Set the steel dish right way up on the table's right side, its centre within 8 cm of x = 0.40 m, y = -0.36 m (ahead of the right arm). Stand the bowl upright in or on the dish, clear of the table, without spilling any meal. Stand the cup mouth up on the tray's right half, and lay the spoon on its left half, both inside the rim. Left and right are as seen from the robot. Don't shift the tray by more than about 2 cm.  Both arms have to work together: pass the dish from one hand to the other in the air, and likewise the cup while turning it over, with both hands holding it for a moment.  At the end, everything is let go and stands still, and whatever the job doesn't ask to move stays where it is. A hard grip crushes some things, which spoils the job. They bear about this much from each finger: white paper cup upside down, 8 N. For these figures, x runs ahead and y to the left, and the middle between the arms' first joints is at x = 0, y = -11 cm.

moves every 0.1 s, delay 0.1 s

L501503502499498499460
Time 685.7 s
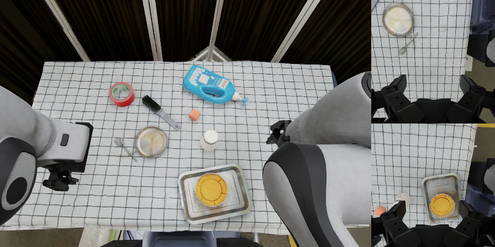C568 R559635277499600498504498400085e564550160 L436635275498600499498499400085e438550158

L501507505498496499460
L503516511496491497460
L505525518493486495460
L507538527490479492460
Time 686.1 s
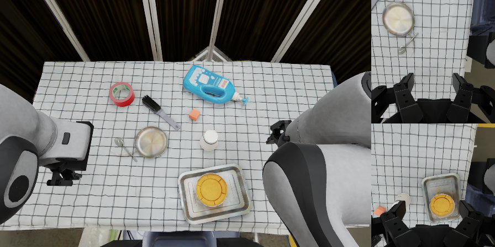C568 R559635277499600498504498400085e564550160 L437637276499600498502498400057e438549160

L508548535487474491467
L508556541485471489477
L508560545483469489486
L508562547482467488495
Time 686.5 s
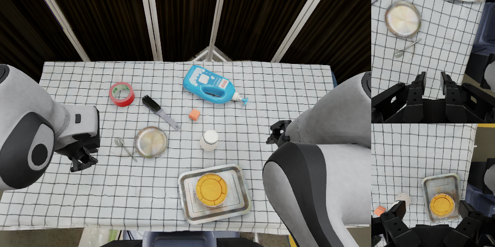C568 R559635277499600498504498400085e564550160 L440649283509599489525487404023e438543178

L508562548482467489500
L508562549482467489500
L508562549483467489500
L508562549483467489500
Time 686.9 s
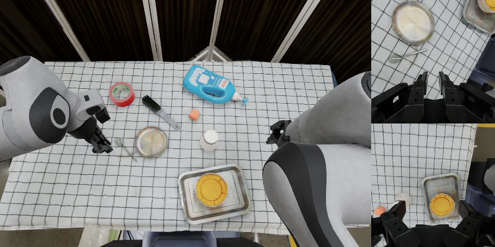C568 R559635277499600498504498400085e564550160 L443665294526594479551468420020e436542206

L508562548483467489500
L508561547484468489500
L508560547484469489500
L507553542486473491500
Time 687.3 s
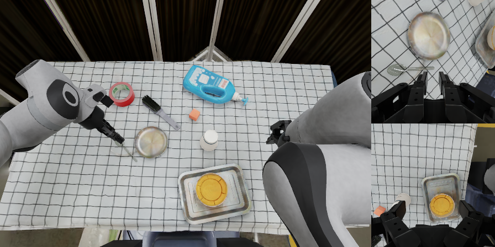C568 R559635277499600498504498400085e564550160 L446681306544587477568451446020e433549230

L506547537488476492500
L505535529491482494500
L504525522493487495500
L503514515495492497500
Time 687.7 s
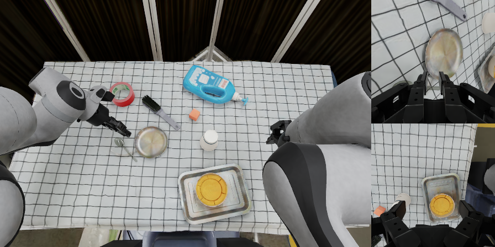C568 R559635277499600498504498400085e564550160 L448694315555581479574441468020e431559245

L502507510497495498500
L502502506498496498500
L503501504498497498500
L503501503498497498500
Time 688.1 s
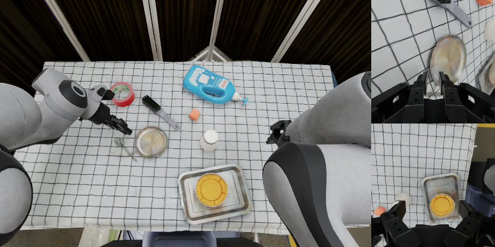C568 R559635277499600498504498400085e564550160 L448697317556580479575440472020e430561248

L503501502498498498500
L502502501498498498500
L502502501
hold
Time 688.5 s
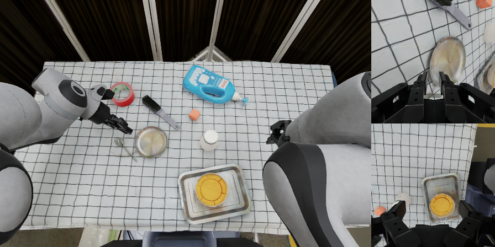C568 R559635277499600498504498400085e564550160 L448697318557579480575439474020e430562248

hold
hold
hold
hold
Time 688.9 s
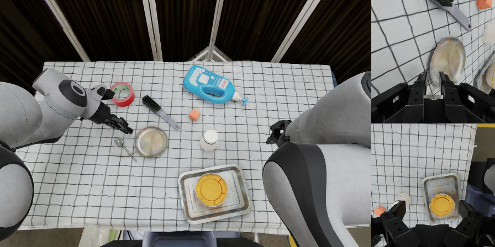C568 R559635277499600498504498400085e564550160 L448697318558579479575438475020e430562249

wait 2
L503510498
L506521497
L509524497
L510526497
L508521499
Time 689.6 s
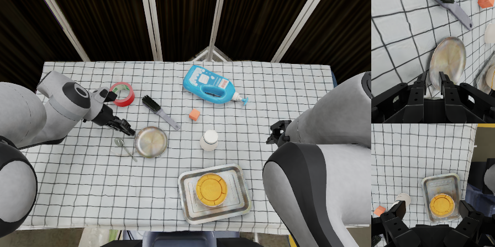C568 R559635277499600498504498400085e564550160 L451701317559578478574437477020e430564251

L505516500503501501500
L503512501504502501494
L502510502504502502494
L502509501504502502500
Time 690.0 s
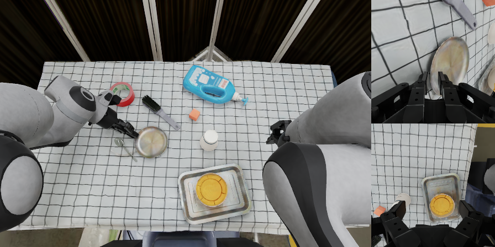C568 R559635277499600498504498400085e564550160 L453704316560577478574436477016e430566253

L502508501504501502500
L501508501503501502500
L500507500503501502500
L499507500503502502500
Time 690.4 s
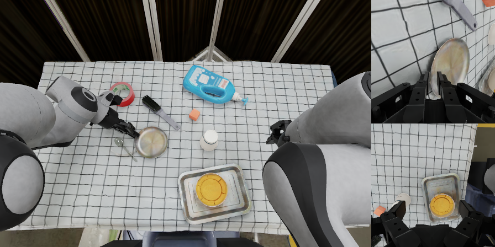C568 R559635277499600498504498400085e564550160 L454705316560577478574436477014e430566253

L499507500503502502500
L499507500503502502500
L500506500503501502500
L500504499
L500502498
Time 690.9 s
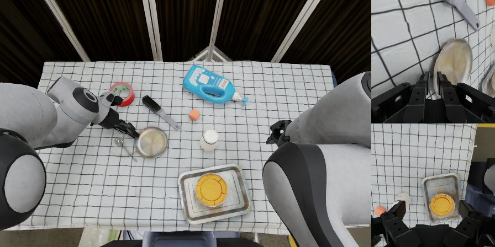C568 R559635277499600498504498400085e564550160 L454706317559578479574437475014e430567253

L501501498
L501501498
L501501498
L501500498
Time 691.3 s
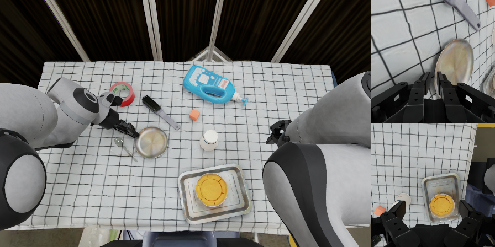C568 R559635277499600498504498400085e564550160 L453707317559578480574438475014e430567253

L501499497
L500499497
L499498497
L499498498500501500486
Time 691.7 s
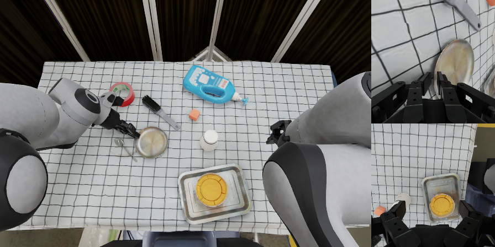C568 R559635277499600498504498400085e564550160 L454707317558579480574438474014e431567253

L499498498499501500486
L498498498499500500490
L497499499499500500495
L497500499499500500495
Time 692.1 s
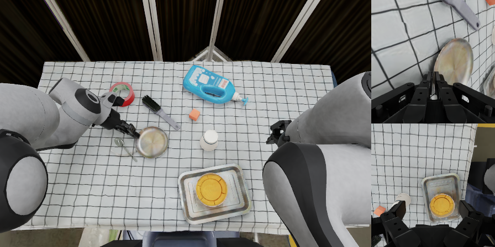C568 R559635277499600498504498400085e564550160 L454707316558579480574438474005e431566253

L497500499499500500495
L497500499
L497500500
L498500500
hold
R498502501501498501460 L500498500
R496504503502496502460 L501496500
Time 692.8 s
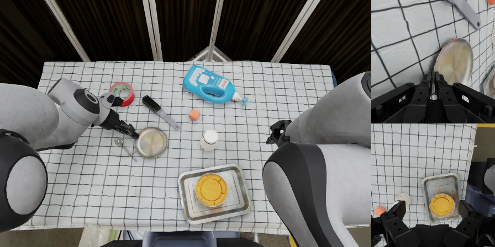C568 R559635277499600498504498400084e564550160 L454707316558578480574438474005e431566253

R491509506505490505460 L502491499
R486515508507485508464 L504486498
R479523511510479512474 L507478496
R475528512512474515483 L509471494
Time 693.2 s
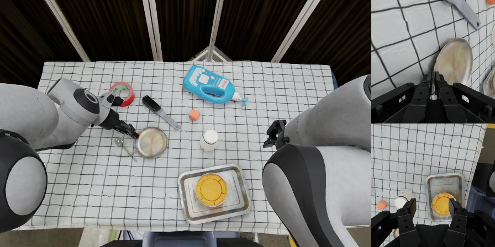C568 R557636280496600503514504401048e566550160 L454706316558579480574438474005e431566252

R471531513514471517493 L512466492
R470533513515469518500 L513463491
R469533514515468518500 L515464489499498500496
R469534515515468517500 L517465487499497500496
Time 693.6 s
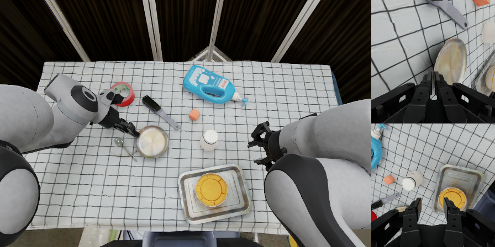C568 R550643285477596514540522411036e574550162 L456699315559578480574438474004e432561248

R469534517515468517500 L520467485499494499496
R470535518515468516500 L524469483499492497496
R471535519515468515500 L530471482499489496496
R473536520515468515500 L533473480499486495496
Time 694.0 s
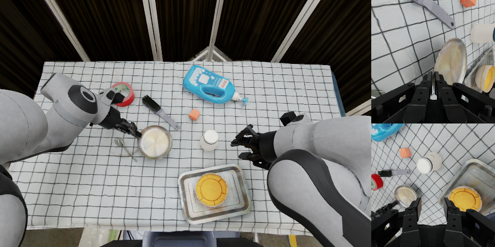C568 R541652289454587518560545433036e586549172 L460691312560578482574437477004e434556241

R473536520515468514500 L534475480499485495496
R475534523516468514500 L534476480500484496496
R476532525516469513500 L532477481500484497496
R477531526517470512500e496500582 L531478481500484497496
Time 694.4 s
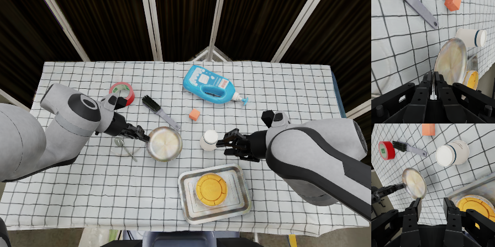C568 R532661293434574512566565464036e596549192 L470685306567573488572432488004e436551234

R480527523515473510500e491502573 L526480484500486498496
R482522520513476509500 L522482486500487498496
R488515516510482506500 L516485490500490499496
R491509513507486505500 L512488494501492500496
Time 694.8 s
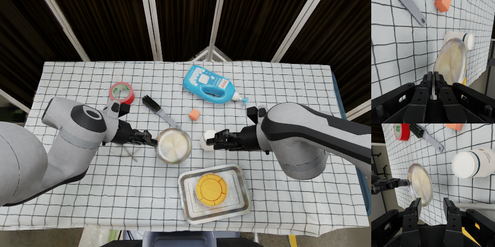C568 R525669298423564503564576491036e599551212 L477681301571571496571429497004e438547226

R495504508504492503500 L508491497501494500496
R497501504502495502500 L506493500501495501496
R498499501501497502500 L505495501501496501496
L505495502500497501496
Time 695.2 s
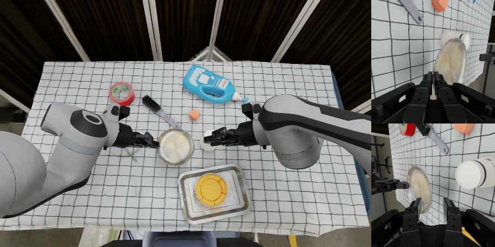C568 R524671301422562500562578499036e599553218 L478680300571570499570429500004e438546223

L505496502
L505496503
L504496502
L503497501
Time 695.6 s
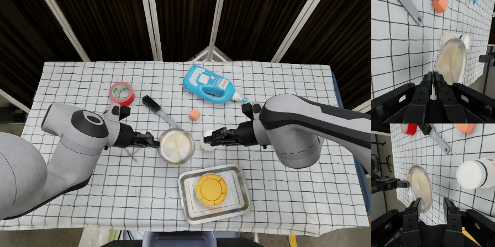C568 R524671301421562499562579501036e599553218 L479679300571571499571429501004e438546222

L501498500
hold
hold
hold
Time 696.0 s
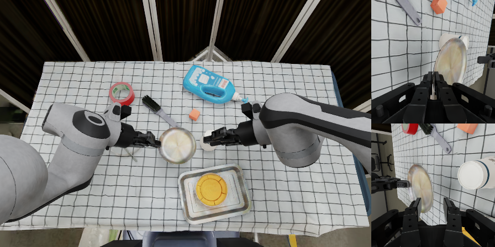C568 R523671301421561499561579501036e599553219 L480678300571571500571429501004e439546221

hold
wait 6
R493508499
R485514498501500501500
R478519497
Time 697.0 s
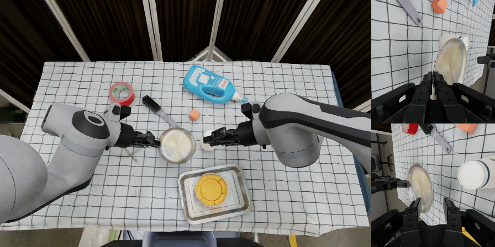C568 R523672301421561498561579501036e599553220 L480678300571571501571429502004e439545221

R474522497502501502500
R475519498502501503500
R479515498501501503500
R483511499501501503500
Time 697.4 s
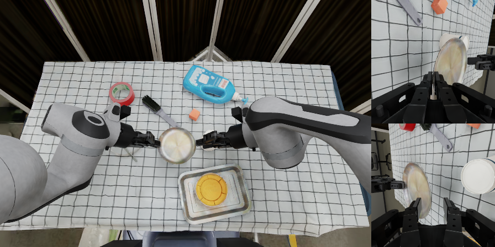C568 R517677300421562498561579502036e598555226 L480678300571571501571429502004e439545221

R486509500500502503500
R489507501500502503500
R492504501501502503500
R494502502501502503464
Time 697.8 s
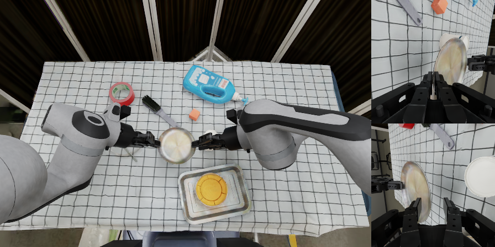C568 R514679299421561498561579502036e600558229 L480678300571571501571429502004e439545221

R495501502501502502464
R495501501501502502467
R496501501501502502476
R495501500500501502486
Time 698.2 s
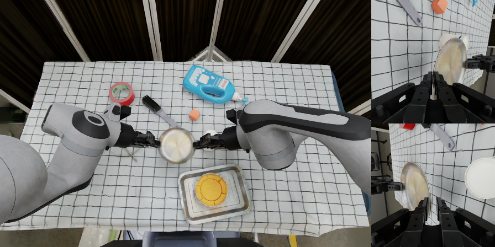C568 R513680300420560499560580502009e601558229 L480678300571571500571429502004e439546221

R497501499
R498501499
hold
L502500500
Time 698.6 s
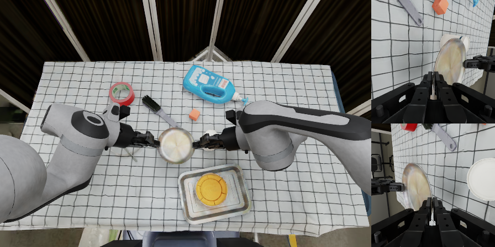C568 R512680300419559500559581502004e603560230 L479679300570571501571430502004e438546221

L502499500
L502499500
L502499500
L502499500
L502499500
L502499500
L502499500
L502499500
L502499500
L502499500
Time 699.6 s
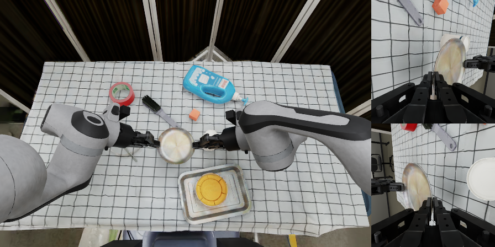C568 R512680300419559500559581502004e604560230 L479679300571571501571429502004e438546221

L502499500
L502499500500501500528
L502499500500500500528
L501499500500500500525
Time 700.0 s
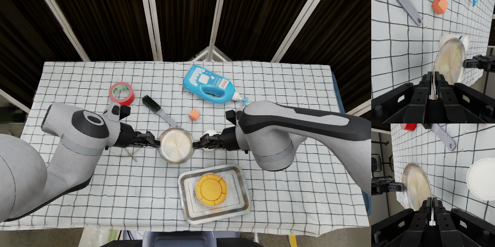C568 R513680300419559500559581502004e604560230 L480678300571571500571429501012e438546221

L498501500500499500516
R503499500 L491500499500498501507
R507499502 L487498499
R527499504 L480493499500497502500
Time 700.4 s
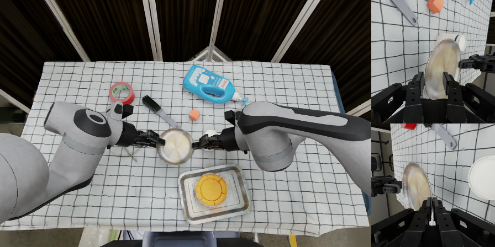C568 R512680299420559499559581502004e604560230 L481678300571570499570429500032e439546221

R546499506500501499497 L473488499499496503500
R571499509500501498497 L467491499497492507500
R589498512500501497497 L465495498495489510500
R598497513500501496497e504491471 L466504496494485514500
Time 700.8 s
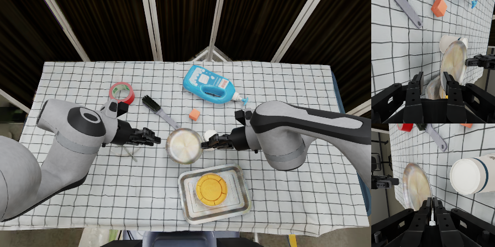C568 R523681300420560499560580502004e605560226 L477676302569572501572431502032e438545220

R599496513500500495497e506495475 L466512495493482517500
R597495512500500495497 L467517494493481519500
R594495511499500496497 L469519494493481520500
R587499511499500497497 L470519495493481520500
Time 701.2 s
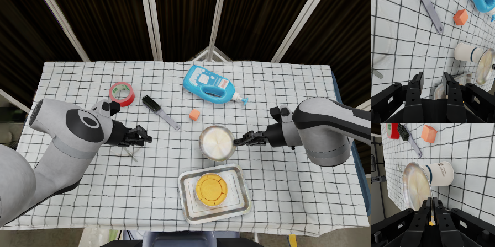C568 R553681304422563499563578502004e609559219 L468679302558581505579442518032e438544217

R581503510499500497497e520514494 L471518496493480520500
R561517509e527523500 L470518497493480520500
R543530509 L470518497493480520500
R526542508501500503497 L470519498494480520500
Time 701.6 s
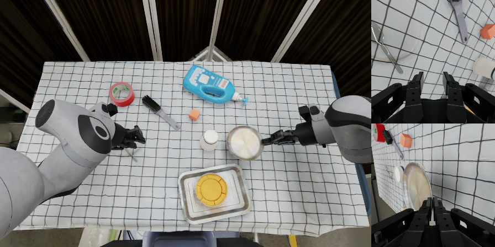C568 R577685305426568498568574501004e613562217 L461684302541591506584460537032e439544217

R516549508501500504497 L470521499494480520500
R511543510502500504497 L471522499494480520500
R509534511502501503497e527536510 L472522500494480519500
R507524512503501502497 L472521501495480518500
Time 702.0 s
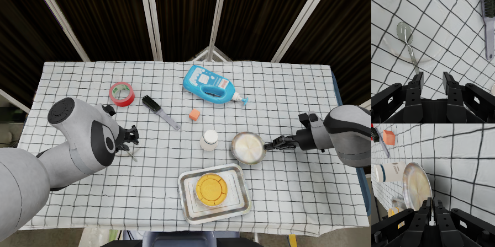C568 R582698304425566497567575500004e621572221 L454689302521598503582480554032e439545219

R507518512503501501497 L473520502496481517500
R506513511 L478516503497484514500
R505511510 L483513505499487510500
R505507509 L490508506500491506500
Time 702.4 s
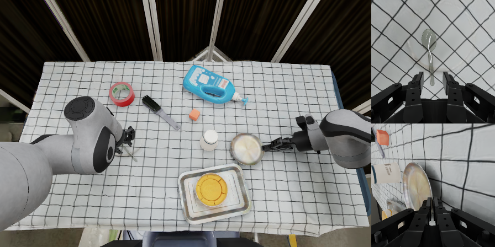C568 R583704304424565497565576500004e625577222 L447694301504600499574498567032e439546223

R505504508 L493505505501494503500
R505502508 L495503504501496502500
R506502507 L496502504502497501500
R506502507 L496502503
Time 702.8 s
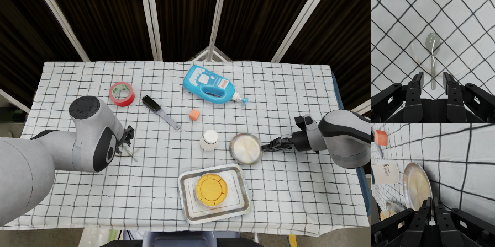C568 R582705305424565497565576501004e626579223 L446695301501600498571500570032e440547225

R505502507 L496502503
R504501506 L497502503
R502501504 L498502502
R501501502
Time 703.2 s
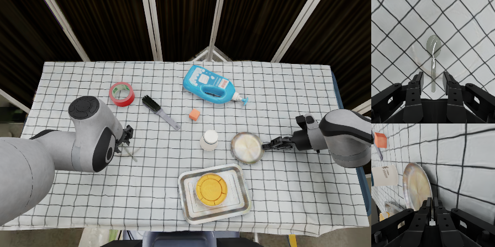C568 R584705306425566498566575500004e626579223 L445695302501600499570500571032e440547226

hold
hold
hold
hold
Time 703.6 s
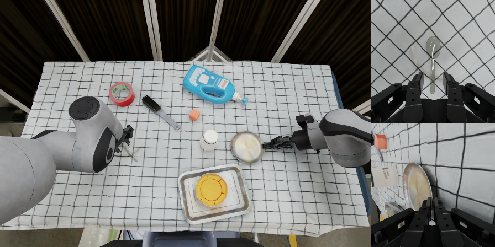C568 R584705307424566499566576500004e626579223 L445696302500600500570500572032e440548226

R500499500501500500514 L500508499
R500499500500500500508 L499516500
R505494500500500500506 L499524501499501500500
R509489500 L499529501
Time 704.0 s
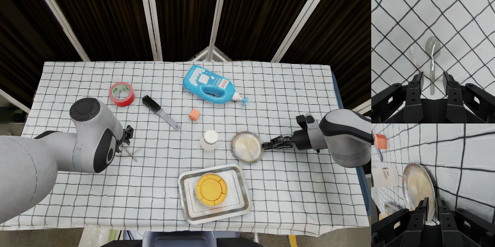C568 R584705307425566499566575501012e626579223 L445698302500600500570499572032e440548228

R515480499 L499527502
R518471497 L499523504
R518465495 L500517505
R516461494 L500513506
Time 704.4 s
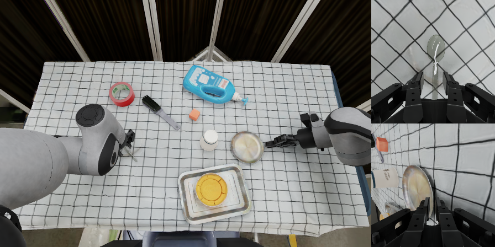C568 R588703308425566500566575501011e626579222 L444705301500600499570500572032e440551234

R510468494 L500507506
R503476494e494487489 L500504505
R498484494e496491492 L500501505
R496488493 L500500505
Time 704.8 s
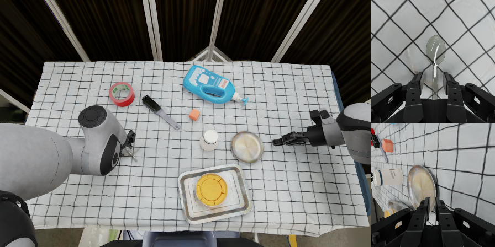C568 R592697308425567500567575502011e625576219 L444707302500600499570501572032e441553237

R496490493 L500500504
R497490492 L500500504
R497491493 L500501503
R498494495 L500501502
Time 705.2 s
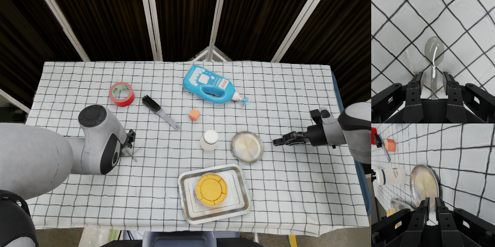C568 R591695308424565499565576502011e625575219 L444707302500600500570500571032e441553237

R499496496
R499498498
hold
hold
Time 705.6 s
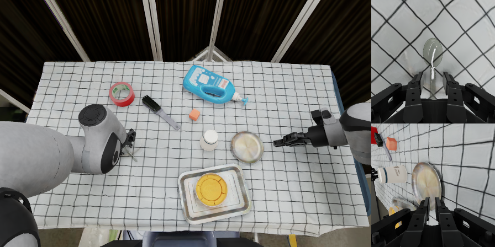C568 R591694307424566499566576501011e625574217 L444708303500600500571500571032e441553237

hold
hold
hold
hold
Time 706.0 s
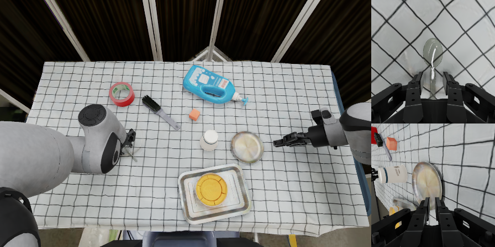C568 R591694306425566499566575501011e624574217 L444708303500600500571500571032e441553237

L500499499500500500468
R500500501 L500499499500500500468
R497496499 L500499499500500500472
R495492497 L500499499500500500481
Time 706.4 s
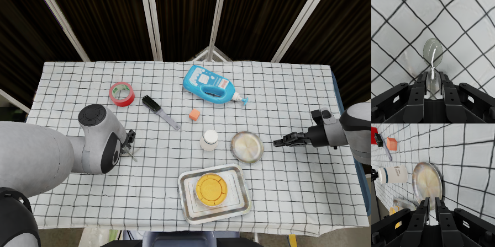C568 R591694307424565499565576501011e624574217 L444708303500600500571500571014e441553237

R490485493 L500499499500500500491
R487479489 L500499499500500500492
R482476483501499497500 L500499499500500500492
R479475478501498495500 L500499499500500500492
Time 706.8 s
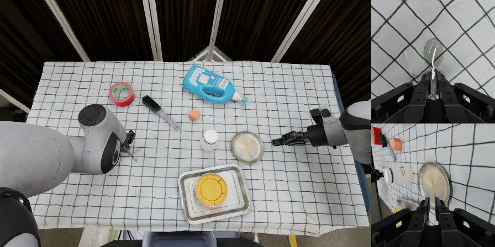C568 R587690306424565499565576501011e622571216 L444708303500600500571500571008e441553237

R475480473501496492517 L500495499
R473486471502495488517e463462482 L500490499
R471495469503494485515e457461485 L503480498500502500492
R470500468504493482505 L506471498500504500492
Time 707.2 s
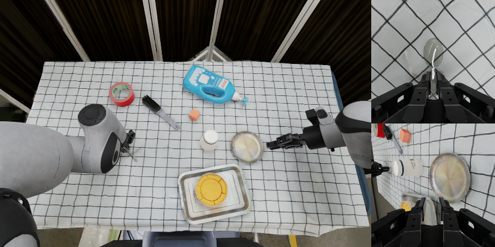C568 R579683300427568497568573504025e615562211 L444707303500600499571500571008e441553236

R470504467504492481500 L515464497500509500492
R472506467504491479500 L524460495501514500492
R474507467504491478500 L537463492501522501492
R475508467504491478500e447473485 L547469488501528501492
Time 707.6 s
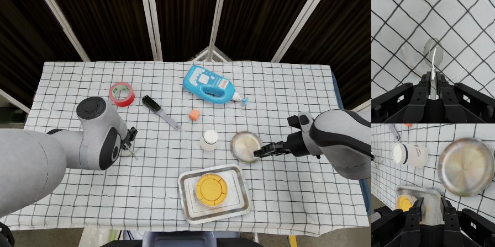C568 R567681292438578494577562512028e602552207 L449698304501600499577500564008e441549230

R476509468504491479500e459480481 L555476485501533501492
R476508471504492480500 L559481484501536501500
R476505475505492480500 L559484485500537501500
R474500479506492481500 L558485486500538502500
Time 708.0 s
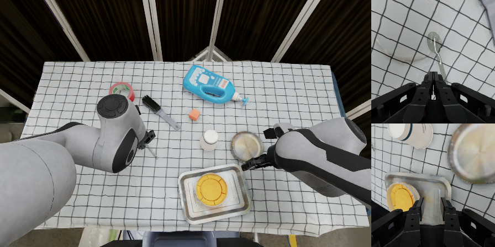C568 R557684281455589490587546520028e589546203 L466691301502600499593499536001e444546223

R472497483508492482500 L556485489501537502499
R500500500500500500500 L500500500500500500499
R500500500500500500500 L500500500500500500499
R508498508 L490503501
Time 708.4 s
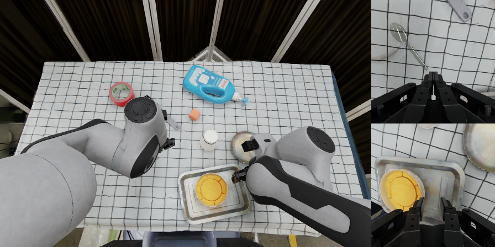C568 R550687272469594486591533525028e584544200 L479688298501600499599499512001e446546220

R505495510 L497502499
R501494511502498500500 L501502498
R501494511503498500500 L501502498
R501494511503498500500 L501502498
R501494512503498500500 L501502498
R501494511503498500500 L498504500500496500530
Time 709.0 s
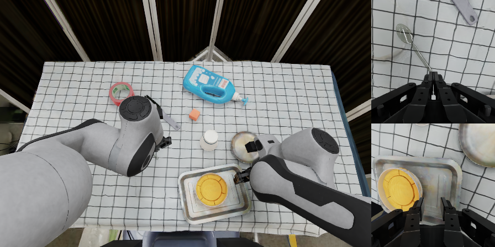C568 R552688272468594486591534523028e584544200 L477688298501600499599499513001e446546221

R500495509 L496507502500492500530
R499496505 L489513508500482501527
R499498502 L483518513500473501518
L480523518501466501509
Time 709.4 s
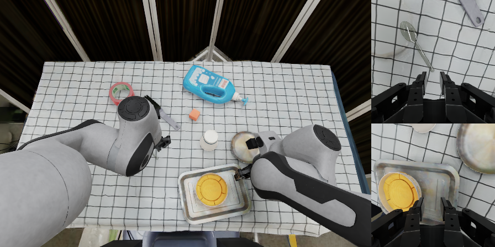C568 R552686274468594488591534525028e584544200 L475690298501600498597499522027e446546222

L478526523502463501500
L482530523502466501500
L485533522502470501500
L493531518502479501500
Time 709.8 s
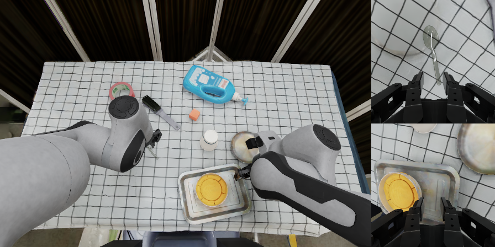C568 R552686275468594488591534525028e584544200 L467696302501600498585501553032e446549228

L498528515502487501500
L502524512502492501500
L504520511502495501500
L503516510503496500500
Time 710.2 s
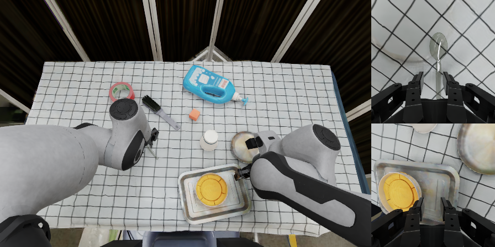C568 R552686275469594488591534525028e584544200 L465704303500600497577502563032e447553235

L503514510503497500500
L502509510503497500500
L502506509503498500500
L502504509503498500500
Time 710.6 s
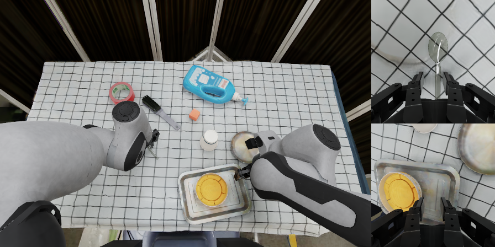C568 R552686274468594488591534526028e585544200 L466707303500600497577502564032e448554238

L502503509503498500500
L502502509502498500500
L501502508502498500500
L501502507
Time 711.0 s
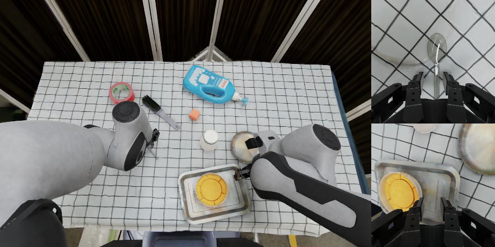C568 R552686274468594488591534526028e585544200 L466707304500600498577501564032e448555238

L501502505
L501502502
hold
hold
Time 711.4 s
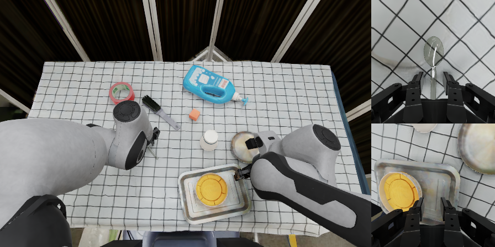C568 R552686274468594487591534525028e585544200 L466708306501600499576500565032e448555239

hold
hold
R499500500 L499499500500500501468
L499499500500500501468
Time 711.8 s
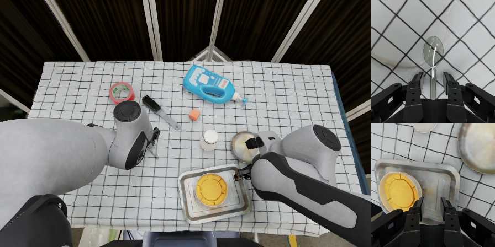C568 R552686274468594488591534525028e585544200 L466708306500600499576500565030e448555239

R496498499 L499500499500500500472
R493496498 L499500498500500500482
R487494497 L499500498500500500491
R483492496 L499500498500500500492
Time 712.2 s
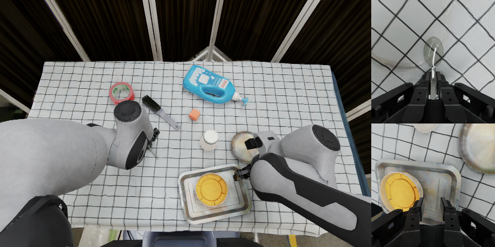C568 R551686274468594488591534525028e585544199 L466708306500600500576500566008e449555239

R481491495501499499500 L499500498500500500492
R481491495502498498500 L499500498500500500492
R484493496503497496500 L499496498
R487495497504496495500 L499492498
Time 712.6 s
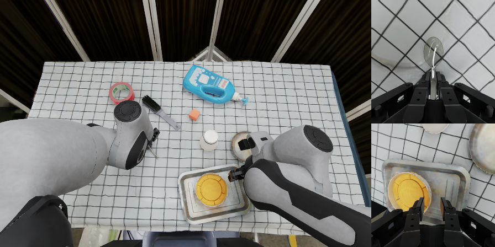C568 R545683273470595488591532527028e586545197 L466708306500600500576500565008e449555239

R492498498505495493500 L500482498500501500492
R495500500506495492500 L502473497500503500492
R498502501507495493500 L507463494499508500492
R498502501506496494500 L512457491499513500492
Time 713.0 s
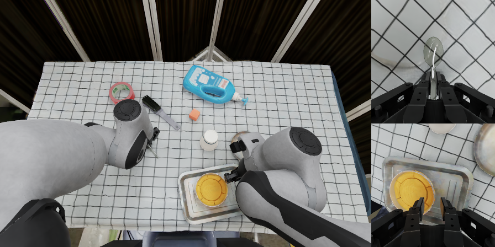C568 R543682272478597490591524533028e585544194 L466706307500600500576500565008e448554237

R499502501505497495500 L521458487499521500492
R499502501504498497500 L527462483499527500492
R499502502503499498500 L532469480499532500492
R499501502 L534474478498535500492
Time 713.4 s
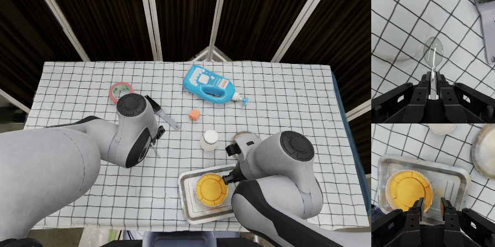C568 R543682272483598493591518537028e583544193 L472696306500600501587499549008e448550230

R499501502 L534477478498537501492
R499501502 L534479479498538501492
R499502501 L533479481499537501492
L532480482499536500492
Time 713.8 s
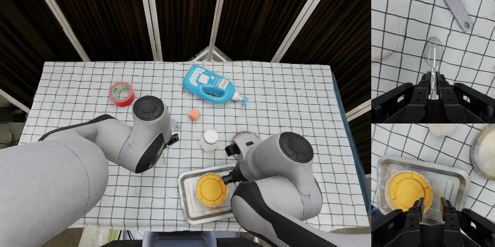C568 R543682272484598495591517537028e583544193 L484691301500600501599500516008e449548225

L527481484499532501492
L522482486499528501492
L515485489498522501492
L510487492498516501492
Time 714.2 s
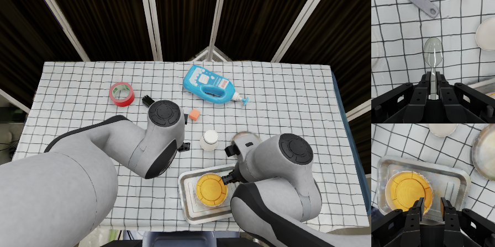C568 R542683272483598495591517537028e583544193 L492688297500600501599500486008e450547222

L505489495498511501492
L503491497499507500492
L502492498499505500492
L502492498499504500492
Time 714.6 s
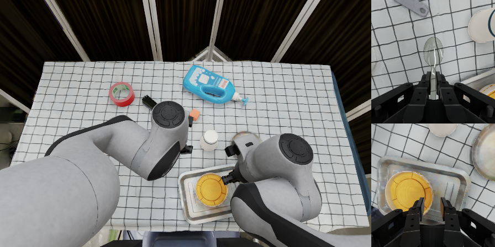C568 R542683272483598495591517537028e583544193 L494687296500600501597500478008e450547221

L502492498499503500492
L502492498499503500492
L502492497
L501494498
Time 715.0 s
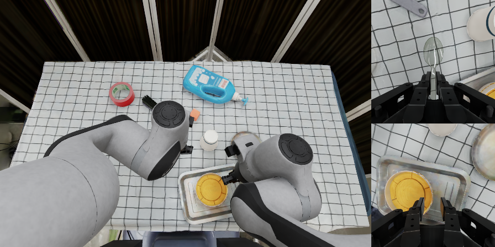C568 R543683272484599495591517537028e583544193 L494686296500600501597500475008e450546220

L501497498
L500499499
hold
hold
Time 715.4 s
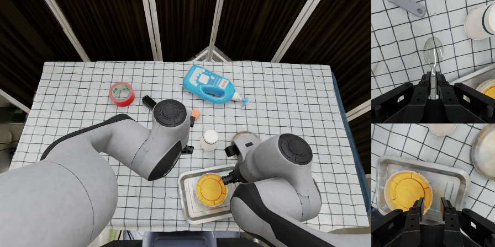C568 R543683272484599495591517537028e582544193 L494685295500600500597500474008e449546219

hold
hold
hold
hold
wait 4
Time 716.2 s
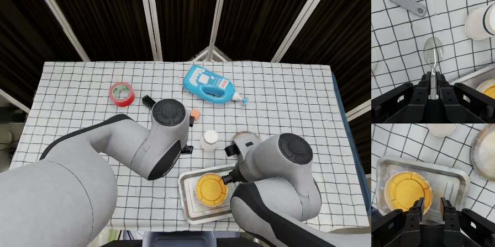C568 R543683272484599495591517537028e582544194 L494685295500600500597500475008e449546219

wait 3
R497499504500492500500
R495499507500485500500
R493500511500476500500
R492501514499470500500
R493501514498470500500
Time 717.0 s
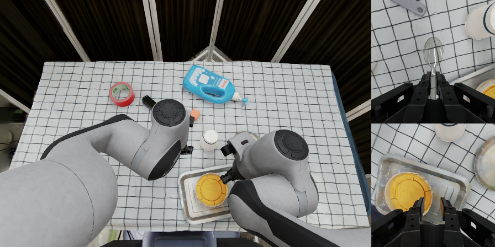C568 R541682275485599495585516551028e582543196 L494685295500600500597500475008e449546219

R494502514498471500500
R496502509497480501500
R498502504497488501500
R499510499497494501500
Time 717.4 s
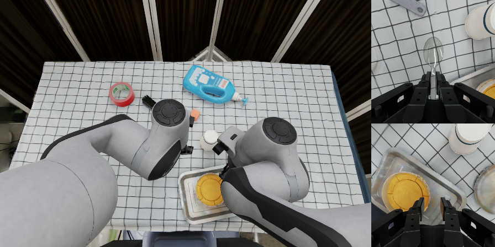C568 R539683279488599491570515570028e579543202 L494685295500600500597500475008e449546219

R498517496498497501500
R497524495498498502500
R497529496
R498528496
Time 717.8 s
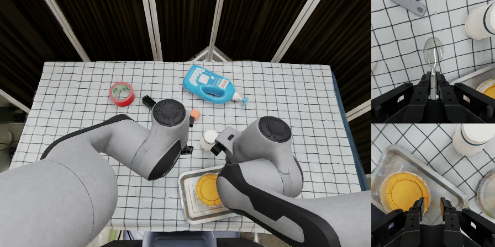C568 R538686278487599489568517572028e575543207 L494685295500600500597500475008e449546219

R500525496
R501521496
R501518497
R501512497
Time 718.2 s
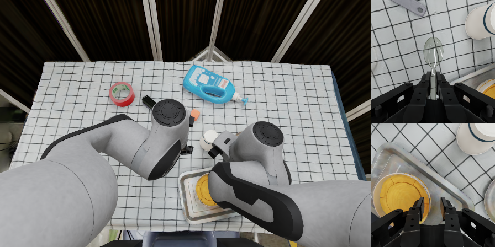C568 R537693277487598488567517572028e567543213 L494685295500600500597500475008e449546219

R502508498
R502504499501499501473
R501502499501500501473
R501501499500500501475
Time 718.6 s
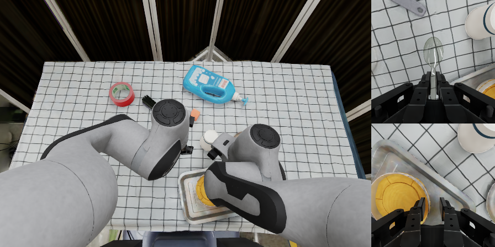C568 R537695277488599488567516572020e563543215 L494685295500600500597500475008e449546219

R500501499500500502485
R500501499500500502494
R500501499500500501495
R500500499500500500495
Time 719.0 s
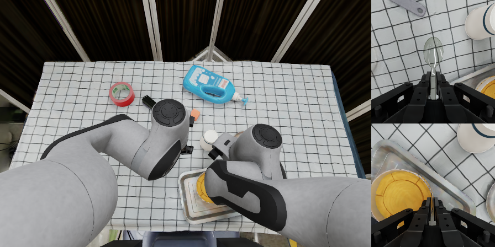C568 R538695277487598488567517572005e563543215 L494685295500600500597500475008e449546219

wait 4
R500499499
R500497499
R500492499
R500487499
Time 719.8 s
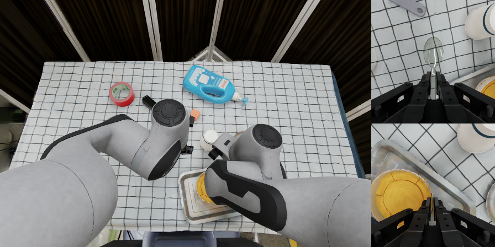C568 R538695277488599488567517572005e563543215 L494685295500600500597500475008e449546219

R500475499
R499465498
R497462498499501504495
R496463498500502504496
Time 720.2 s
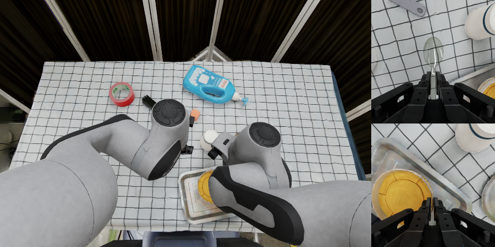C568 R539692277491599489566514573005e568543212 L494685295500600500597500475008e449546219

R497471498500502504496
R498480498
R500487497
R501491496
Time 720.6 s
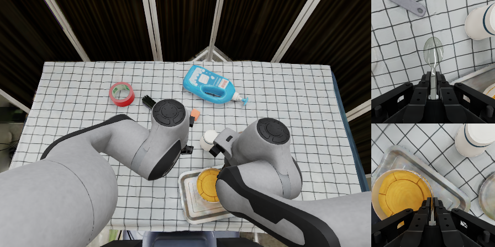C568 R537685278487599490567516573005e577543206 L494685295500600500597500475008e449546219

R502492497
R502492497
R501492499
R501494500
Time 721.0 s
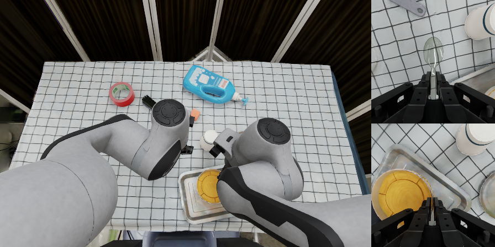C568 R538685277488599489567516572005e578543205 L494685295500600500597500475008e449546219

R500496500
hold
hold
hold
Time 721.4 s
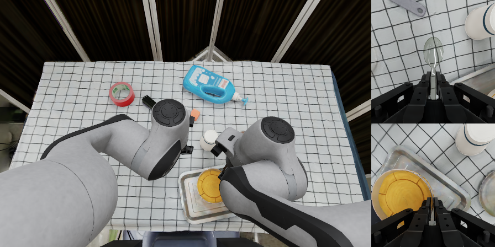C568 R538683277486598489567517572005e580543203 L494685295500600500597500475008e449546219

hold
R501502500
R501502500
R501502500
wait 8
R499500502
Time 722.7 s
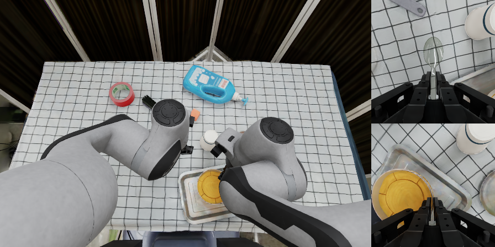C568 R538683276487598489567517572005e579543203 L494685295500600500597500475008e449546219

R499500502
R499499502
R504500507
R509500512
R521500525 L501500499
R531501535 L501501498
R540501544 L508503488
R543501549 L515505477500501500492
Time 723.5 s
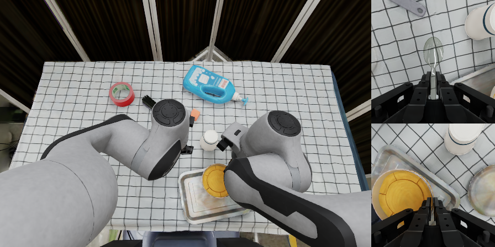C568 R544683283487599490568516572005e577543206 L494685295500600500597500475008e450546219

R545502550 L527509457500503500492
R545502551498498499496 L536512441500503501492
R545503551498498498496 L541514429500503501492
R546503552498497497496 L542513424501503501492
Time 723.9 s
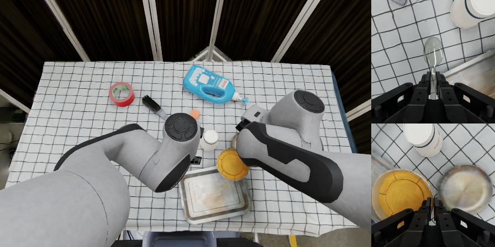C568 R557683297484598491568517571005e568543215 L503688285500600499596499471008e452546218

R545506551497497497496 L537514429501503501492
R545509549497497497496 L531516436
R538518539497498498496e457531556 L520523454501501500492
R529526531497498499496e470532552 L511532469
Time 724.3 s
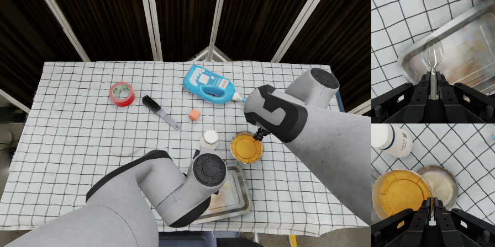C568 R570683312487599491568515572005e551548228 L516693265500600499594500466008e456546216

R517528519497499501496 L503532484
R507526511498499502496 L499530492
R501521507499499503496 L497525497
R498517505499500503496 L498520499
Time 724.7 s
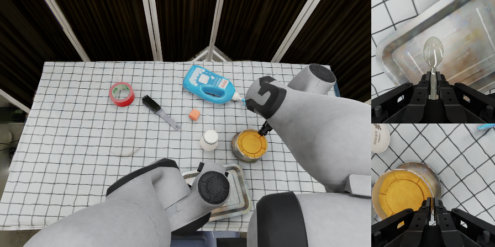C568 R577691317490599489567515572005e544555239 L518701259501600499594499465008e460549221

R498513505500500503496 L500515500
R499510505501500503496 L501511500
R500506505501500503496 L501507500
R500504505501500503496 L501504500
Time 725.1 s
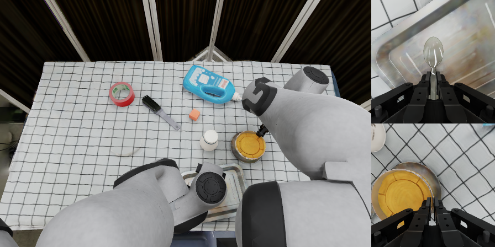C568 R576694317490599488567516573005e543557242 L518706259501600499594499465008e462551225

R500504504501501503515 L500502500501498501516
R500503504501501503515 L500501500501498501516
R500499505501501503514 L500494500501499501515
R501494505501500503505 L500488500501500501506
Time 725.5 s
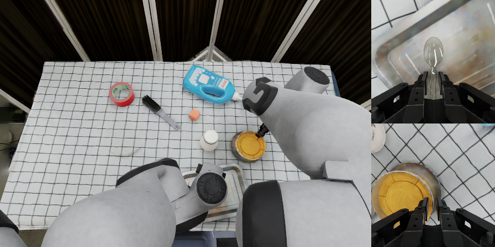C568 R576695317489599488567516572017e543557242 L518707259500600499594499466021e463551225

R502482505 L501473508
R503470504 L501459515
R504460503 L502445530
R504452501 L502437542500502501500
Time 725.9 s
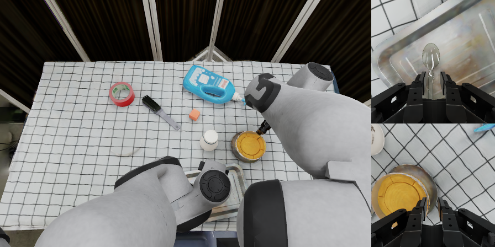C568 R578691320489599489567515573020e543557242 L520702262501600500594500467024e461550222

R501457499 L502443553499509501540
R498465496499501503500e523481476 L503453558498515501540
R497478493499501502500e518486482 L505472559497524501540
R497487492 L507488558496530501535
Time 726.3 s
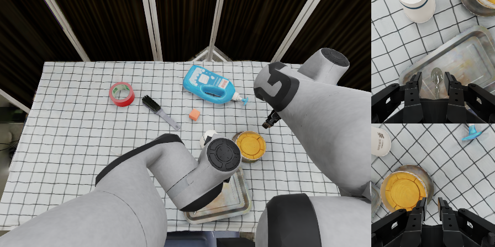C568 R579681322489599490566515573020e547553237 L522685279500600503591501459041e457547219

R497493491 L510500558496535502526
R498496490 L511508560496538502517
R498497490 L511510558496537502509
R498497490 L510509556496535502500
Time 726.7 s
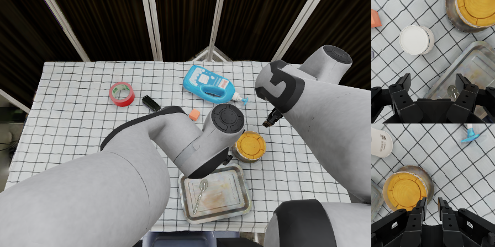C568 R579679322489599490566515573020e548552236 L525683297501600503573502431072e458551227

R498496492 L508507544497528502500
R498496494 L507504533497522501500
R498497497 L504501517497514501500
R499498498 L502499507497509501500
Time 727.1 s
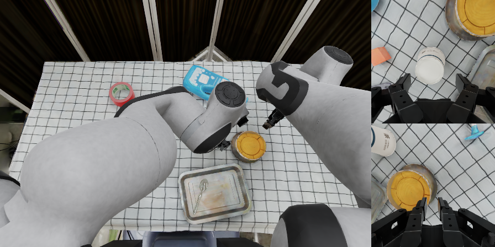C568 R579678320488599489567517573020e549551234 L528685310501600503553502415072e460557237

L500497501497505501500
L498496499497504501500
L498495498497503501500
L498496498497503501500
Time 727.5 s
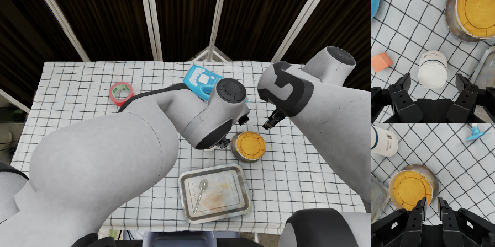C568 R578678320487599489567517573020e550550233 L528686312500600502550502413072e461558238

L498496498498502501500
L499497499
hold
R501501501
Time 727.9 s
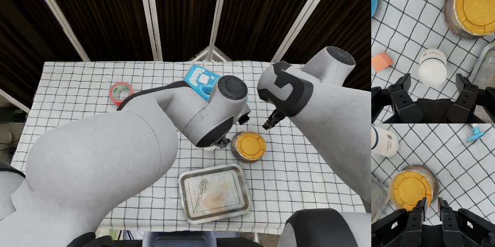C568 R578678320487599489567517573020e550550233 L528685311499600500548501412072e460558239

R502501501
R502501501
R502501501
R501502501
R501502501
R501502501
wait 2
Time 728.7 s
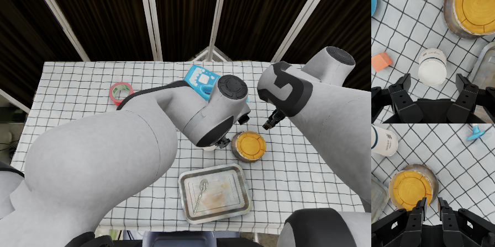C568 R578678320487599489567517573020e550550234 L528685311499600500547500412072e460558239

hold
R500500502
R500499502
R500499502
R500499502
hold
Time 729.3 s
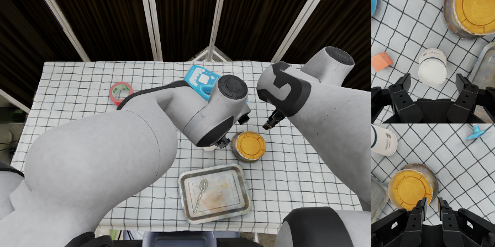C568 R579678320488599488567517573020e550551234 L528685311499600500547500412072e460558239

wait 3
L501503500
L501506501
L502507501
L503510502
L504511504
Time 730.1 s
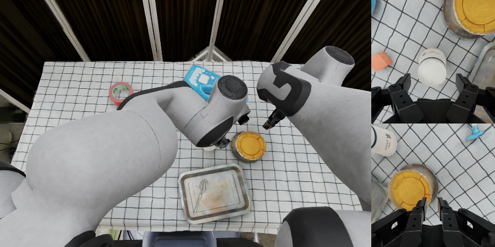C568 R579678320488599489567517573020e550551234 L528686311499600499547500412072e460558239

L504510505
L505511506
L506511507
L506511508
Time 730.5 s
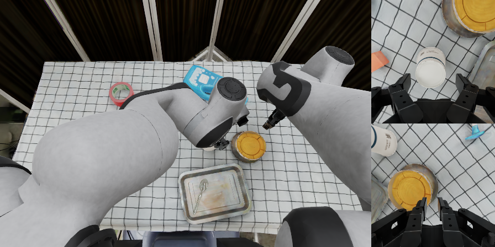C568 R579678320488599489567517573020e550551234 L528688310499600498547499412072e461559240

L506512508
L505512508
L504512508
L504512509
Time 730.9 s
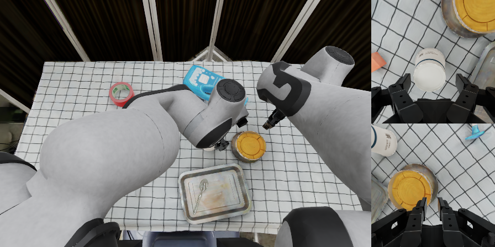C568 R579678320488599489567517573020e550551234 L528690310499600497548498412072e461560241

L504512509503500499500
L505512509503500500500
L505509508503500500485
L505506508503500500485
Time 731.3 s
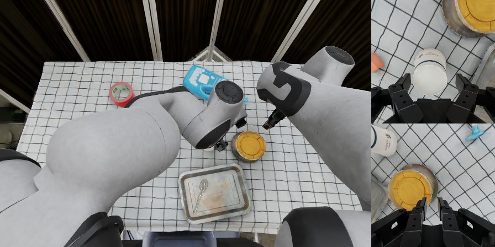C568 R579678320488599489567517573020e550551234 L528693310499600497548498412070e461562243

L505506508503500500489
L504507509504500500500
L504509509504500500500
L504511508503500500500
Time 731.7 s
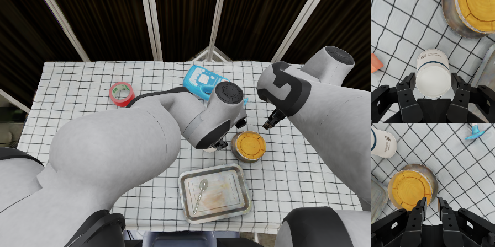C568 R579678320488599489567517573020e550551234 L528694310499600497547498412057e462562243

L504511507503500500500
L504511508503499500500
L504512508503499500500
L504514508503500500500
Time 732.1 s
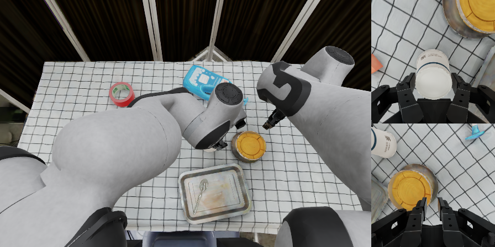C568 R579678320488599489567517573020e550551234 L528695310499600497547498412057e462563244

L504514508503500500500
L504513508503500500500
L504513508503500499500
L504513508503500499500
L504513507503500499500
L504513507
L504512507
L503512507
R497500500499501502540 L503508507
R495499499498501503540 L503504507
R487498497495502506540 L503494507503500499500
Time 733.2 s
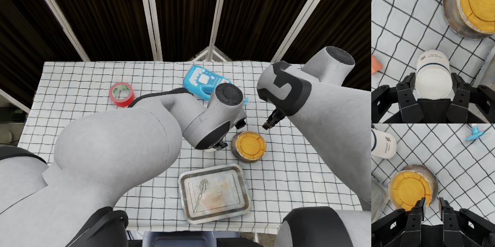C568 R578678320487599489567517572027e550551234 L528695310499600497547498412057e462563244

R480496496493502510540 L503484507503500498500
R471495495490503514540 L499473506503502494500
R466493495488503517536 L496464503503504490500
R462492494486504519526 L488463499503507483500
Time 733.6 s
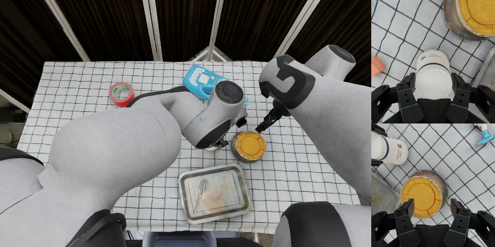C568 R572677318476596483567529568063e550552236 L529692312501600498547498412057e461561243

R460492494485504520517 L480466496503509478500
R460492494484504520508 L472474492504512473500
R460492494484504520500 L467481490505513470500
R460492495484504520500 L467486489506513471500
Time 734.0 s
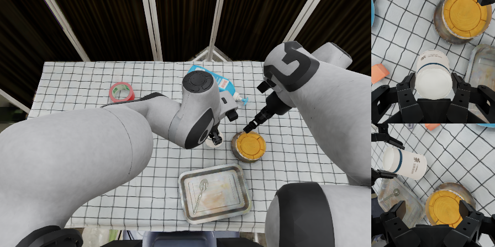C568 R559675316455585472562552559085e550555241 L527682312526597497537487408057e451556238

R473494497488503514500 L472491491506510478500
R472493497488503514500e506512518 L473491492507511478500
R468491495487504516500e508513518 L475489492507512475500
R462488494484505519500 L474488492506513471500
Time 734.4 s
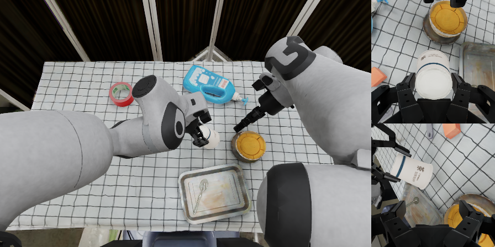C568 R549674315441572465554568549085e550559247 L519678309551586495522481404057e439553236

R460487494483505520500 L472488491505514468500
R460487494483505520500 L472489493504515466500
R460487494482505520500 L474488493504515464500
R460487494482505520500 L477488494504514463500
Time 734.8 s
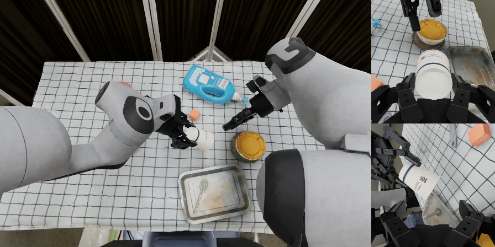C568 R537672312425552460540585536085e551563252 L510674306573567489502481402057e425554236

R460486494482505520500 L480486495503514462500
R460486494482504520500 L482485497503513462500
R461485494483504520500 L480486498503514463500
R462485494483504520500e508517515 L478489498503514464500
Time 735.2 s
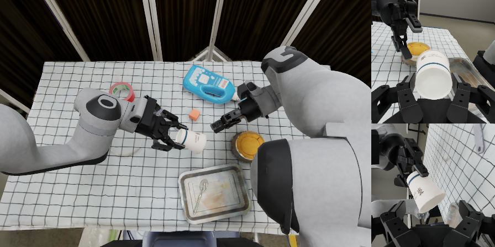C568 R524670310413528459522596520085e552569258 L503669303590538477482486403057e408562241

R467486495485503517500e508514513 L480492499503512468500
R472486495486502515500 L483495499502510472500
R481486496489501511500 L488498500502508478500
R487486496491500509500 L492500500501506484500
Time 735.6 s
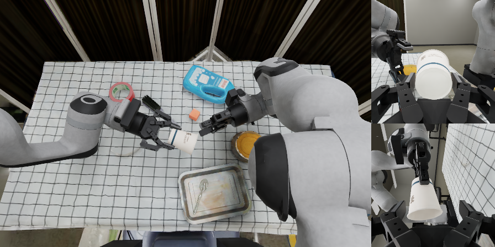C568 R514669309408508461505600507085e553573262 L496665301594510467467496406057e395575246

R493487497494499505500 L495503501501504490500
R497487498495499503500 L497504501501503495500
R498488499496499502500 L497505500501502498500
R499488499496499502500 L497505499
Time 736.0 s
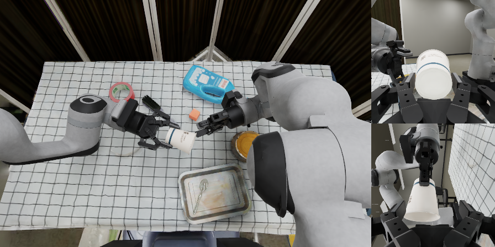C568 R511668309407502462500600503085e553575263 L495664302593500465465500407057e391582249

R499489498496498501500 L497506498
R499489497496498501500 L498505498
R499491498498498501500 L499505499
R499493499 L500503500
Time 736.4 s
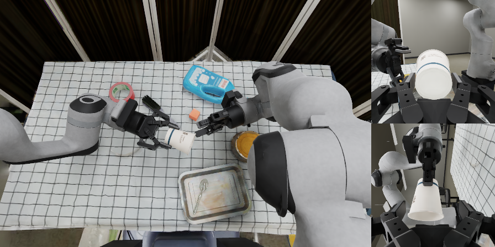C568 R511667309408500462499600501085e553575263 L495665302593500463463500407057e391583249

R500495499
R501497498
R501498498
R501499498
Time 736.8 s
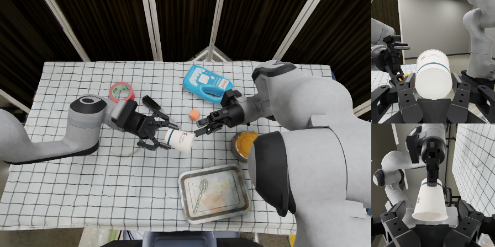C568 R511666309408499461498600500085e553575263 L495666302593500463463501407057e390584249

R501499497
R501499497
R501500497
R500500498
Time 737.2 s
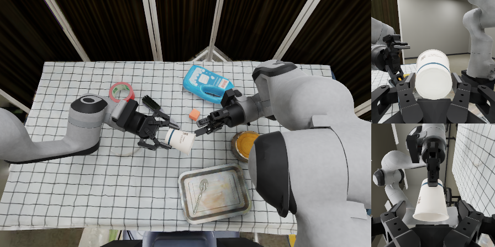C568 R511665309408499461499600501085e553575263 L495666302593500463463501407057e391584249

hold
hold
hold
R489501493
R478500488
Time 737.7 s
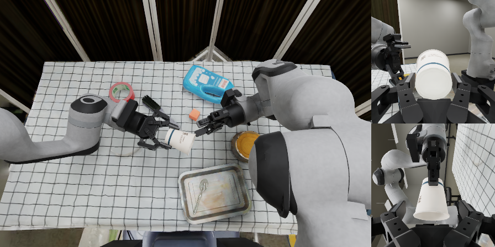C568 R511665308408499460499600500085e553574262 L495666302593500463463501407057e391584249

R468500484
R462500482
R465500486
R472500491501503499500
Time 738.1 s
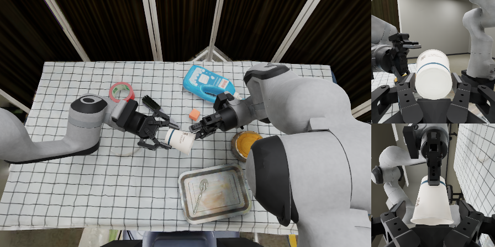C568 R504665303409498458498600499085e551572261 L495666302593500463463501407057e391584249

R481501497501504499500
R487502501501505499500
R491502504501505499500
R493502505501505500500
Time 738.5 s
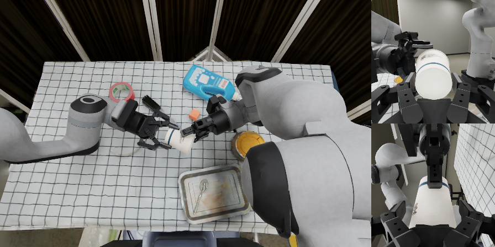C568 R498664300410499457499600499085e549570259 L495666302593500463463501407057e391584249

R494502505501504500480
R494502505501504500480
R494502505501504500483 L499500499
R494502505501504500492
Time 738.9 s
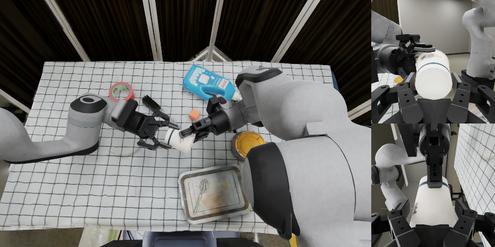C568 R498664300409499458499600499069e549570258 L495666302593500463463501407057e391584249

R495502504501503500500 L498501500
R497502502 L498501500
R499501501 L497500500
L497500501
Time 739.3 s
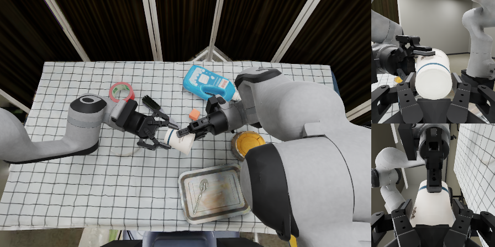C568 R497665301408499460499600500064e549570258 L494666302593500463463500407057e391584249

L497499501
L496499501
L496499502
L496499502
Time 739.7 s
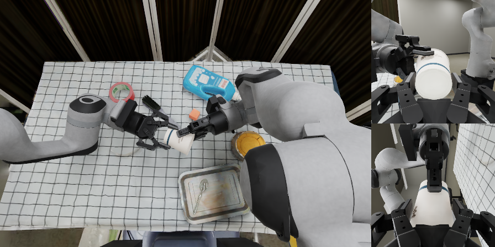C568 R497665301408499461499600500064e548570258 L494666302593500463463500407057e391583249

L496499502
L497499502
L498499502
L498499502
hold
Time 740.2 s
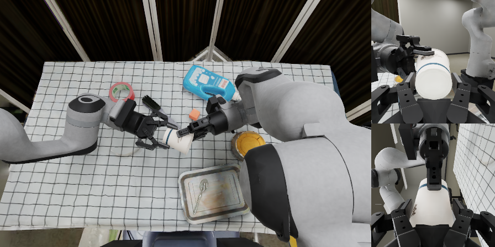C568 R497665301408499461499600500064e548570258 L493666302593501463463500407057e391583249

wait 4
L499500500
L498500500
L498500500
L498500501
L497500501
L497500502
L497500502
L496501502
L491501504500500500521
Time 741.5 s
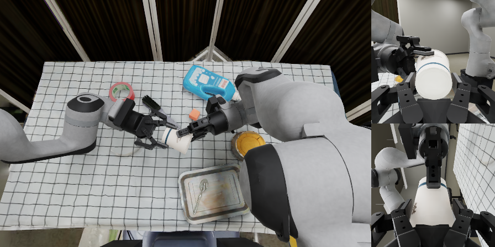C568 R497665301408499461499600500064e548570258 L492666302593501463463501407057e391583249

L486501506499499500521
L473500512499499500517
L464500516499499500508
R503502497498501498500 L452497518
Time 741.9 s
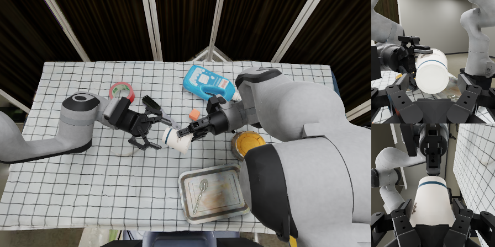C568 R497665301408499461499600501064e548569258 L487666304593501463463501407078e389583248

R506503495495502495500 L443494520
R516508488489506488500 L438490520
R523511482484508481500 L436487519
R530512474480511475500 L450488516
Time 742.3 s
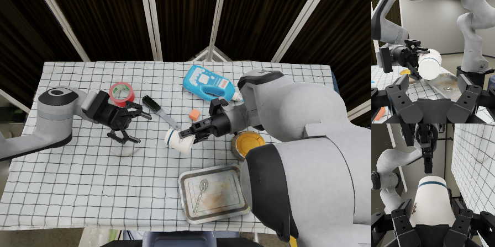C568 R500667300407502464504600495064e549568257 L469663308593501464464501407078e386584245

R533511469478511473500 L464491512
R534509465477512471500 L484495508
R533508464476512471500 L497499505
R533508464476512471500 L504501504
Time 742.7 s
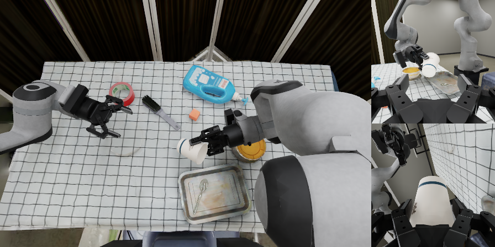C568 R511673294406520473527592472064e551561249 L456660311593501464464501407078e384585243

R533509464476512471500 L506501503
R533509465476513471500 L506501503
R534510466476513472500 L506502503
R534510466476513472500 L506502503
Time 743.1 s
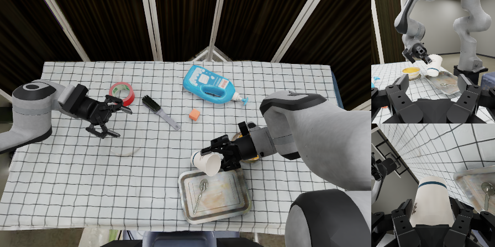C568 R522678285411541478546571446064e555552237 L456660311593501464464501407078e384585243

R534510467477513472500 L504501504
R534510468477513472500 L502501503
R534510469477513472500 L500501503
R533511470478513472500
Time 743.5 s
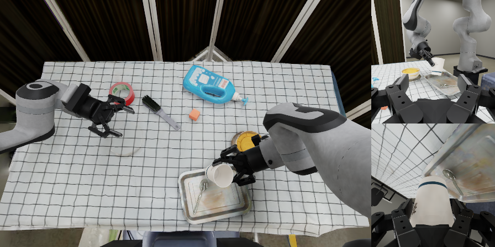C568 R533683275423559476554540426064e560547227 L458661312593500463463500407078e384586244

R532513472479513473500
R525521479484511478500
R519528485488508483500
R512529491493504489500
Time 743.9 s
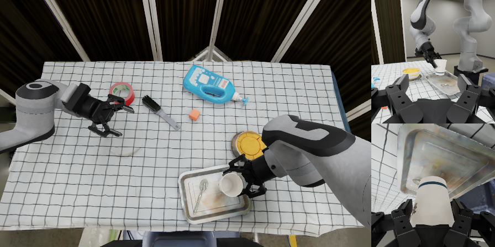C568 R542688267435570471550511414064e563545221 L457661312593500463463500407078e384586244

R509530495495501492500
R506528500497501494500
R503526504499500495500
R502523506500499496500
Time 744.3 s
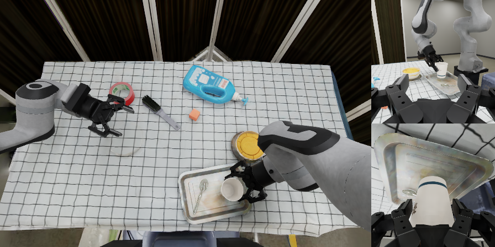C568 R544694264437572470547504412064e561546225 L457661312593500463463500407078e384586244

R502521508500499497500
R502516508500499497500
R503512508
R502509508501499498521
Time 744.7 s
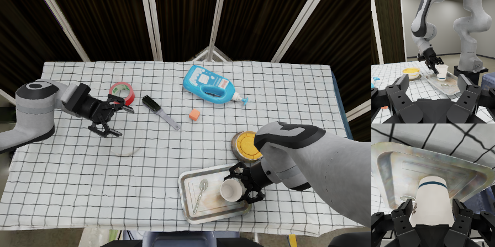C568 R544698264438572469547503412064e558548229 L457661312593500463463500407078e384586244

R501507508501499498521
R505501510501499498518
R509496512501499498509
R520481516
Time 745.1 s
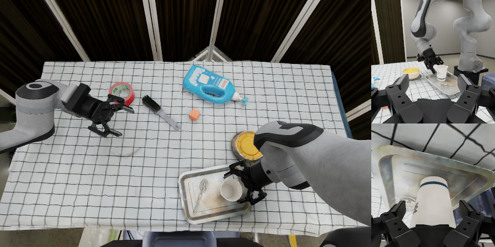C568 R545698265439573470547503412085e558548230 L457661312593500463463500407078e384586244

R530467518
R534447519
R533432519
R525434515
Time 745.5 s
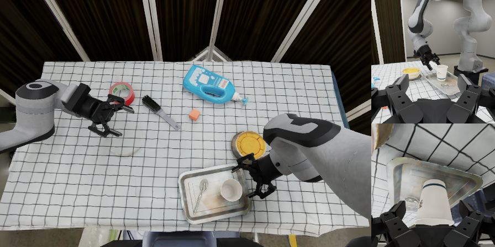C568 R553691269441574468550502413085e561546226 L457661312593500463463500407078e384586244

R517442510
R508461503
R504478499
R502490496
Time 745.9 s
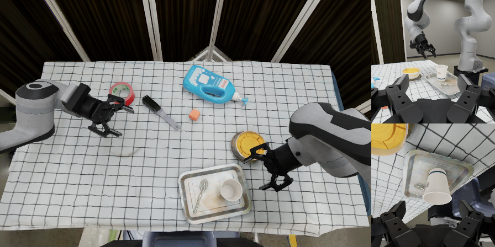C568 R558676274439574471548505412085e570543213 L457661312593500463463500407078e384586244

R503496495
R503497494497499499500
R503497494497499499500
R503497496
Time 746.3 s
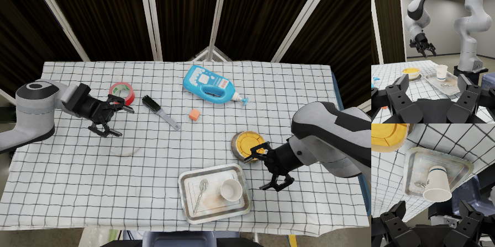C568 R557675273439574470548504412085e571543211 L457661312593500463463500407078e384586244

R503497499
R502497501
R501497501
R501498502
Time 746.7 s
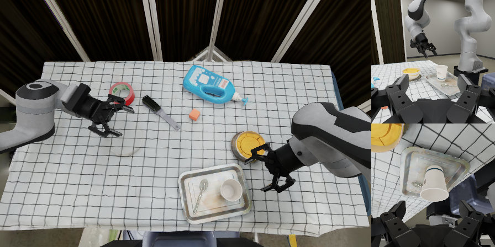C568 R558675272440573469549502413085e571543211 L457661312593500463463500407078e384586244

hold
hold
hold
hold
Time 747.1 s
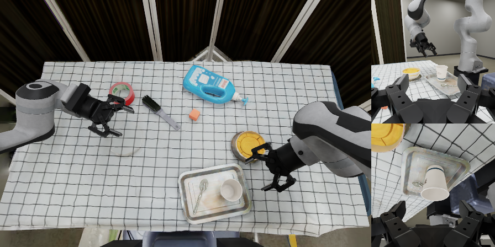C568 R558674273440573469548503413085e572543211 L457661312593500463463500407078e384586244

hold
hold
hold
hold
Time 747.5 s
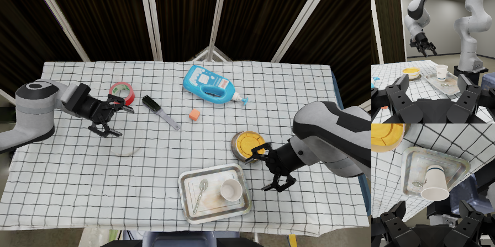C568 R558674273440573469548503413085e572543211 L457661312593501463463500407078e384586244

hold
hold
hold
hold
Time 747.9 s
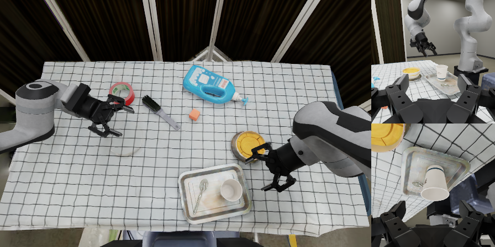C568 R558674273440573469548503413085e572543211 L457661312593501463463500407078e384586244

hold
hold
hold
hold
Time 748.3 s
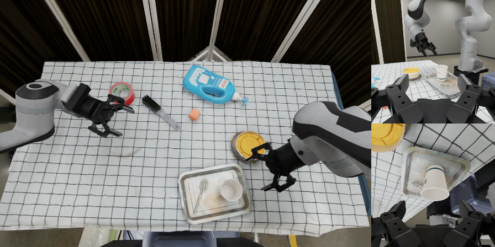C568 R558674273440573469548503413085e572543211 L457661312593501463463500407078e384586244

done
